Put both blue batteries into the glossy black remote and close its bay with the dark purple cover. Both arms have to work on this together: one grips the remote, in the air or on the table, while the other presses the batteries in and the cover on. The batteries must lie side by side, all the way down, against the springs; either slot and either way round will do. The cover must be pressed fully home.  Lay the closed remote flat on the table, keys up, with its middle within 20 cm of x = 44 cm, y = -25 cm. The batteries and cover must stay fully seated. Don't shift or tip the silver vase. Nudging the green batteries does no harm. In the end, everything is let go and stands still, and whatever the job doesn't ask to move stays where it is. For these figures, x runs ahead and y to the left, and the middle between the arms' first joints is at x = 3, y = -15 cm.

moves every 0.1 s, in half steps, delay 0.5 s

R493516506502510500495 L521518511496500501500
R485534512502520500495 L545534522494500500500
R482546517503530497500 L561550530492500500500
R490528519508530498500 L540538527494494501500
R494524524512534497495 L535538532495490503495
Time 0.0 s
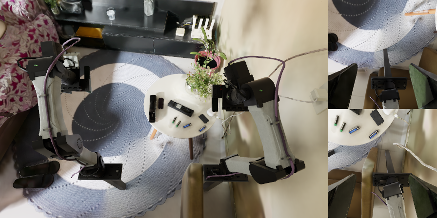C560 R561669341500589546600500499087 L407670366502588547600499499087

R494528526514538497495 L540540535495490503495
R490542525511540495500 L551552539493490504500
R495530522511534495500 L536542530493492504500
R494530526511536495495 L535542532495490503500
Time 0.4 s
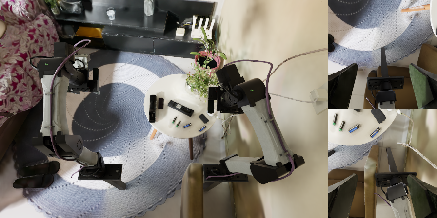C560 R557677342504590543600499493083 L417676368505590542600497494087

R493534529511538495495 L541542533495490503500
R489546530509542494500 L552552536493490504500
R494534524509534494500 L540544529493492504500
R494532524509534494495 L536544530493490504493
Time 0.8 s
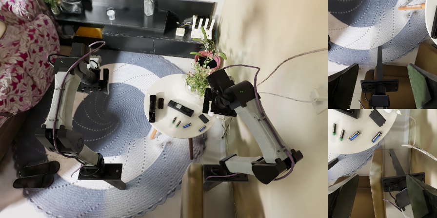C560 R555682344510589544598499479078 L425682373505592538600497494083

R494534524511536493495 L541544531493492506493
R490546525508540492500 L550552535491492506500
R497538519508532492500 L542540529495494503500
R497536521509534494494 L541532533497492503500
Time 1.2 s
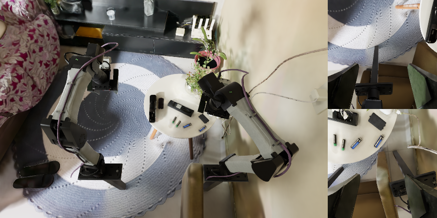C560 R552689347518589543594498465074 L434689377505594535600497495083

R497536521511536493494 L544528536499492502500
R491544523510538491500 L554536544497492503500
R496538517508530490500 L546530534499494504500
R498536517508532490495 L543530532499494504494
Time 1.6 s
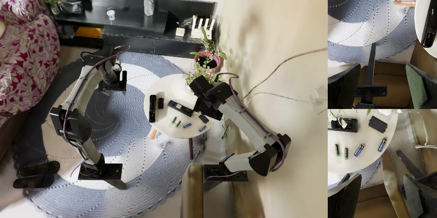C560 R548695349525588541588497453069 L442698380503596528600498495077

R499536519510534489495 L546528536499494504494
R495546520508538490500 L556536544497494503500
R500536515508530490500 L543532532497494503500
R500536515508532490495 L542536527495494503500
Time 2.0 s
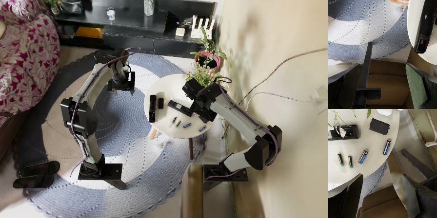C560 R545702352531587539580498440064 L450704385503597524600498496077

R500538515508532490495 L544534528495494503500
R494548518507536488500 L557540537493494504500
R498536515507528488500 L542538520491496506500
R494540516508528490493 L538546511489496507494
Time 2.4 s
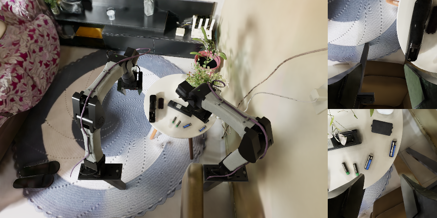C560 R542708355537586535571499429060 L459710390503598522600498497071

R492540517510528489493 L530546505489496507494
R488548517510528489500 L533544510491496506500
R492536517508522490500 L526540504491496506500
R494526516508516492493 L518538499491496506500
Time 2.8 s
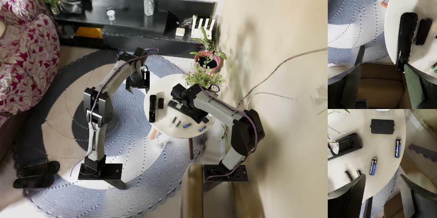C560 R539716356543585529560497420055 L468717397504598522600497497071

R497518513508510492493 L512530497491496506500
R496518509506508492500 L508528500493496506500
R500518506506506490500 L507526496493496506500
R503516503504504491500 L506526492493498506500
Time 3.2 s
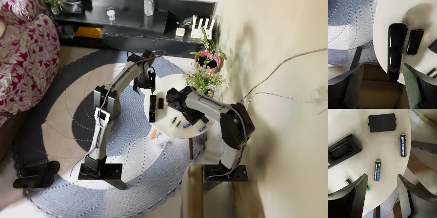C560 R536725358548584524549497413049 L474724399503598519600497497066

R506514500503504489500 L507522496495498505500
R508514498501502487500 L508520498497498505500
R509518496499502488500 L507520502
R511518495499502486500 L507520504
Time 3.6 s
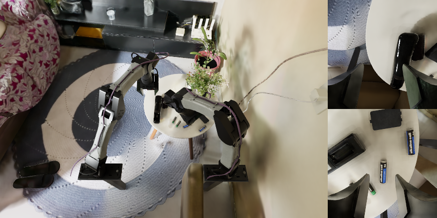C560 R534729359548584524545500411042 L477728400503598518600497498066

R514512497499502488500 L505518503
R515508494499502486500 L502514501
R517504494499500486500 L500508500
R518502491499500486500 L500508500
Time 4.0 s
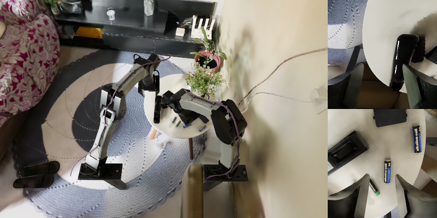C560 R532731360548584525544502410042 L478730400502599516600498498066

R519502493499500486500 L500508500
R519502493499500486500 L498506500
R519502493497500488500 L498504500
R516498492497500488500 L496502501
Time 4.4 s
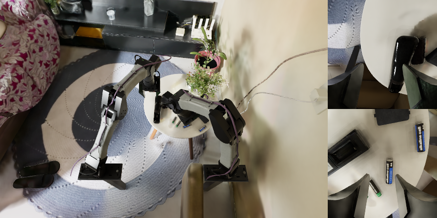C560 R532732360548584525543502410042 L478731400502599516600498498066

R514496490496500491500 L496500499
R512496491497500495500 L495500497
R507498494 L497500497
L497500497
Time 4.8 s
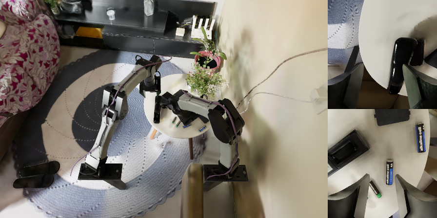C560 R532733361549583526543502410042 L479732400502599516600499499066

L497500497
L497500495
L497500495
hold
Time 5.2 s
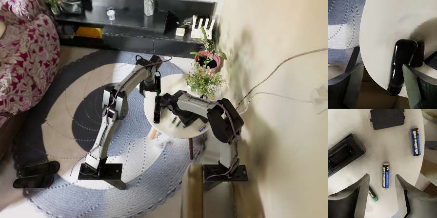C560 R534733360553581525543499410042 L479732401501599517600499499066

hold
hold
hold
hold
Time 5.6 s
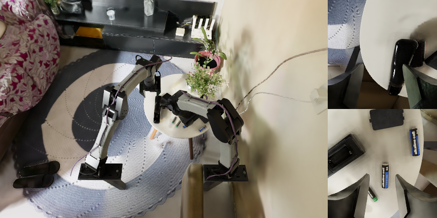C560 R534733359553581524543499410042 L479732400501599516600500499066

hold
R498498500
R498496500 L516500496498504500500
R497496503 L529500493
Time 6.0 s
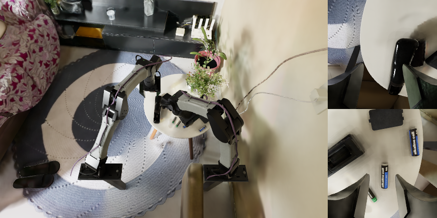C560 R534733359553581524543499410042 L479732400500599516600500499066

R497496503 L537498493500506500500
R497496503 L532500490498506500500
R496496501 L525500492
R496496501 L519500495498502500500
R497496503 L517500494
R499498502 L515500494498502500500
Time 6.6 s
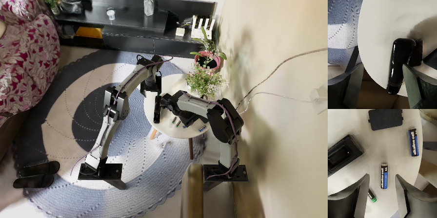C560 R534733359553581524543498410042 L482732400501599516600500497066

R497498503 L519500493
R496498501 L519500493
R496498501 L513502495
L505502495
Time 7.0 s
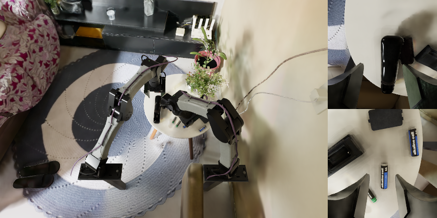C560 R534733359553581524543498410042 L486732399501599516600500495066

L501502496
hold
hold
hold
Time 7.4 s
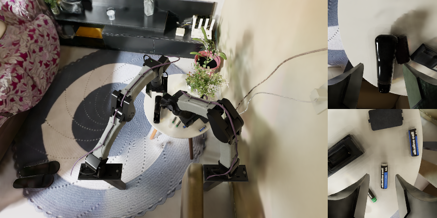C560 R534733359553581524543499410042 L489731399502599516600499493066

hold
hold
hold
hold
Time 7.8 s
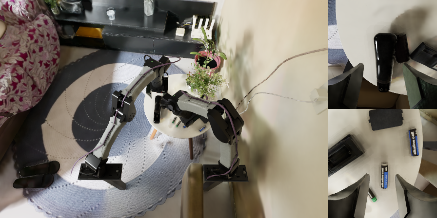C560 R534733359553581524543499410042 L488731398501599515600500494066

hold
R504514499 L504512501500504500491
R509530496 L507522504500506500491
R509530496 L505524505500506500495
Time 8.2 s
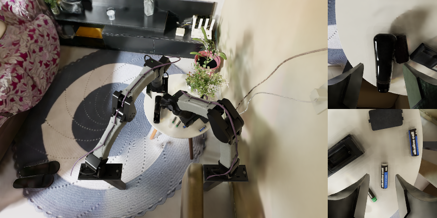C560 R534733359553581524543499410042 L489732398501599515600500494066

R509534494 L505526505
R504534499 L503526505
R506538499 L503530505
R507540496 L506524507503504497500
R507540496 L507512511507504496500
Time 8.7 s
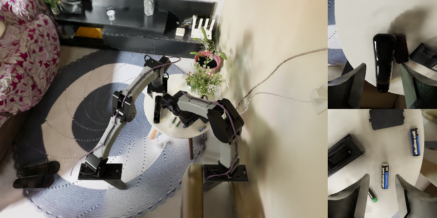C560 R535734359552582525543499410042 L489733398501599515600500494058

R507534496 L510502516509504494500
R509530496495500495500 L510496516511504493500
R511528493494500493500 L510494514511504493500
R512528491494500493500 L509498512509504494500
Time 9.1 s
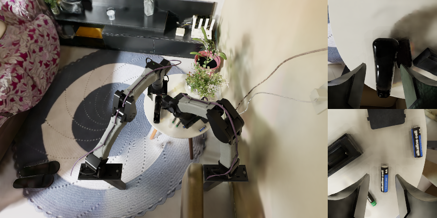C560 R534737359551582526543501410042 L488739397498599511600502494058

R512528491494500493500 L509496512509504494500
R512528491494500493500 L509496512509504494500
R511526493494500493500 L507496513509504494500
R507520496495500495500 L509496512507504494500
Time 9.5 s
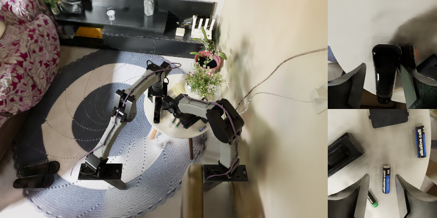C560 R534738360550582527543503410042 L488741397498599511600502494058

R506510499 L509496512507504494500
R504502499 L509496512507504494500
L509496512507504494500
L509496512507504496500
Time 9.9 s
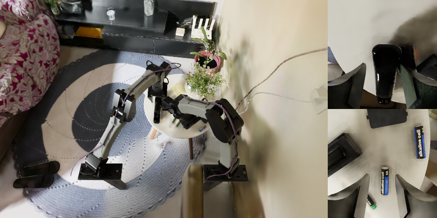C560 R535740359552582525543501410042 L488742397499599512600502494058

L507496511505502497500
L503496505
hold
L499496496
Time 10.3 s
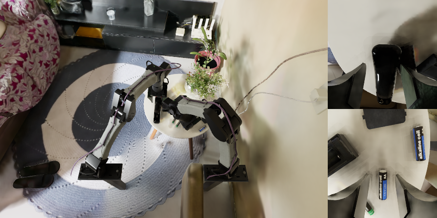C560 R535741358552582524543499410042 L488742397499599513600502493058

L499496496
L499496496
L497496497
L497496497
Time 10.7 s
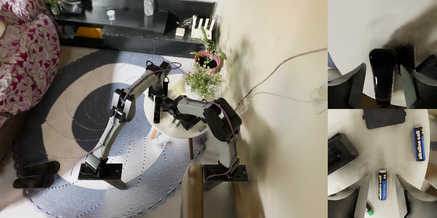C560 R535741358552582524543499410042 L489742399501599515600500492058

L497496497
L499496496
L499498496
L499496496
R500498500500500500460 L500496498500500500460
R500498500500500500460 L500498500500500500460
R500498500500500500478 L500496500500500500460
R500498500500500500488 L500496502500500500460
R500498500500500500488 L500496502500500500460
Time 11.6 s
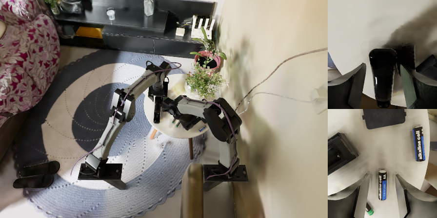C560 R535741358552582524544499410042 L489742399501599515600500492058

R500498500500500500488 L500496502500500500460
R500470500 L498474500500498500490
R500442500 L496454501
R499422502502498500490 L480452495500480500490
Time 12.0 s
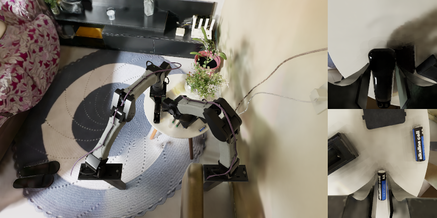C560 R535741358552582524544499410013 L489742399501599515600500492041

R495406505 L459470484495466503490
R484418504506482500490 L440496474491452504490
R476436504508466498490 L436494483497444503490
R468458506509454496490 L436490500504440499490
R457468511513446495490 L444490514510438498490
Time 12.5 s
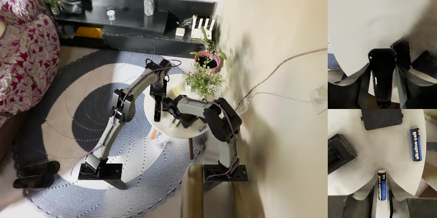C560 R535738358553581523544497410013 L491735400504598519600498492041

R453476518518444498490 L459506517512448497490
R450480523520444499490 L471520516510460498490
R447478528523444500490 L483524515510474498490
R442476531525444502490 L490520517508482498490
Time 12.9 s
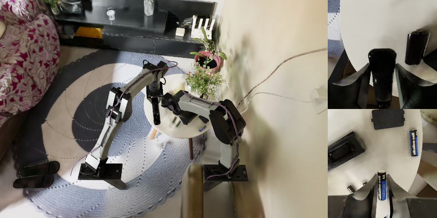C560 R533730359550581529553498415013 L482737393496599510599503514041

R438474532525444502490 L491506521510488498490
R437472535526444504490 L491496521508490498490
R435470535526444506490 L489496515506492499490
R435470535526444506490 L486494512504492499490
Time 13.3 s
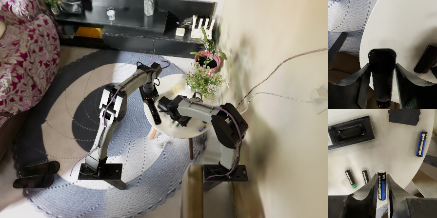C560 R528730358543580543574497432013 L478740392493599511595503532041

R430468534526444506490 L486498512504494499518
R426468533527442508490 L486502510504494501518
R423468532525442508490 L487504507504494501517
R419466531525442510490 L489504507
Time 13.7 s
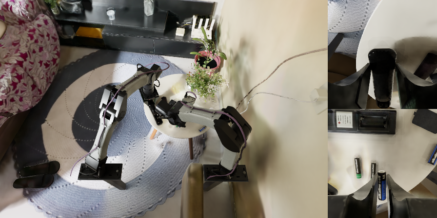C560 R523731360530577556589498455013 L478742394494599512594501535041

R415464530524442515490 L492500508
R412464526522440515490 L492498508
R413462524523442517490 L492496508
R415460523521448517490 L491496506
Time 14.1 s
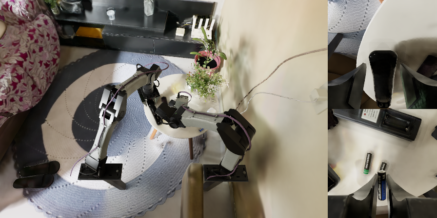C560 R518732361516574566598496480013 L478743394494599513593501536058

R421458522521454519490 L491496506
R431454520519468520490 L491496506
R438458518518472520490 L491496506502498500460
R440458517518472520490 L493498504502498500460
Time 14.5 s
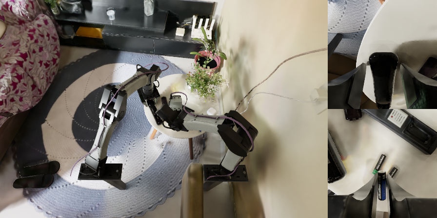C560 R512733363500572570600494506013 L478743394494599513593501536058

R440462517517470518490 L495500503500498500460
R440462517517470518490 L500500500500500500460
R442460517516474521490 L502500500500500500460
R448462515513482519490 L502500500500500500460
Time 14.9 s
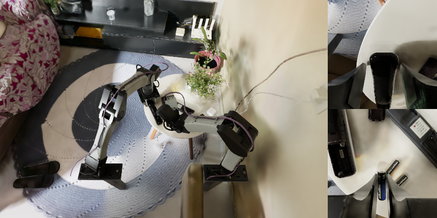C560 R507733364488570571597494523013 L477743394494599514593501537043

R456464515513488519490
R461462516513492519490
R463464516513494519490
R465464515511494520490
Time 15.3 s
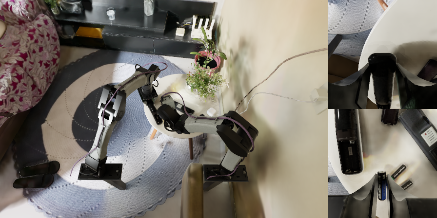C560 R504733364479569569594494535013 L476743395494599514593500538041

R467466515511496520490
R468468514511496518490
R476470512510498514490
R482476509507498511490
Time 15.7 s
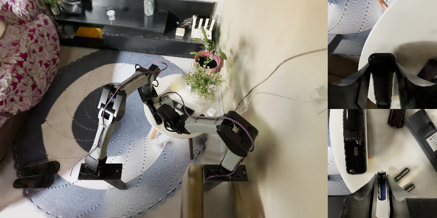C560 R503733365476568569592494538013 L476743395494599514593500538041

R489480505504500507490
R492486502
R496494501
hold
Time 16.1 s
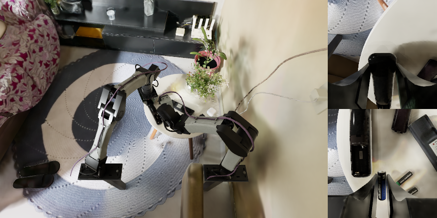C560 R500731366472565570592497539013 L476743395494599514593500538041

hold
hold
R480500511500498502490
R462502522
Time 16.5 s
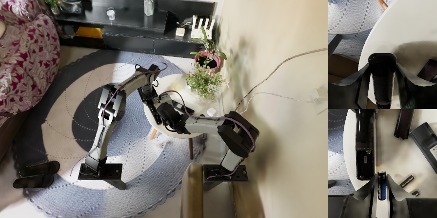C560 R499729366470563572592499540013 L476743395494599514593500538041

R462502522
R459514525498496499490
R466526519495494495490
R466528519494494493490
R472530513496496493490
R481534507496496493490
R491540504496498491490
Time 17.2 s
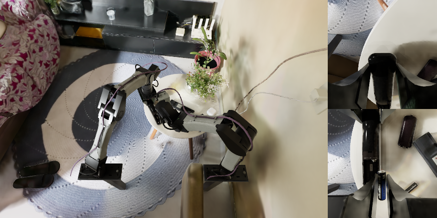C560 R494726369468561573592501540013 L476743395494599514593500538041

R493540504496498493490
R493538504497498495490
R493536504
R496536501
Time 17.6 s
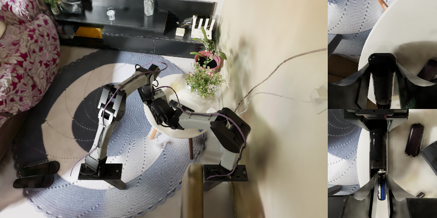C560 R490727372466561572591502541013 L476743395494599514593500538041

R500538498499498494490
R503540497496498493490
R509544494496498493490
R510546491496498491490
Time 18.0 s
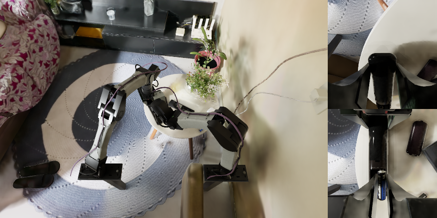C560 R489730372467562571591501541013 L476743395494599514593500538041

R510548491495498489490
R508542492496498491490
R507542494496498491490
R509542494495498489490
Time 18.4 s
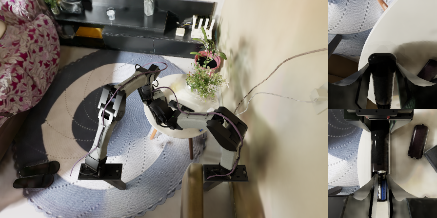C560 R488729373465560572591503541013 L476743395494599514593500538041

R508542492493498489490
R508538492494498491490
R507526494496500493490
R503510497
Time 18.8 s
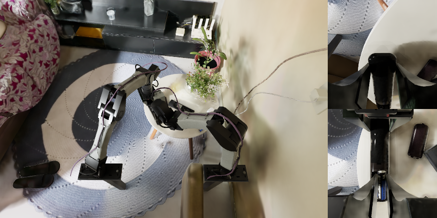C560 R488730373465560572591503542013 L476743395494599514593500538041

R503510497
R503510497
R503510497
R503510497
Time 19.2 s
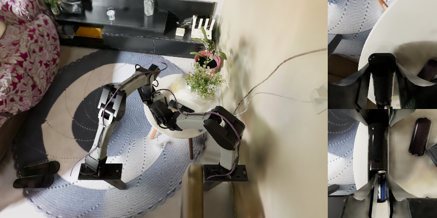C560 R489734372467562571591500542013 L476743395494599515593500538041

R503508497
R503508497
R503508497
R503508497
R503508497
R503508497
R503498497
R503488497
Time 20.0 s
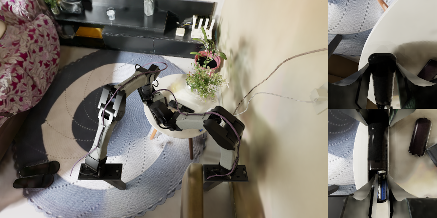C560 R489734372467562571591500542013 L476743395493599515593501538041

R500480498
R496472501
R497472503
R493468506
R493466506504500507490
R491466506504500507490
R491466506504500507490
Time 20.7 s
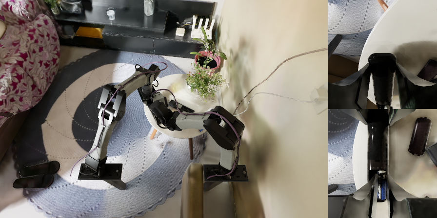C560 R490734372469564570591498542013 L477743395494599515592500538041

R491466506504500507490
R491468506504500507490
R491468506504500507490
R491470506504500507490
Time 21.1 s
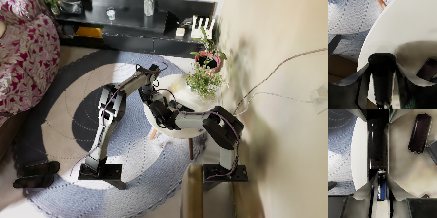C560 R490734372470565570591497542013 L477743395494599515593500538041

R491470506504500509490
R493472506506500509490
R494476508506500507490
R495486505503500505490
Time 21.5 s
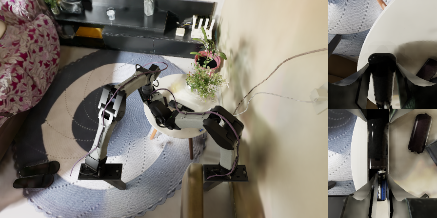C560 R490734372470566569591497542013 L477743395494599515593500538041

R495494505
R495496503
R495498503
R495498503
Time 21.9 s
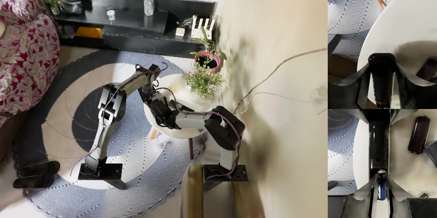C560 R489731372468564570591499542013 L477743395494599515593500538041

R497498503
hold
hold
hold
hold
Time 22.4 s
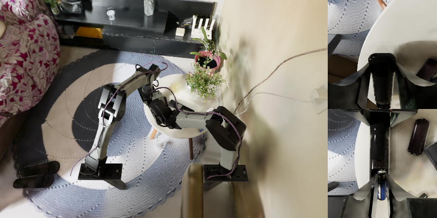C560 R489731372468564570590499543013 L477743395494599515593500538041

hold
R502506501
R504510501
R504514501
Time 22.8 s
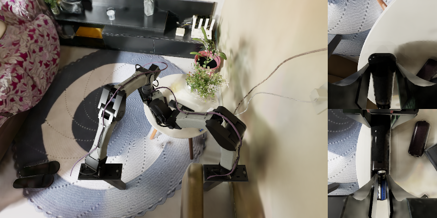C560 R488730372467563570590500543013 L477743395494599515593500538041

R506522500
R508528498
R510536498
R515540494497502495490
R518546491496502493490
R522550488494502491490
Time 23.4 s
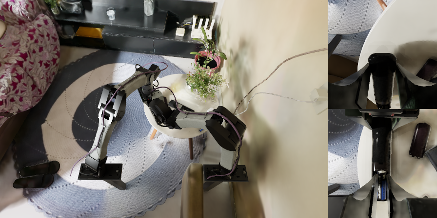C560 R488730373466562571590501543013 L477743395494599515593500538041

R522548488494502491490
R520544491494502491490
R518542491494502491490
R518540491494502491490
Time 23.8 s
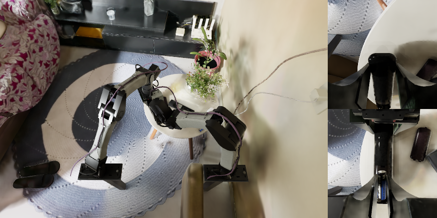C560 R487729373464560572590502543013 L477743395494599515593500538041

R518540491494502491490
R518540491494502491490
R516538492496502491490
R511528495496502493490
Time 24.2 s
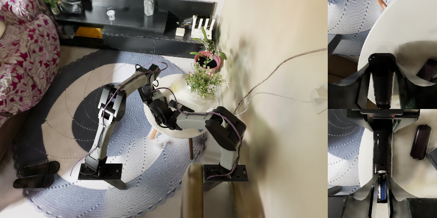C560 R487730373465560572590502543013 L477743395494599515593500538041

R508516498
R504504501
R504504501
R504504501
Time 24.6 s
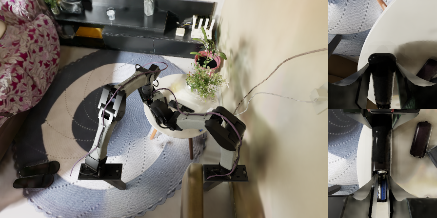C560 R489733372466562571590501543013 L477743395494599515593500538041

R504504501
R504504501
R504504501
R504504501
R504504501
R504504501
R504504501
R507504502
R509504502
R509504502
R507504502
R507504502
R507504502
R507504502500500498514
R507504502500500498509
R506504500500500498508
R499498496
R495492495
R495492495
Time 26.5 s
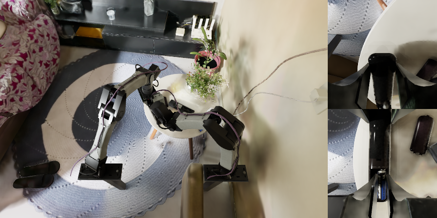C560 R489734371467563570590500543014 L477743395494599515593500538041

R494484493
R494474493
R494466491
R494458491
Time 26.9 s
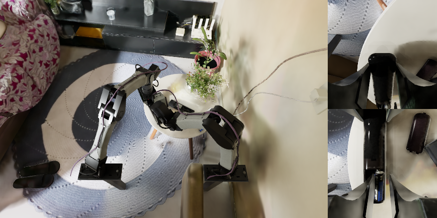C560 R491736372469564571591499541023 L477743395494599515592500538041

R494458493
R493458496
R491460498
R491460498
R491460498503498505500
R490462501503498505500
R489470505503500505500
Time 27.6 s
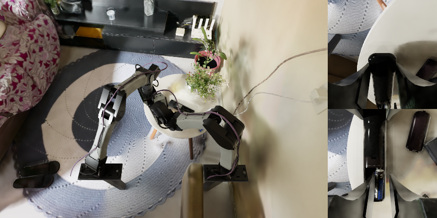C560 R491736372469565570591498541023 L477743395494599515592500538041

R487482505503500505500
R490492502
R494498500
R496498501
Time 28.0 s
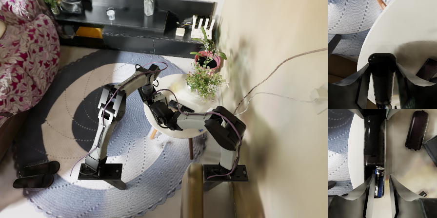C560 R492733371469565570591498542023 L477743395494599515593500538041

R497498503
R497498503
R497498503
R497498503
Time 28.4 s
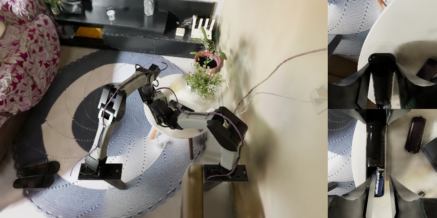C560 R491731371469564570591499542023 L477743395494599515593500537041

R497498503
hold
hold
hold
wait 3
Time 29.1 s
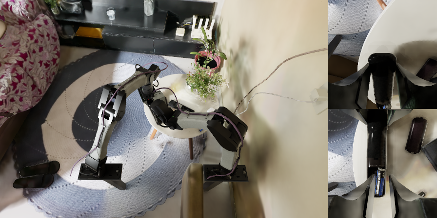C560 R490731371468563570591499542023 L477743395494599515593500537041

R499504496500500500485
R495504495500500500485
R497512495500500500492
R499518494
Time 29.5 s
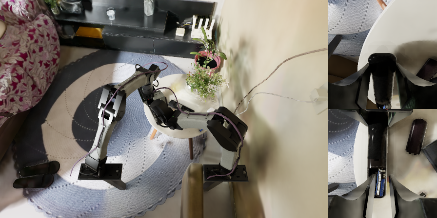C560 R490730372468563571591499542023 L477743395494599515593500537041

R503526495
R506536492
R508538490495500495500
R508540490495500495500
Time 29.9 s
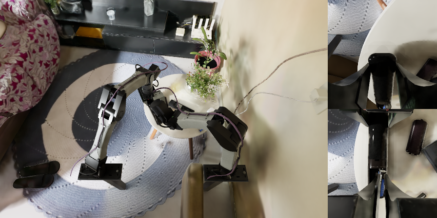C560 R489730371467562571591499542006 L477743395494599515593500537041

R508542490495500495500
R510544489495500495500
R510550489494500493500
R510552489494500493500
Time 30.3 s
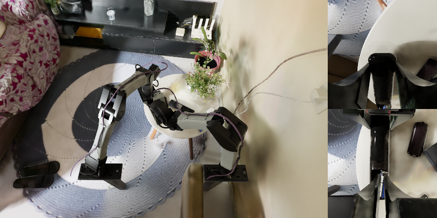C560 R489730372466561572591500542006 L477743395494599515593500538041

R510552489494500493500
R510550489492500492500
R510548489492500492500
R509548487492500492500
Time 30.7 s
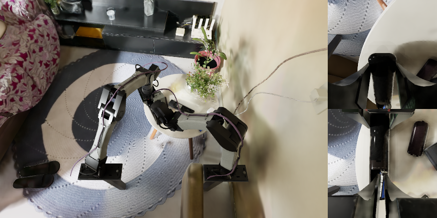C560 R489731372466560572591501542006 L477743395494599515593500538041

R509548487492500492500
R511548487492500492500
R511546487492500492500
R513542486489500490500
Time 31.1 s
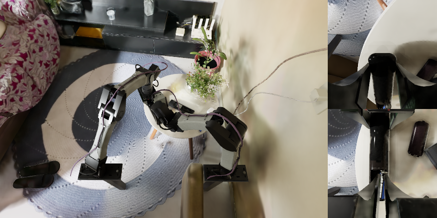C560 R489731372466559573591501542006 L477743395494599515593500538041

R515538486489500490500
R514526488492498492500
R514526488492498492500
R514526488492498492500
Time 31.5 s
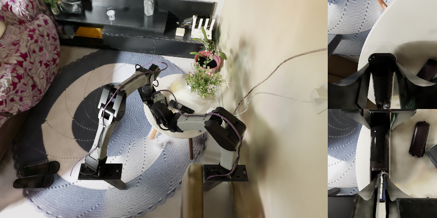C560 R488732372465558573591501542006 L477743395494599515593500538041

R512524489492498492500
R512524489492498492500
R512524489492498494500
R512524489492498494500
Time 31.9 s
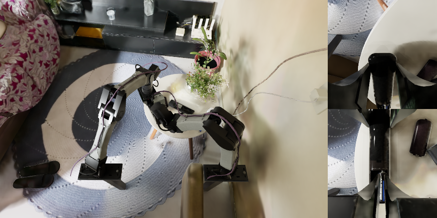C560 R489734372466559573591501541006 L476743395493599515592500538041

R512524489492498494500
R512524489492498492500
R511524487492498492500
R512524489492498492500
R512524489492498494500
R512524489492498494500
R513528486492498492500
R515532486492498492500
R515532486492498492500
R515532486492498492500
R515532486492498492500
R515532486492498492500
R515532486492498492500
R515532486492498492500
R515532486491498490500
R517532485489498490500
R515532486489498490500
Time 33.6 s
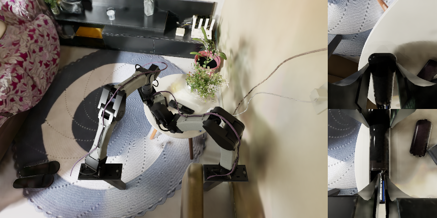C560 R489734372466558574591502541006 L476743395493599515592500538041

R515532484489498490500
R515532484489498490500
R517532485489498490500
R517532485489498490500
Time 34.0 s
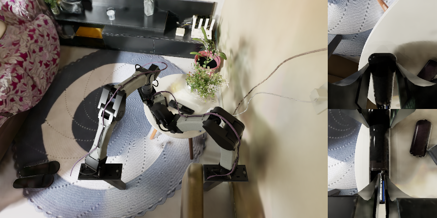C560 R489734372465558574591502541006 L476743395493599515592500538041

R514500488489498490500
R510468489491498490500
R510438491491500490500
R509410494492502494500
R531402492498516499500
R547396490503532505500
R558400494513546511508
R563410495517554512508
R569426495517558512508
R579440493517560510500
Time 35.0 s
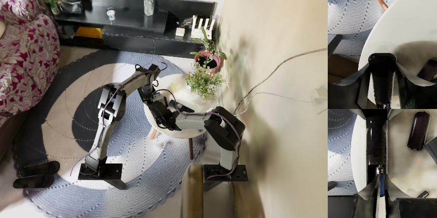C560 R492733369473568568592496540006 L476743395494599515593500538041

R584442491517562510506
R582436490519562510505
R582434490521560511507
R584434489521560509500
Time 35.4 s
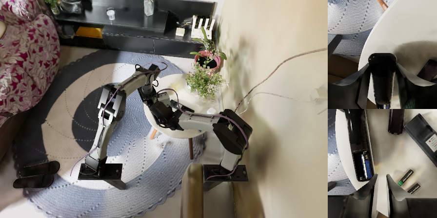C560 R501729365489569572598495520014 L476743395494599515593500538041

R583436487521560509506
R585438487520560507500
R585438487520560507506
R584434489520560507500
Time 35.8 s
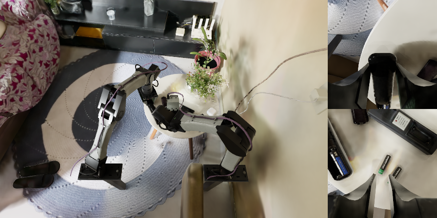C560 R513729362511568572599493492022 L476743395494599515593500538041

R581434492520560507506
R583436494522560507500
R586442491519560503507
R587448486517558502505
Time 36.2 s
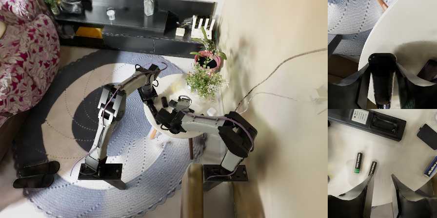C560 R526729357532567568593492465029 L476743395494599515593500538041

R561450495516542500500
R550466496515534500500
R541480498512528499500
R543490497510526499500
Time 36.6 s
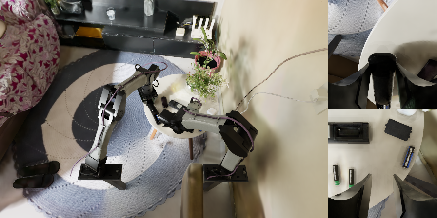C560 R537727353550565557579494439036 L476743395494599515593500538041

R534488498508518498500
R526494498506510499500
R515496500504506499500
R513500501
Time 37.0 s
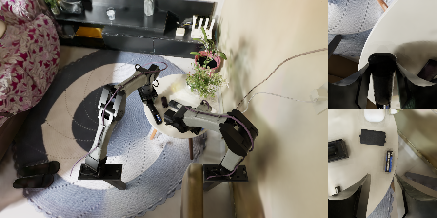C560 R545726351560563549565497424039 L476743395494599515593500538041

R508500506
R504498509507502502500
R501498510507502504500
R499500511507502504500
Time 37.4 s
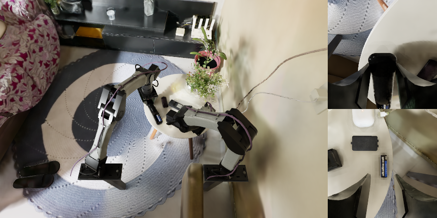C560 R549729349565562545559497419039 L476743395494599515593500538041

R499496511507502504500
R499490513507502504500
R497484513507500504500
R499482511507500504500
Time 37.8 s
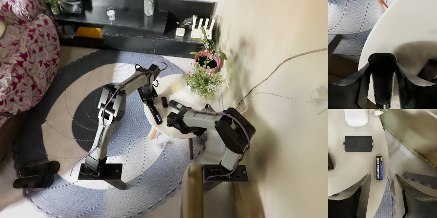C560 R550732349566561543558495419039 L476743395494599515593500538041

R499482511507500502500
R501482510505500503500
R501482510505500503500
R498482509505500503500
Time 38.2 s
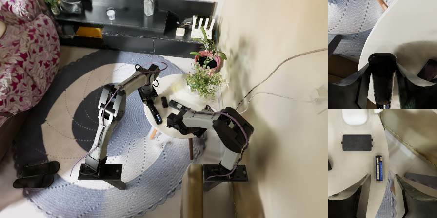C560 R550733349566561543557496418039 L476743395494599515593500538041

R496482509505498503500
R496482507505498503500
R496484507
R497490505
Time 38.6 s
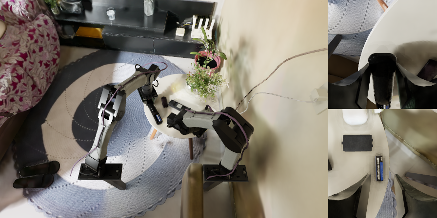C560 R550733349566561543557496418039 L476743395494599515593500538041

R499494504
hold
hold
hold
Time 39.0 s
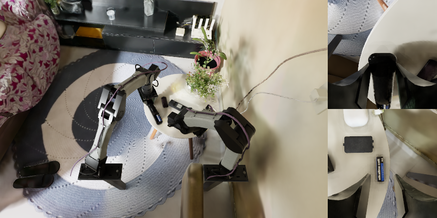C560 R550732350565562544557499418039 L476743395494599515593500538041

R503500497
R503500497
R503500497
R503500497
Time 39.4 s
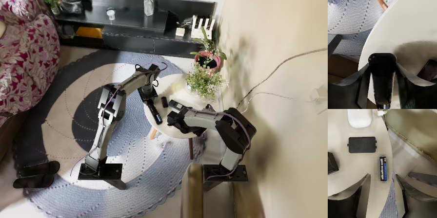C560 R549731350565562545557500418039 L476743395494599515593500538041

hold
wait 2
R502516500500496500500
R502528500500492500500
R502538500500490500500
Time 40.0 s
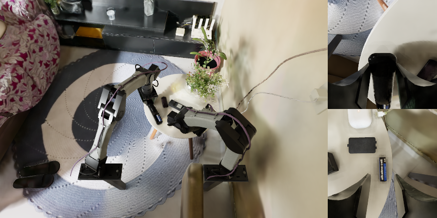C560 R550731350565561545557499418039 L476743395494599515593500538041

R497538503502494501500
R491534506505496505500
R491532506505498505500
R495536503
R494538501
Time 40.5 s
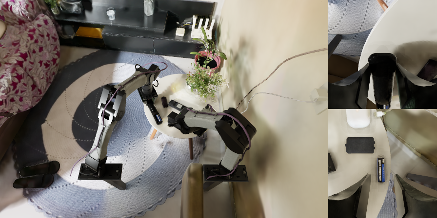C560 R551733349565561545559496419039 L476743395494599515593500538041

R496540501
R498538500
R498530500
R498524500
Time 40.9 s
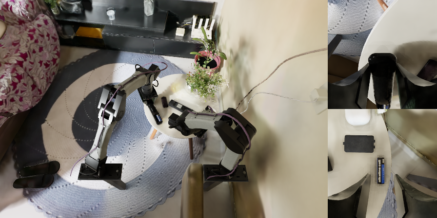C560 R551735350564561547560499420039 L476743395494599515593500538041

R500524498
R500522498
R500522498
R500518498
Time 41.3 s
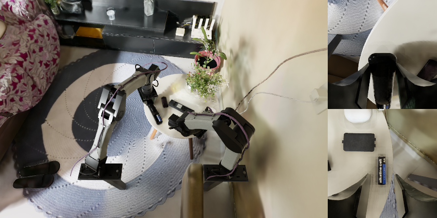C560 R550738350563561547560500420039 L476743395494599515593500538041

R498512500
R498506500
hold
hold
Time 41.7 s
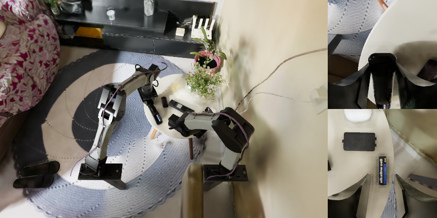C560 R550739350563561547560499420039 L476743395494599515593500538041

hold
hold
R502500500500500498461
R501500498500500498461
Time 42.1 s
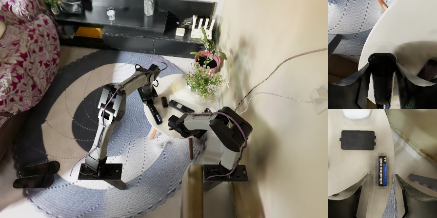C560 R550740350563561548560500420039 L476743395494599515593500538041

R501498498500500500481
R501498498498500500488
R500498498498500500488
R500498498498500500488
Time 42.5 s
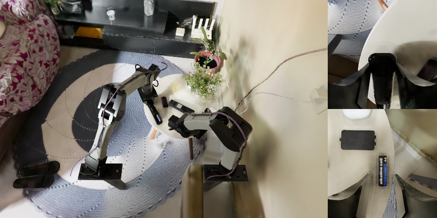C560 R550741350563561548560500420020 L476743395494599515593500538041

R495474495
R492450492
R487434489
R479422491
R469428491500492506490
R461440493497482505490
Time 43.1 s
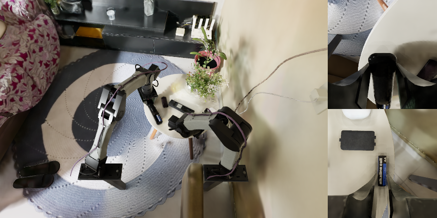C560 R551741350564561548560499420013 L476743395494599515593500538041

R448454499493470506490
R439462505489460505490
R431466511489452507490
R418468519490448511490
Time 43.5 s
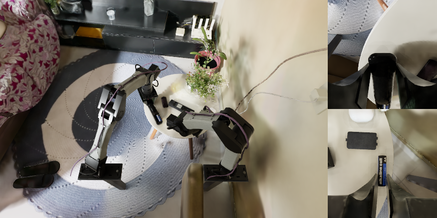C560 R548733350563560549563498422013 L476743395494599515593500538041

R410470521491446513490
R405470524489444515490
R401472525490444517490
R400472527490442519490
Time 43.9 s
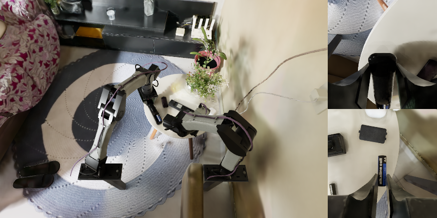C560 R542729349555562556575493434013 L476743395494599515593500538041

R396474530492442518490
R394476531493440520490
R395478533493440520490
R395480533493440522490
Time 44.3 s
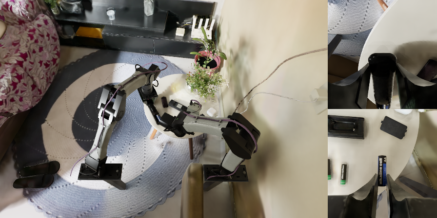C560 R534727351541566563589488455013 L476743395494599515593500538041

R395480535493440522490
R396480537494440524490
R415478532497456521490
R415478532499458521490
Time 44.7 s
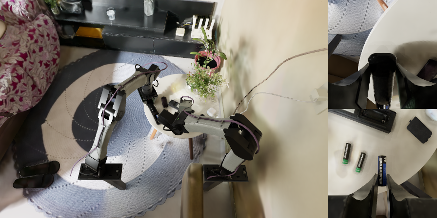C560 R524728353523572565597486481013 L476743395494599515593500538041

R417480531499458521490
R418482533499460521490
R429478530501470520490
R429474528501474522490
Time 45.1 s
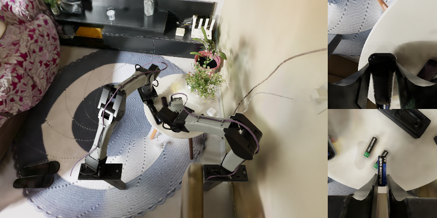C560 R516729356505577563599488507013 L476743395494599515593500538041

R431472528503476522490
R433474529503476522490
R435476529503476522490
R435474529503478522490
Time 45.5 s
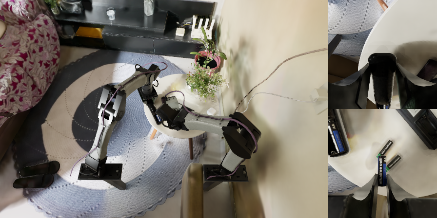C560 R511731357495580559597490523013 L476743395494599515593500538041

R433472529503478522490
R437470528503482522490
R443470527505486521490
R451470525505490521490
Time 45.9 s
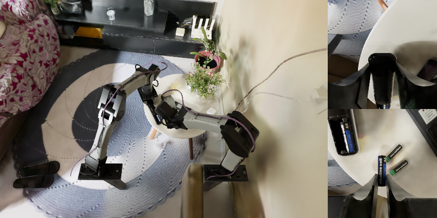C560 R508731358489582557594491532013 L476743395494599515593500538041

R453470524507492521490
R453470526507494521490
R455470526507494521490
R460472522507496519490
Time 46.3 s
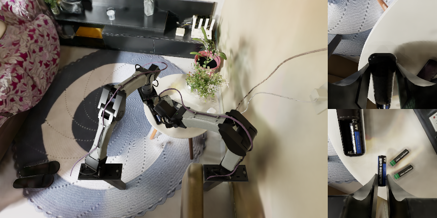C560 R505732358485583554592493538013 L476743395494599515593500538041

R471482516505498513490
R484490508502498508490
R491496504
hold
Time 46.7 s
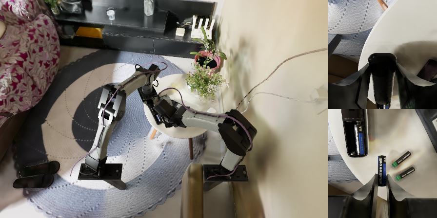C560 R503730360481582554592495540013 L476743395494599515593500538041

hold
hold
hold
hold
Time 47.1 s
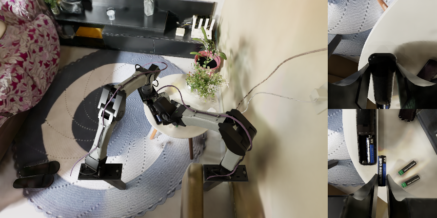C560 R499728361475579555591500541013 L476743395494599515593500538041

R480504501
R460508504
R461510502
R466514496
R469512493
R476508496
R486510495
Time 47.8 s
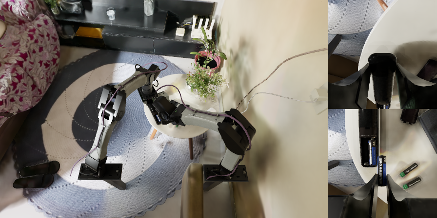C560 R496728363474579555591500541013 L476743395494599515593500538041

R495514497501506498490
R498516499501506498490
R496518501502506500490
R495514503502506500490
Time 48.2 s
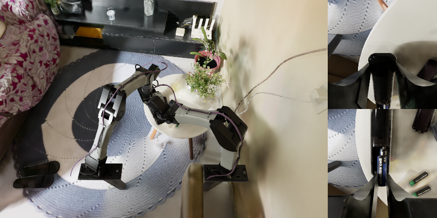C560 R490730364473580554590501543013 L476743395494599515593500538041

R497514505502506500490
R498514507502506500490
R500512506502506500490
R498510509502506500490
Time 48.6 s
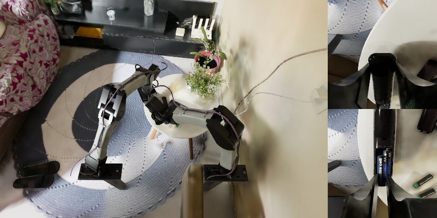C560 R490732364474580554590500543013 L476743395494599515593500538041

R496506509
R498504509
R499502504
hold
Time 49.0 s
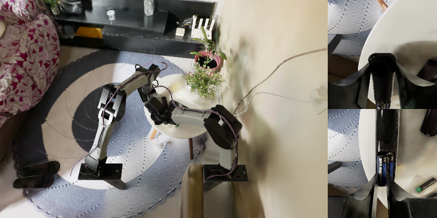C560 R489734364474580554590501543013 L476743395494599515592500538041

hold
hold
hold
hold
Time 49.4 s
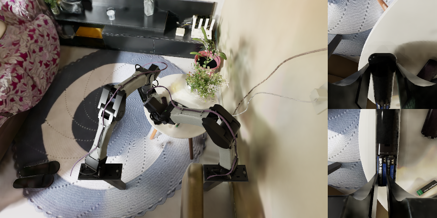C560 R488735365474580554590500543013 L476743395494599515593500538041

hold
hold
R503502503
R503502503
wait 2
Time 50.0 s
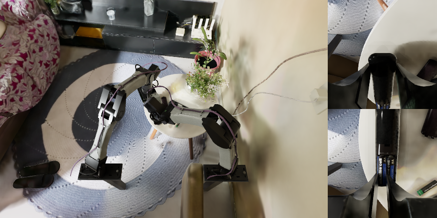C560 R488735365474580554591501542013 L476743395494599515593500538041

R500502502501500498514
R500502502501500498509
R500500502500500498507
R505504495
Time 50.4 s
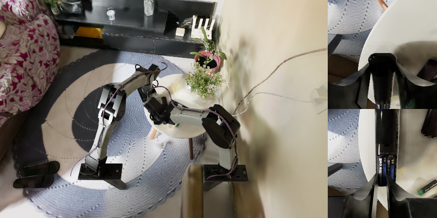C560 R488735365475580555591501541013 L476743395494599515593500538041

R504504493
R504504493
R504504493
R506494490
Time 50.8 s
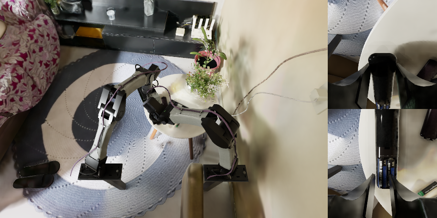C560 R487734366475579557592500540022 L476743395494599515593500538041

R505486488
R505478488
R503470489
R500470492
R498472492
R496472493501498506500
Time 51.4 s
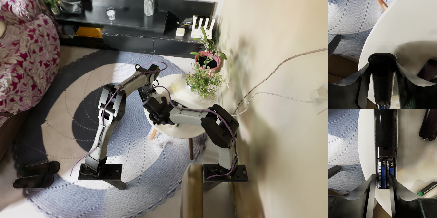C560 R488735366476579556592499540022 L476743395494599515593500538041

R495472495501498506500
R495472495501498506500
R495472495501498506500
R495472495502498508500
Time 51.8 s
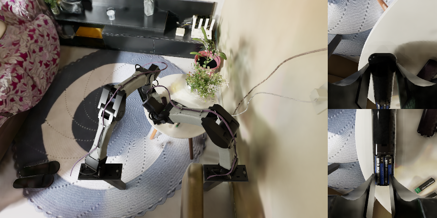C560 R489734365478581555591497540022 L476743395494599515593500538041

R493474498504498507500
R494480500501498506500
R498494499
R498504499
R500506498
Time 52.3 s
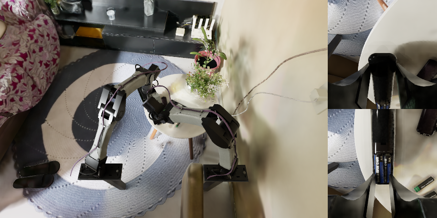C560 R489733365478581555591498540022 L476743395494599515593500538041

R500506498
R500504500
R500504500
R500504500
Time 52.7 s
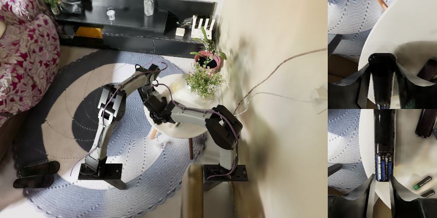C560 R489730365475580555591500541022 L476743395494599515593500538041

R500504500
R500504500
R500504500
R500504500
R500506498500500500486
R500506498500500500486
R499512496500500500493
R501520496
R503526495
R503532495
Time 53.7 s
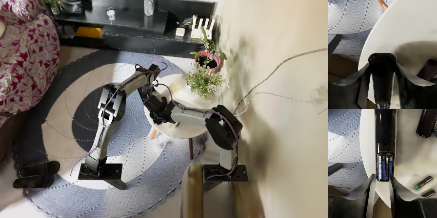C560 R488730365475580555591500541016 L476743395494599515593500538041

R502536493
R503536495
R501534496
R501536496
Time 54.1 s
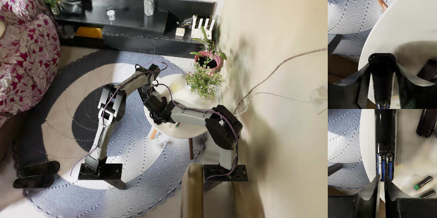C560 R488730365475580555591500541006 L476743395494599515593500538041

R504540493
R506542492
R506540492
R506538492
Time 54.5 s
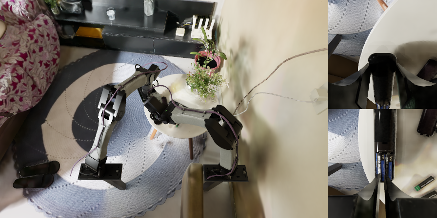C560 R489732365475579556591501541006 L476743395494599515593500538041

R508538492497500495500
R508536492497500495500
R508536492497500495500
R508534492497500495500
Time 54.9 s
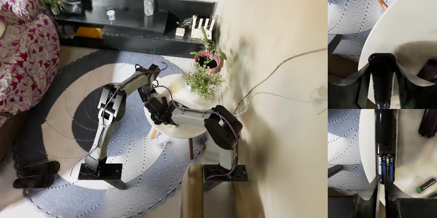C560 R488733365474578556591501541007 L476743395494599515593500538041

R508532492496500493500
R508528492496500493500
R500500500500500500500
hold
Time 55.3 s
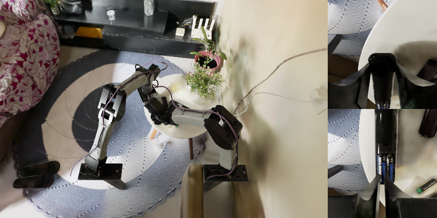C560 R488733365473578557591502541007 L476743395494599515593500538041

hold
hold
R500474500
R500446500
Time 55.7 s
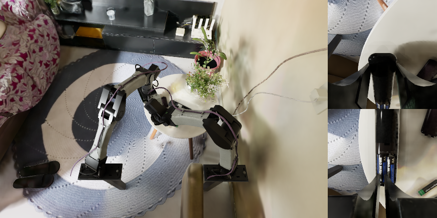C560 R488735365473578556591502541007 L476743395494599515593500538041

R516430515500502500518
R532416527500502500518
R533420556503508503511 L496472499501500496490
R533422580508512506500 L493442498502500493490
R520426578510510508500 L493430496502500493490
R512440580510510506500 L486436495506500484490
R512456581507510502500 L481448497512500474490
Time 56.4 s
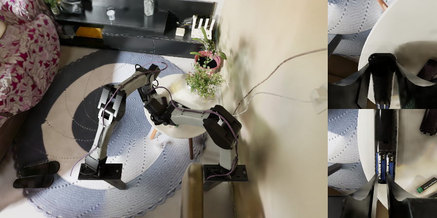C560 R490734365476580554591500541024 L476743395494599515593500538041

R511468578504510499500 L478466493512500474490
R514472581504514499512 L488478503511502479490
R511468584506514499512 L505484513510504483490
R509464578506514500507 L514486513509504487490
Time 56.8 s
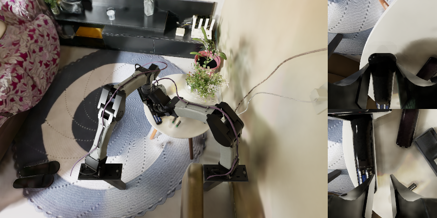C560 R494728376479578558594501533024 L476740394494599515593500538041

R512476571506514499506 L508486508506502490490
R515486558506512499506 L505486505504502493490
R513492552506512499500 L503486503504502493490
R513488542506510499500 L502486501502502493490
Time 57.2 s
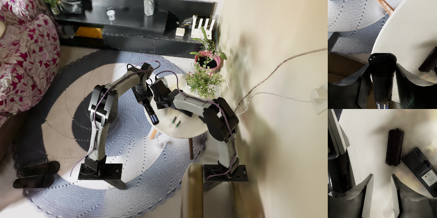C560 R495729388483578560597501526036 L472737393501599517592492539041

R509480537508508500500 L500488502
R505476530511506501500 L499490504
R505476528511506501500 L499496502
R505480528511506501500
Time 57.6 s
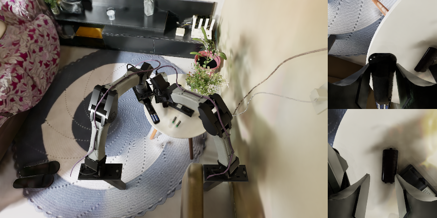C560 R496732396486579560598500522041 L473737393504598518592490538041

R504486526511506501500
R506488525511506501500
R508490523511506501500
R509488520509506502500
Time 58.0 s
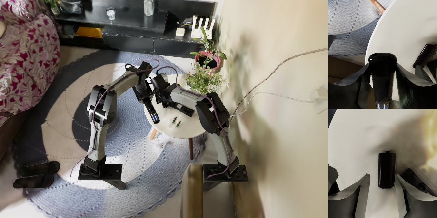C560 R497735398488579560598500521041 L473735393506598519592487537041

R509484520509506502500
R507478521509506502500
R507476521509506502500
R509476520508506500500
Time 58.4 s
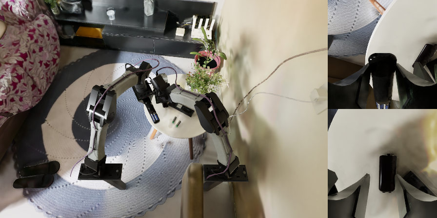C560 R496736398488579560598500520041 L473735393506598519592487537041

R509476520508506500500
R507478519506504500500
R503478514506504500500
R499478511505502503500
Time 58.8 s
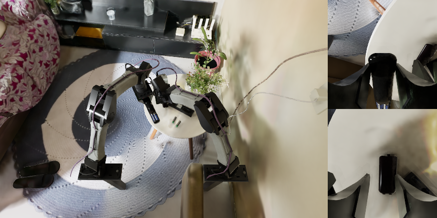C560 R496737398487578561598500520041 L473735393506598519592487537041

R494480508
R491480506
R493482506
R497488503
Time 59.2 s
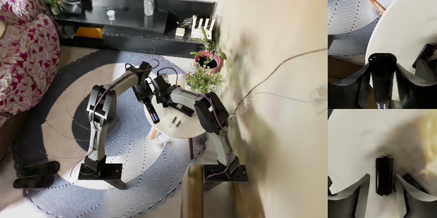C560 R498737400490578562598499518041 L473735393506598519592487537041

R498492500
R500494498
R500494498
R500494500
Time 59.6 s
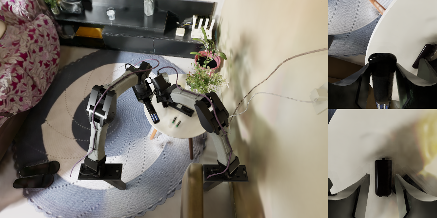C560 R497735401489577563598499518041 L473735393506598519592487537041

R500494498
R500494498
R500494498
R500494500
R500494500
R500494498
R500496498
R500506502
R502518501
R503524503
R502532501
R503540497
R504544493
R504548493
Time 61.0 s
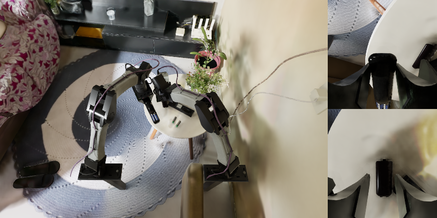C560 R497735401489576564598500518041 L473735393506598519592487537041

R504552493
R504554493
R506552490495498495500
R506552490495498495500
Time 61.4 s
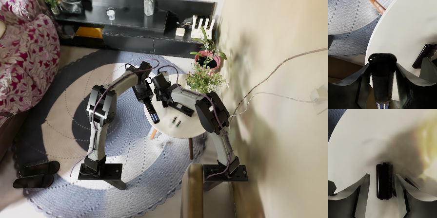C560 R497735402488575565598501517041 L473735393506598519592487537041

R506550490495498495500
R506546490495498495500
R506544490494498493500
R506544490494498493500
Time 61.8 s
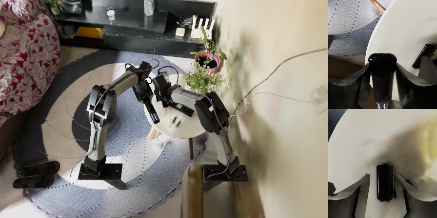C560 R497736403487574566598501517041 L473735393506598519592487537041

R506542490494498493500
R504538493494498493500
R502532493495498495500
R501520496
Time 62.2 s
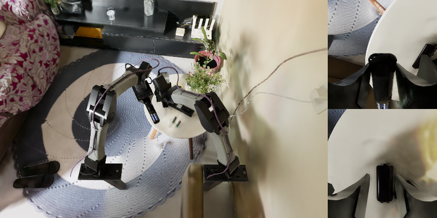C560 R497737403487574566598502517041 L473735393506598519592487537041

R500506498
hold
hold
R500502498500500498460
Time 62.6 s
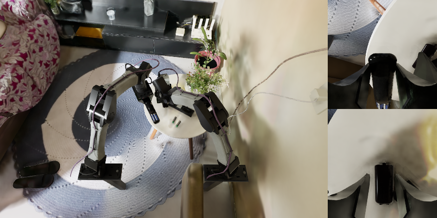C560 R498741402488575565598500517041 L473735393506598519592487537041

R500502498498500499460
R501502498498500499469
R502502500498500499469
R501502498498500499469
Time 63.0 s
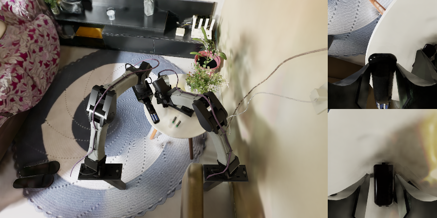C560 R498741402488575565598500517041 L473735393506598519592487537041

R500472498
R501444498
R500416498
R498392500
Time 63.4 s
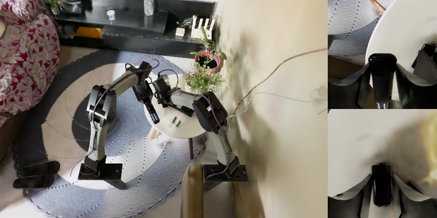C560 R498741402488575565598500518032 L473735393506598519592487537041

R500400500
R504390484505496505490
R511378468505492505490
R508372467508490506490
R512386448508484508490 L507506502498500509490
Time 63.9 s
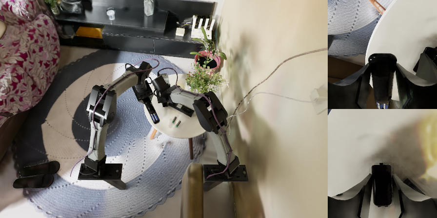C560 R498737402490578562598498518032 L473735393506598519592487537041

R516416426506476507490 L514512507494500518490
R515444422503476505490 L517512510494500518490
R506464424506474507490 L516528506491498521490
R499472430509474512490 L505544488485498522490
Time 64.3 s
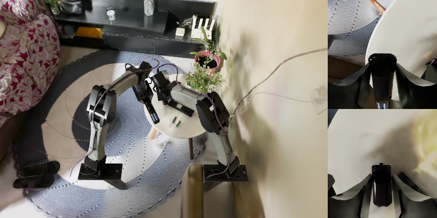C560 R499728400490578562598497519032 L473735393506598519592487537041

R496476437512474514490 L499546488485498522490
R481476455514480515490 L495542489488498517490
R465472476517486516490 L494536491491498515490
R459476486517488516490 L494532493493498512490
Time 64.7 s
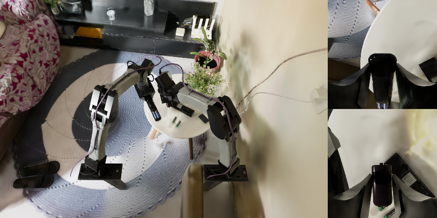C560 R504724389486579559596496528032 L476733397504598521592488536041

R464478486515492517490 L496534493492498510490
R474470494512494515490 L496534493492498510490
R473466499512496515490 L496536493492498510490
R471464501512498515490 L496538493492498510490
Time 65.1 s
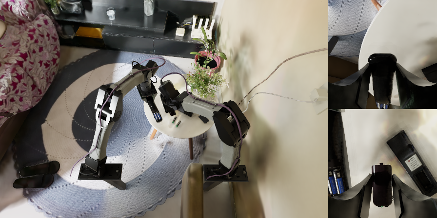C560 R505729378481580556592496538032 L477736396499598518593495537041

R468468498510498514490 L496540493492498510490
R472472497509500512490 L496540493492498510490
R475476498509500510490 L498540492494498510490
R475480498509502510490 L498542492494498510490
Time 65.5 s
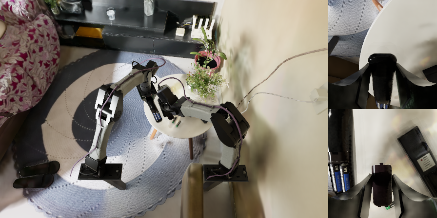C560 R503732376478579557591496541032 L476737396498598518593495537041

R480482501507504511490 L498542492494500510490
R484482504506506509490 L498542492494500508490
R491484506506506509490 L498542492494500508490
R491484506506506509490 L498540492494500508490
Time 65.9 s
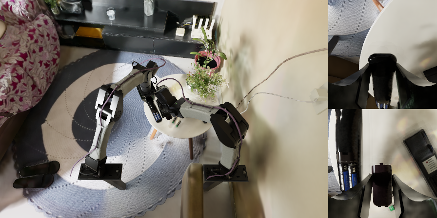C560 R500731375475578557590497543032 L476737396498598517593496538041

R491484506506506509490 L498540492494500508490
R493484506506506507490 L498540492494500508490
R495486503506506507490 L498536492494500508490
R497488503503504505490 L497524495496500507490
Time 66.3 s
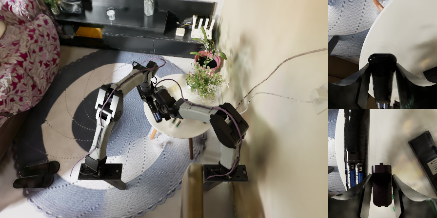C560 R498731374474578557590498544032 L476737396498598517593496538041

R499488502 L498508499
R499488502
R499488502
R500488502
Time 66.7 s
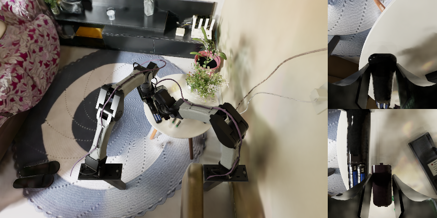C560 R497730375473576559591499542032 L476741396496599515593498537041

R500488502
R500490500
R500490500
R500490500
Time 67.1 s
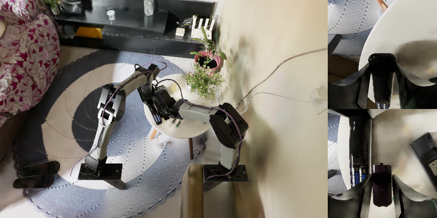C560 R497731375473576559591500541032 L476742395495599515593499537041

R500494500
hold
hold
hold
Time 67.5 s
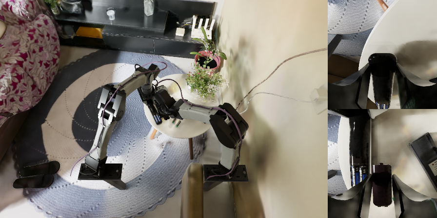C560 R497730375473576560591500541032 L476743395494599514593500538041

R483504496500502498490
R467508494
R457510492502504500490
R466514496
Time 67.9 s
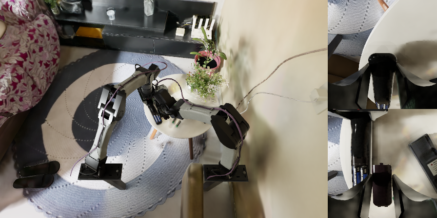C560 R497729375473575560591500541032 L476742395493599514593501538041

R477528500497506495490
R480530503497506495490
R476528502497506495490
R477528498497504495490
R479528499497504495490
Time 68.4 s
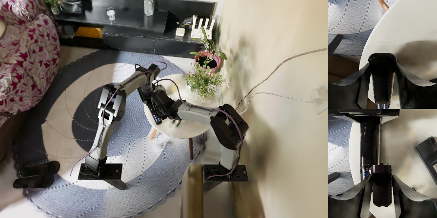C560 R492727373471573562591501542032 L476742395493599515593501538041

R483532498494504493490
R483536498494504493490
R487534499494502493490
R493534498494502493490
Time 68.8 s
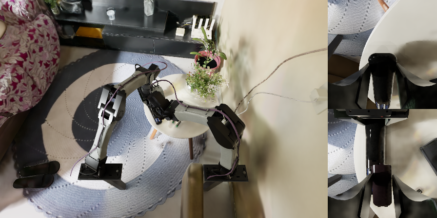C560 R489728373472572563592501540032 L476742395493599515593501538041

R496530499496502493490
R496528501496502493490
R496528501496502493490
R496528501496502493490
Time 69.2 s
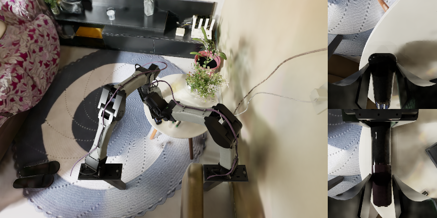C560 R486728373472572563592502539032 L476742395493599515593501538041

R500524498496500493490
R501514498
R501504498
hold
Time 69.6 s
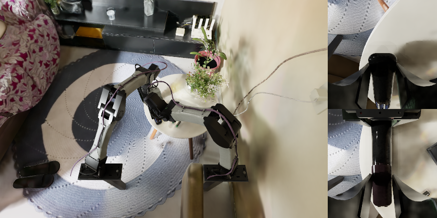C560 R486729373473572563592501539032 L476742395493599515593501538041

hold
hold
hold
hold
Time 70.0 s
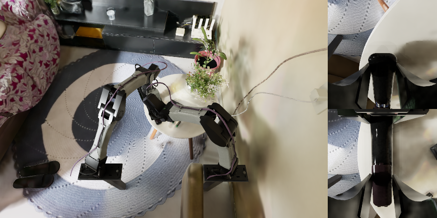C560 R486732373475574562592500538032 L476742395493599515593501538041

R500506502
R500510502
R500514502
R500516502
R500518502
R500520502
R502524500
R505526497
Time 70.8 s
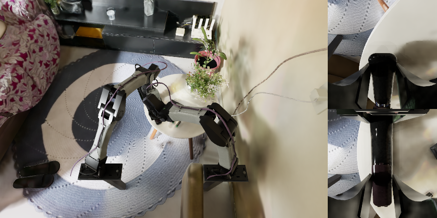C560 R486733373475575562592499538032 L476742395493599515593501538041

R505526497
R505524497
R505522497
R505522497
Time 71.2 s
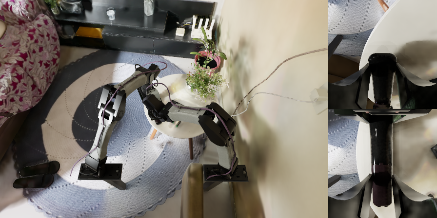C560 R486734373476574562592499538032 L476742395493599515593501538041

R505522495
R505518497
R505516495
R505516495
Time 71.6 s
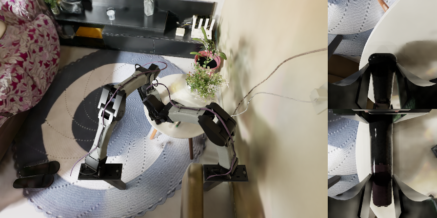C560 R486734373475574563593499538032 L476742395493599515593501538041

R505516495
R507516494
R507516494
R507516494
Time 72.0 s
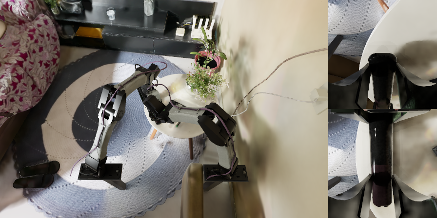C560 R486735374475573563593500538032 L476742395493599515593501538041

R507516494
R507516494
R507514494
R507516494496500499514
R507516494496500499512
R507516494495498497510
R503506495
R498496499
R498494499
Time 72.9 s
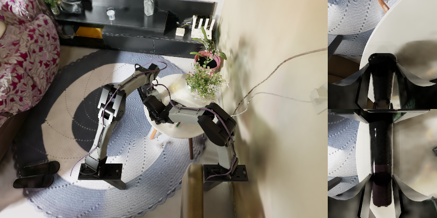C560 R486735374474573564593500538032 L476742396493599515593501538041

R499482494
R500468492
R503460489
R503450489
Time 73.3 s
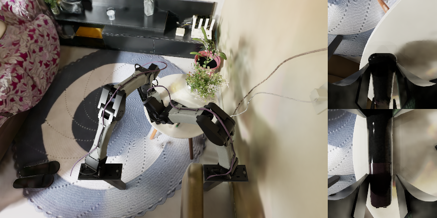C560 R487738373475574562593499538043 L476742396493599515593501538041

R503442489
R501436487
R498440492505502505500
R497446497506502507500
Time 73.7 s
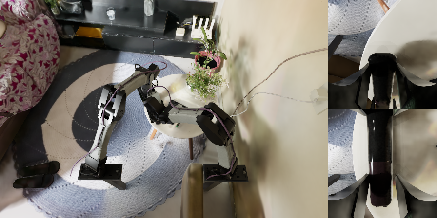C560 R487738372476576561592499538043 L476742396493599515593501538041

R494452500506502507500
R495454503506502507500
R495454503506502507500
R495452503506502507500
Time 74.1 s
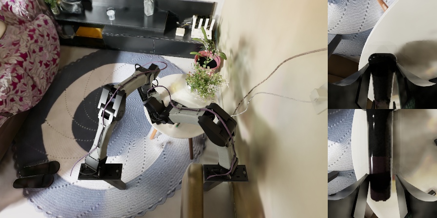C560 R488736370477577560592498539043 L476742395494599515593500538041

R493456504506502507500
R493468504506502507500
R495486503
hold
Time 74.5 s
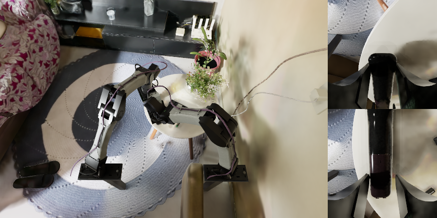C560 R488736370477577559592498539043 L476742395494599515593500538041

R503504503
R503504503
R500504502
hold
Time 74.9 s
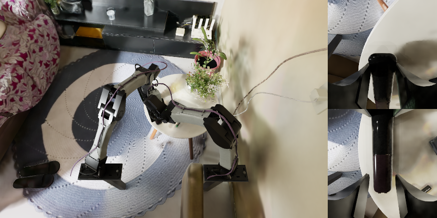C560 R487730370474575561592500539043 L476742395494599515593500538041

R500504502
hold
hold
hold
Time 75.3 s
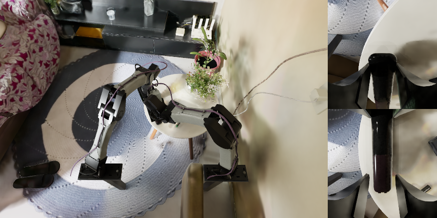C560 R487730370474574562592500539043 L476742395494599515593500538041

hold
R500504500500500498467
R500504500500500498467
R500504500500500500480
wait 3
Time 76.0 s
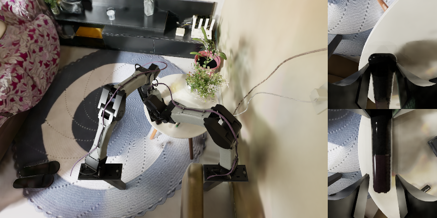C560 R487730370475574562592500538030 L476742395494599515593500538041

hold
R500510500
R501518498
R503524495
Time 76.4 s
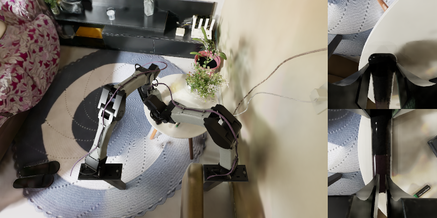C560 R487730370475574562592500538010 L476742395494599515593500538041

R509532494
R509530494
R507532494
R507532494
R507534494
R507530494497500495500
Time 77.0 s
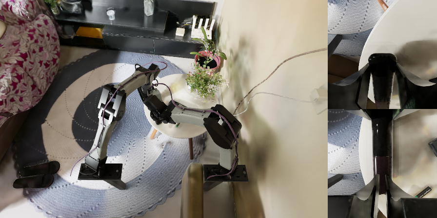C560 R487731370474573563592500538010 L476742395494599515593500538041

R507526494
R507524494
R507522494
R507522494
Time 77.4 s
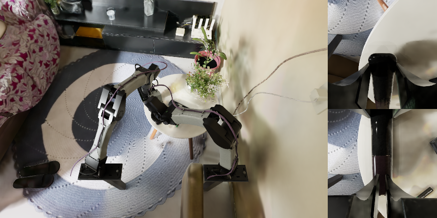C560 R488732370473573563592501538010 L476742395494599515593500538041

R507522494
R508522492497500495500
R508522492495500495500
R508520492495500495500
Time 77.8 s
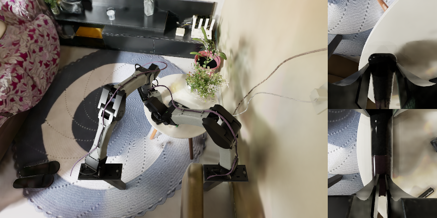C560 R487733370473573563592501538010 L476742395494599515593500538041

R508520492495500495500
R508520492495500495500
R508520492495500495500
R508520492495500495500
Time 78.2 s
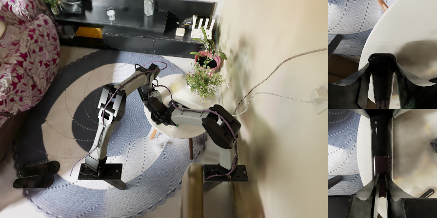C560 R487733370474572564593500538010 L476742395494599515593500538041

R512490491491500504500
R518460491488500511500
R522432488486500518500
R519432487488500517500
R521412486489500530500
R517392487490500544500
R520382489489502554509 L500488498
R516374492490502560509 L500474500
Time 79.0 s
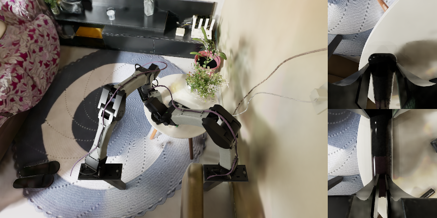C560 R488733370473574562593503537010 L476742395494599515593500538041

R508386490492500560510 L501446498503500489490
R501398487493498555505 L506416500507500478490
R496402491497498554500 L515390500512502466490
R494396491498498558507 L516384496515502453490
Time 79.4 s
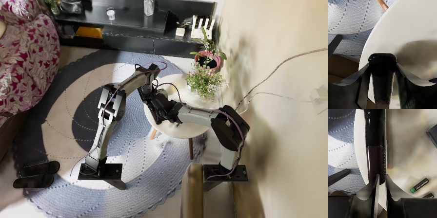C560 R494727368466575556593516534012 L476742395494599515593500538041

R498388492500498564507 L518394491519504444490
R499384494499500568512 L527414491521506437490
R498382492499498570509 L537426499525506434490
R495384489500498572513 L547426505528508429490
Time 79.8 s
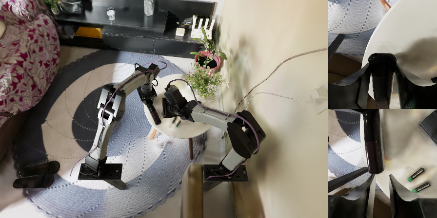C560 R499721366455573552589536527022 L475738394495599515593499537041

R495386487502498572508 L550420512531508426490
R492386484504498571512 L551412514533508426490
R490384484505498571508 L551404516535508425490
R485382481506498573512 L551400514535510425490
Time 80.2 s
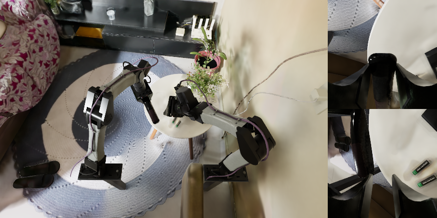C560 R503716364442565549580557519036 L472728389512597519591481538041

R485380481506498573508 L550396512534510423490
R482380480508498572511 L550394510534508423490
R482378478510498572507 L548390509534508421490
R480378476512498571510 L547386507536510423490
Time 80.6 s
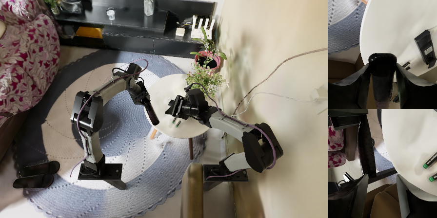C560 R505714361429553547563577508051 L473725386535590525583457535041

R479378474511500569506 L545380505538510422490
R479384474513500569509 L540380504539510424490
R477394473513500567506 L537378501537512427490
R483406484515500552500 L533378502538512429490
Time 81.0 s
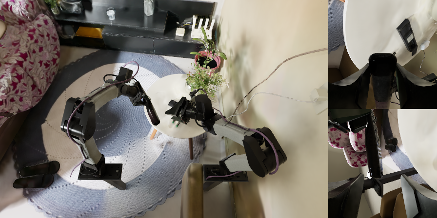C560 R505711357420537547541591498064 L476720383556576532570435531041

R488410495520500538500 L531378498539512432490
R495406505524502529500 L525380494538514437490
R497418505524500521500 L523380492537514441490
R499434502520500515500 L517386494535514452490
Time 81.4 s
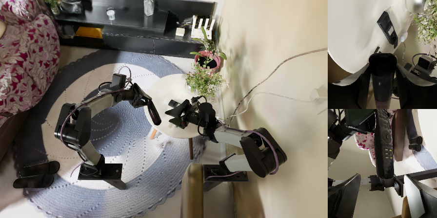C560 R503707353415519549517598491075 L478716382573557539551418526041

R499440502518500514500 L514394490534514456490
R498444500517500512500 L511404487531514459490
R498454500515500509500 L509414485528512462490
R498464500512500507500 L506422484527512460490
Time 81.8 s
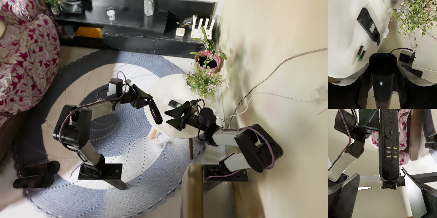C560 R501704352413510549506599491075 L481711381583537543531407520041

R499478502507500502500 L506428482527512458490
R497490505 L504440483524514465490
R499496502 L502444483520512474490
R499502502 L502442485522512482490
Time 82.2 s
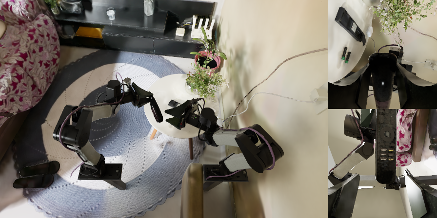C560 R501699352413504549502600496075 L482705381587522545518403513041

R500508500 L500450484519512485490
R500510500 L500456484517512487490
R500508500 L500460484515512488490
R500508500 L499466486514510490490
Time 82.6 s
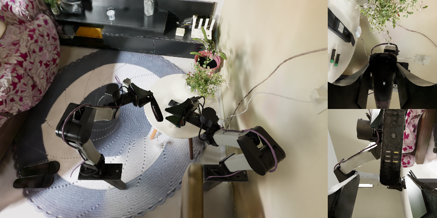C560 R501695352413499549500600500075 L483703381589510545507401509041

R500506500 L499474490513506493490
L500480494511504495490
L500488498508500498490
L500492500
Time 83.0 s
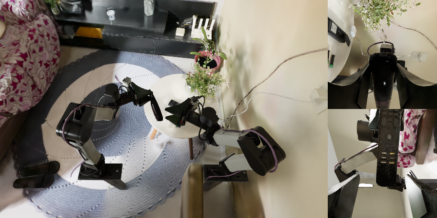C560 R501696352413500550500600500075 L483699380590506543504400506041

hold
hold
hold
hold
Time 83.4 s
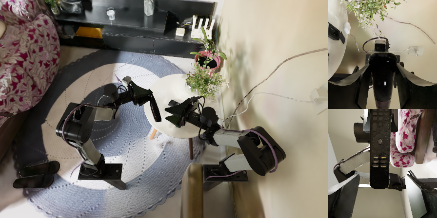C560 R501697352413501550501600498075 L483697379591501540501400502041

hold
R476496512
R453494524
R437496537
R437508543
R452512537
R460512531
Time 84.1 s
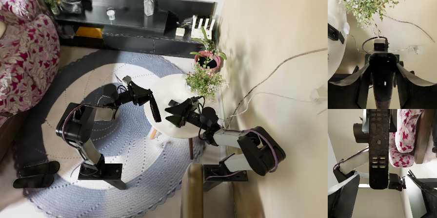C560 R500696352413501549501600499075 L483696378591501540500400502041

R479516522496504499490
R489520515495502497490
R496520509495502497494
R498518507
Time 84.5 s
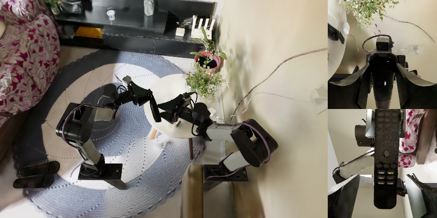C560 R490693357412500548500600501075 L483696379591501540500400502041

R498518507
R498518507
R497516505498500499460
R499508504498500500460
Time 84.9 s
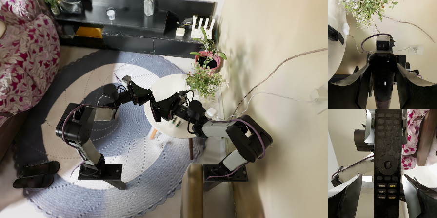C560 R487693359413500549500600501066 L483696379591501541500400501041

R500500502500500502460
R500498502500500502462
R500498502500500502462
R500498502500500502462
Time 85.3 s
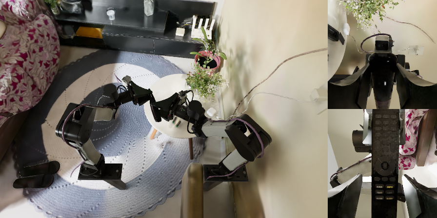C560 R487695359413502549501600499050 L483696379591501541501400501041

L500500500500502500540
L500500500500502500540
L500500500500502500535
R501490498
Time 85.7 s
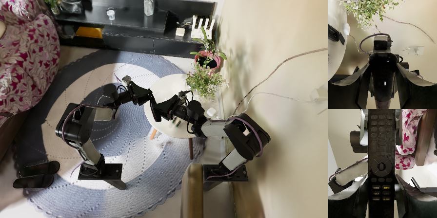C560 R487695359413502549501600499039 L483696379591501541501400501041

R501490498
R501490498
R501490496
R501490496 L474492488
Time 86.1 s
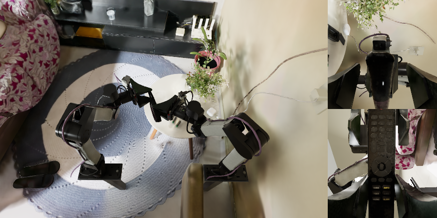C560 R487697360413502549502600498039 L483696379591501542501400501080

R501490498 L449482476
R501490498 L449484476
R511492501506500490490 L440496468
R519496503509500477490 L438514460494504501500
R519496503509500477490 L446524464490504501500
R517508508509498469490 L441520461494506500489
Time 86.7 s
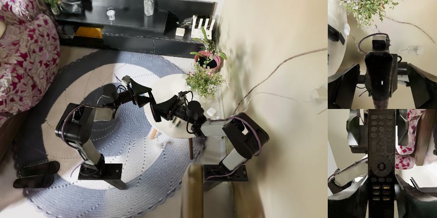C560 R487697360413502549502600498039 L480695378591500542501400500080

R510528506509496461490 L437516456496508501489
R507538504505496462490 L440512457498506500493
R507540502508496457490 L439508454500506500490
R505542505509496454490 L438514450500508500491
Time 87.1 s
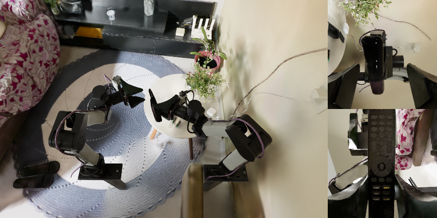C560 R489694360414504551506600501039 L470693375590500544500400499080

R505536505508498459490 L441520455498508500494
R505538505511498454490 L466514465500508500500
R508544508512500450490 L491508473502510500500
R506546509514498443490 L501506481502508500500
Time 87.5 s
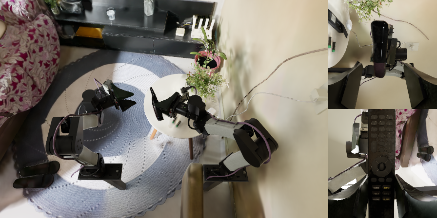C560 R490697361415515550521598505039 L460693370590500544500400500066

R506550509516498440490 L501506487
R510558508513498437490 L499508490
R515570509512500435490 L498510492
R517582510510500432490 L499508494
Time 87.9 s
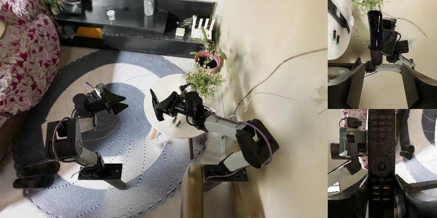C560 R490701363419529551539592510039 L452695367590500543500400501061

R519590512509500430490 L498506499
R522592513509500430490 L498506500
R524588513512502431490 L498504500
R526586514512502431490 L499504502
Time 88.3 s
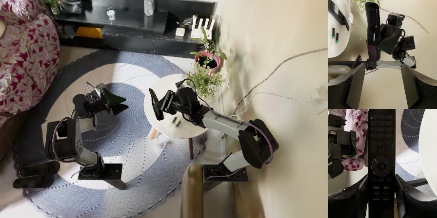C560 R489702365426541554558579520039 L453695365591499541500400500061

R528584514512500431490 L499504502
R533584516512500431490 L500504502
R535584516513500431490
R537586515513502429490
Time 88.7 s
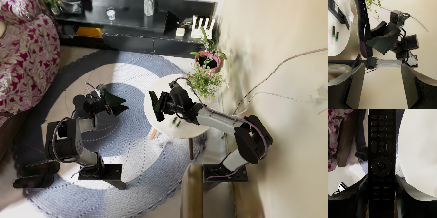C560 R489710367439556557577559524039 L452695365591499541500400499061

R536584514513502429490
R536580512510502440490
R537572507506500451490
R536560505505500462490
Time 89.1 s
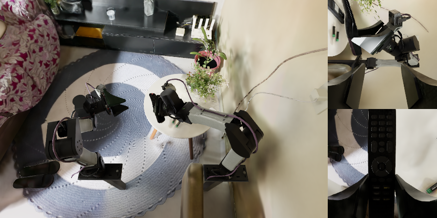C560 R490719369455565561589535528039 L452695365591499541499400500061

R530552503503500470490
R522550499500500475490
R520550497499500480490
R519552495499500482490
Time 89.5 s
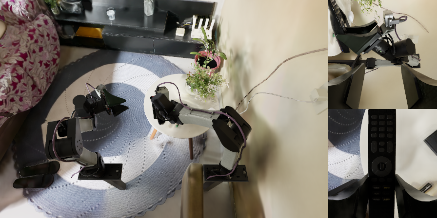C560 R491728371471570565595512529039 L452696365591500541499400500061

R519544493499500482490
R521548493498500482490
R524554490498498482490
R524560490495498481490
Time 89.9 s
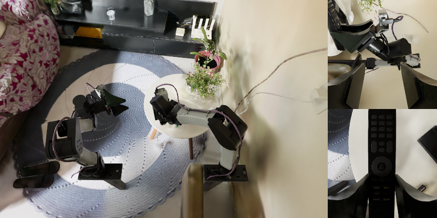C560 R492731372475570566595507529039 L452696365591500541499400500061

R526556489495500481490
R524550490495500481490
R526544489496500483490
R526542489498500482490
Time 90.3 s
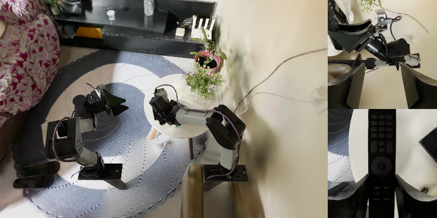C560 R492732373474569567595507529039 L452696365591500541499400500061

R526542489496500483490
R528542487495500481490
R524538488496498483490
R518526489497498486490
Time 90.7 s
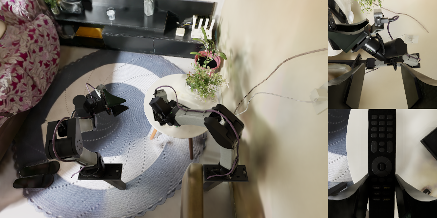C560 R492734373475570567595507529039 L452696365591500541499400500061

R513514493498500490490
R507504496
R505502497
R503502497
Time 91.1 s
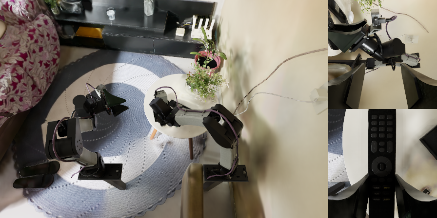C560 R493737372477571567596503529039 L452696365591500541499400500061

hold
hold
R500500498498500500540
R500500498498500500540
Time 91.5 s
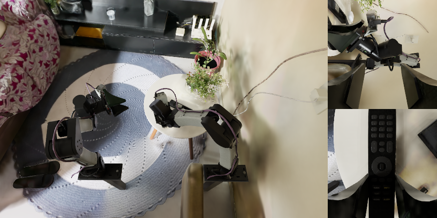C560 R495739372480572567596500529039 L452696365591500541499400500061

R500500498498500500540
R498498500500500502508
hold
R496498501
R496498501
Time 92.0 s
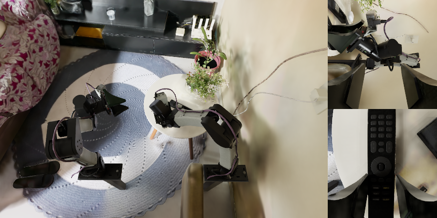C560 R495739371480572566596499529076 L452696365591500541499400500061

R496498501
R495482503
R493468506
R490452509
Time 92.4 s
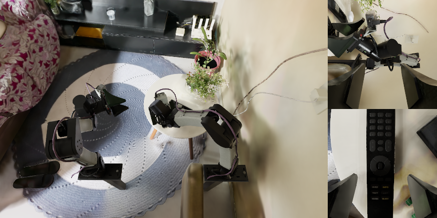C560 R495739371481573566596499529083 L452696365591500541499400500061

R490438509
R497422503
R505408497
R510394491
R512388489
R512418489
R514452488
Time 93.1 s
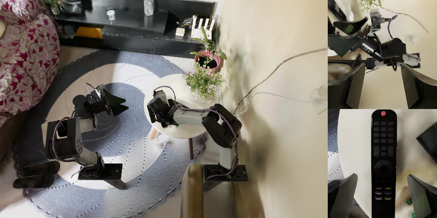C560 R493734373481573566596499529083 L452696365591500541499400500061

R512478489
R510482491
R505480495
R503478497
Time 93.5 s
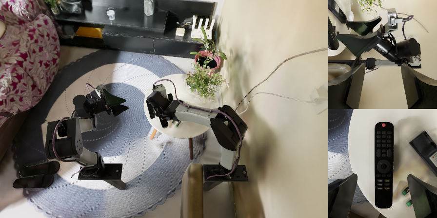C560 R493721373480571567596500529083 L452696365591500541499400500061

R501476498
R500478500
R498486500
R498494500
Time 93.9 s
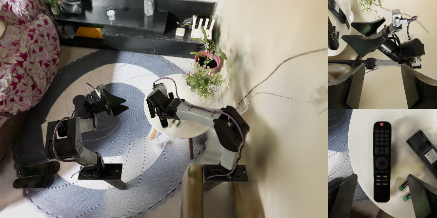C560 R495721372481573566596498529083 L452696365591500541499400500061

hold
hold
hold
hold
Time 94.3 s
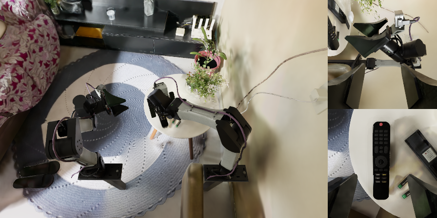C560 R495718372480572566596499529083 L452696365591500541499400500061

hold
hold
hold
hold
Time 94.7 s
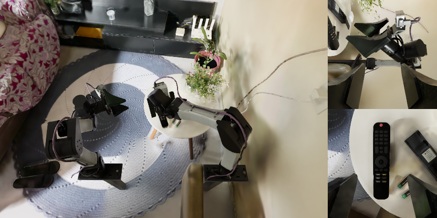C560 R495718372480572567596499529083 L452696365591500541499400500061

hold
hold
hold
hold
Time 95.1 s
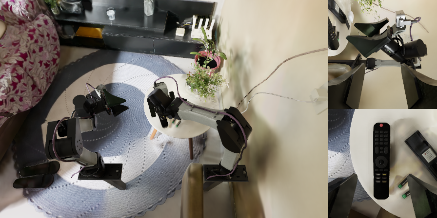C560 R495718372480572567596499529083 L452696365591500541499400500061

done
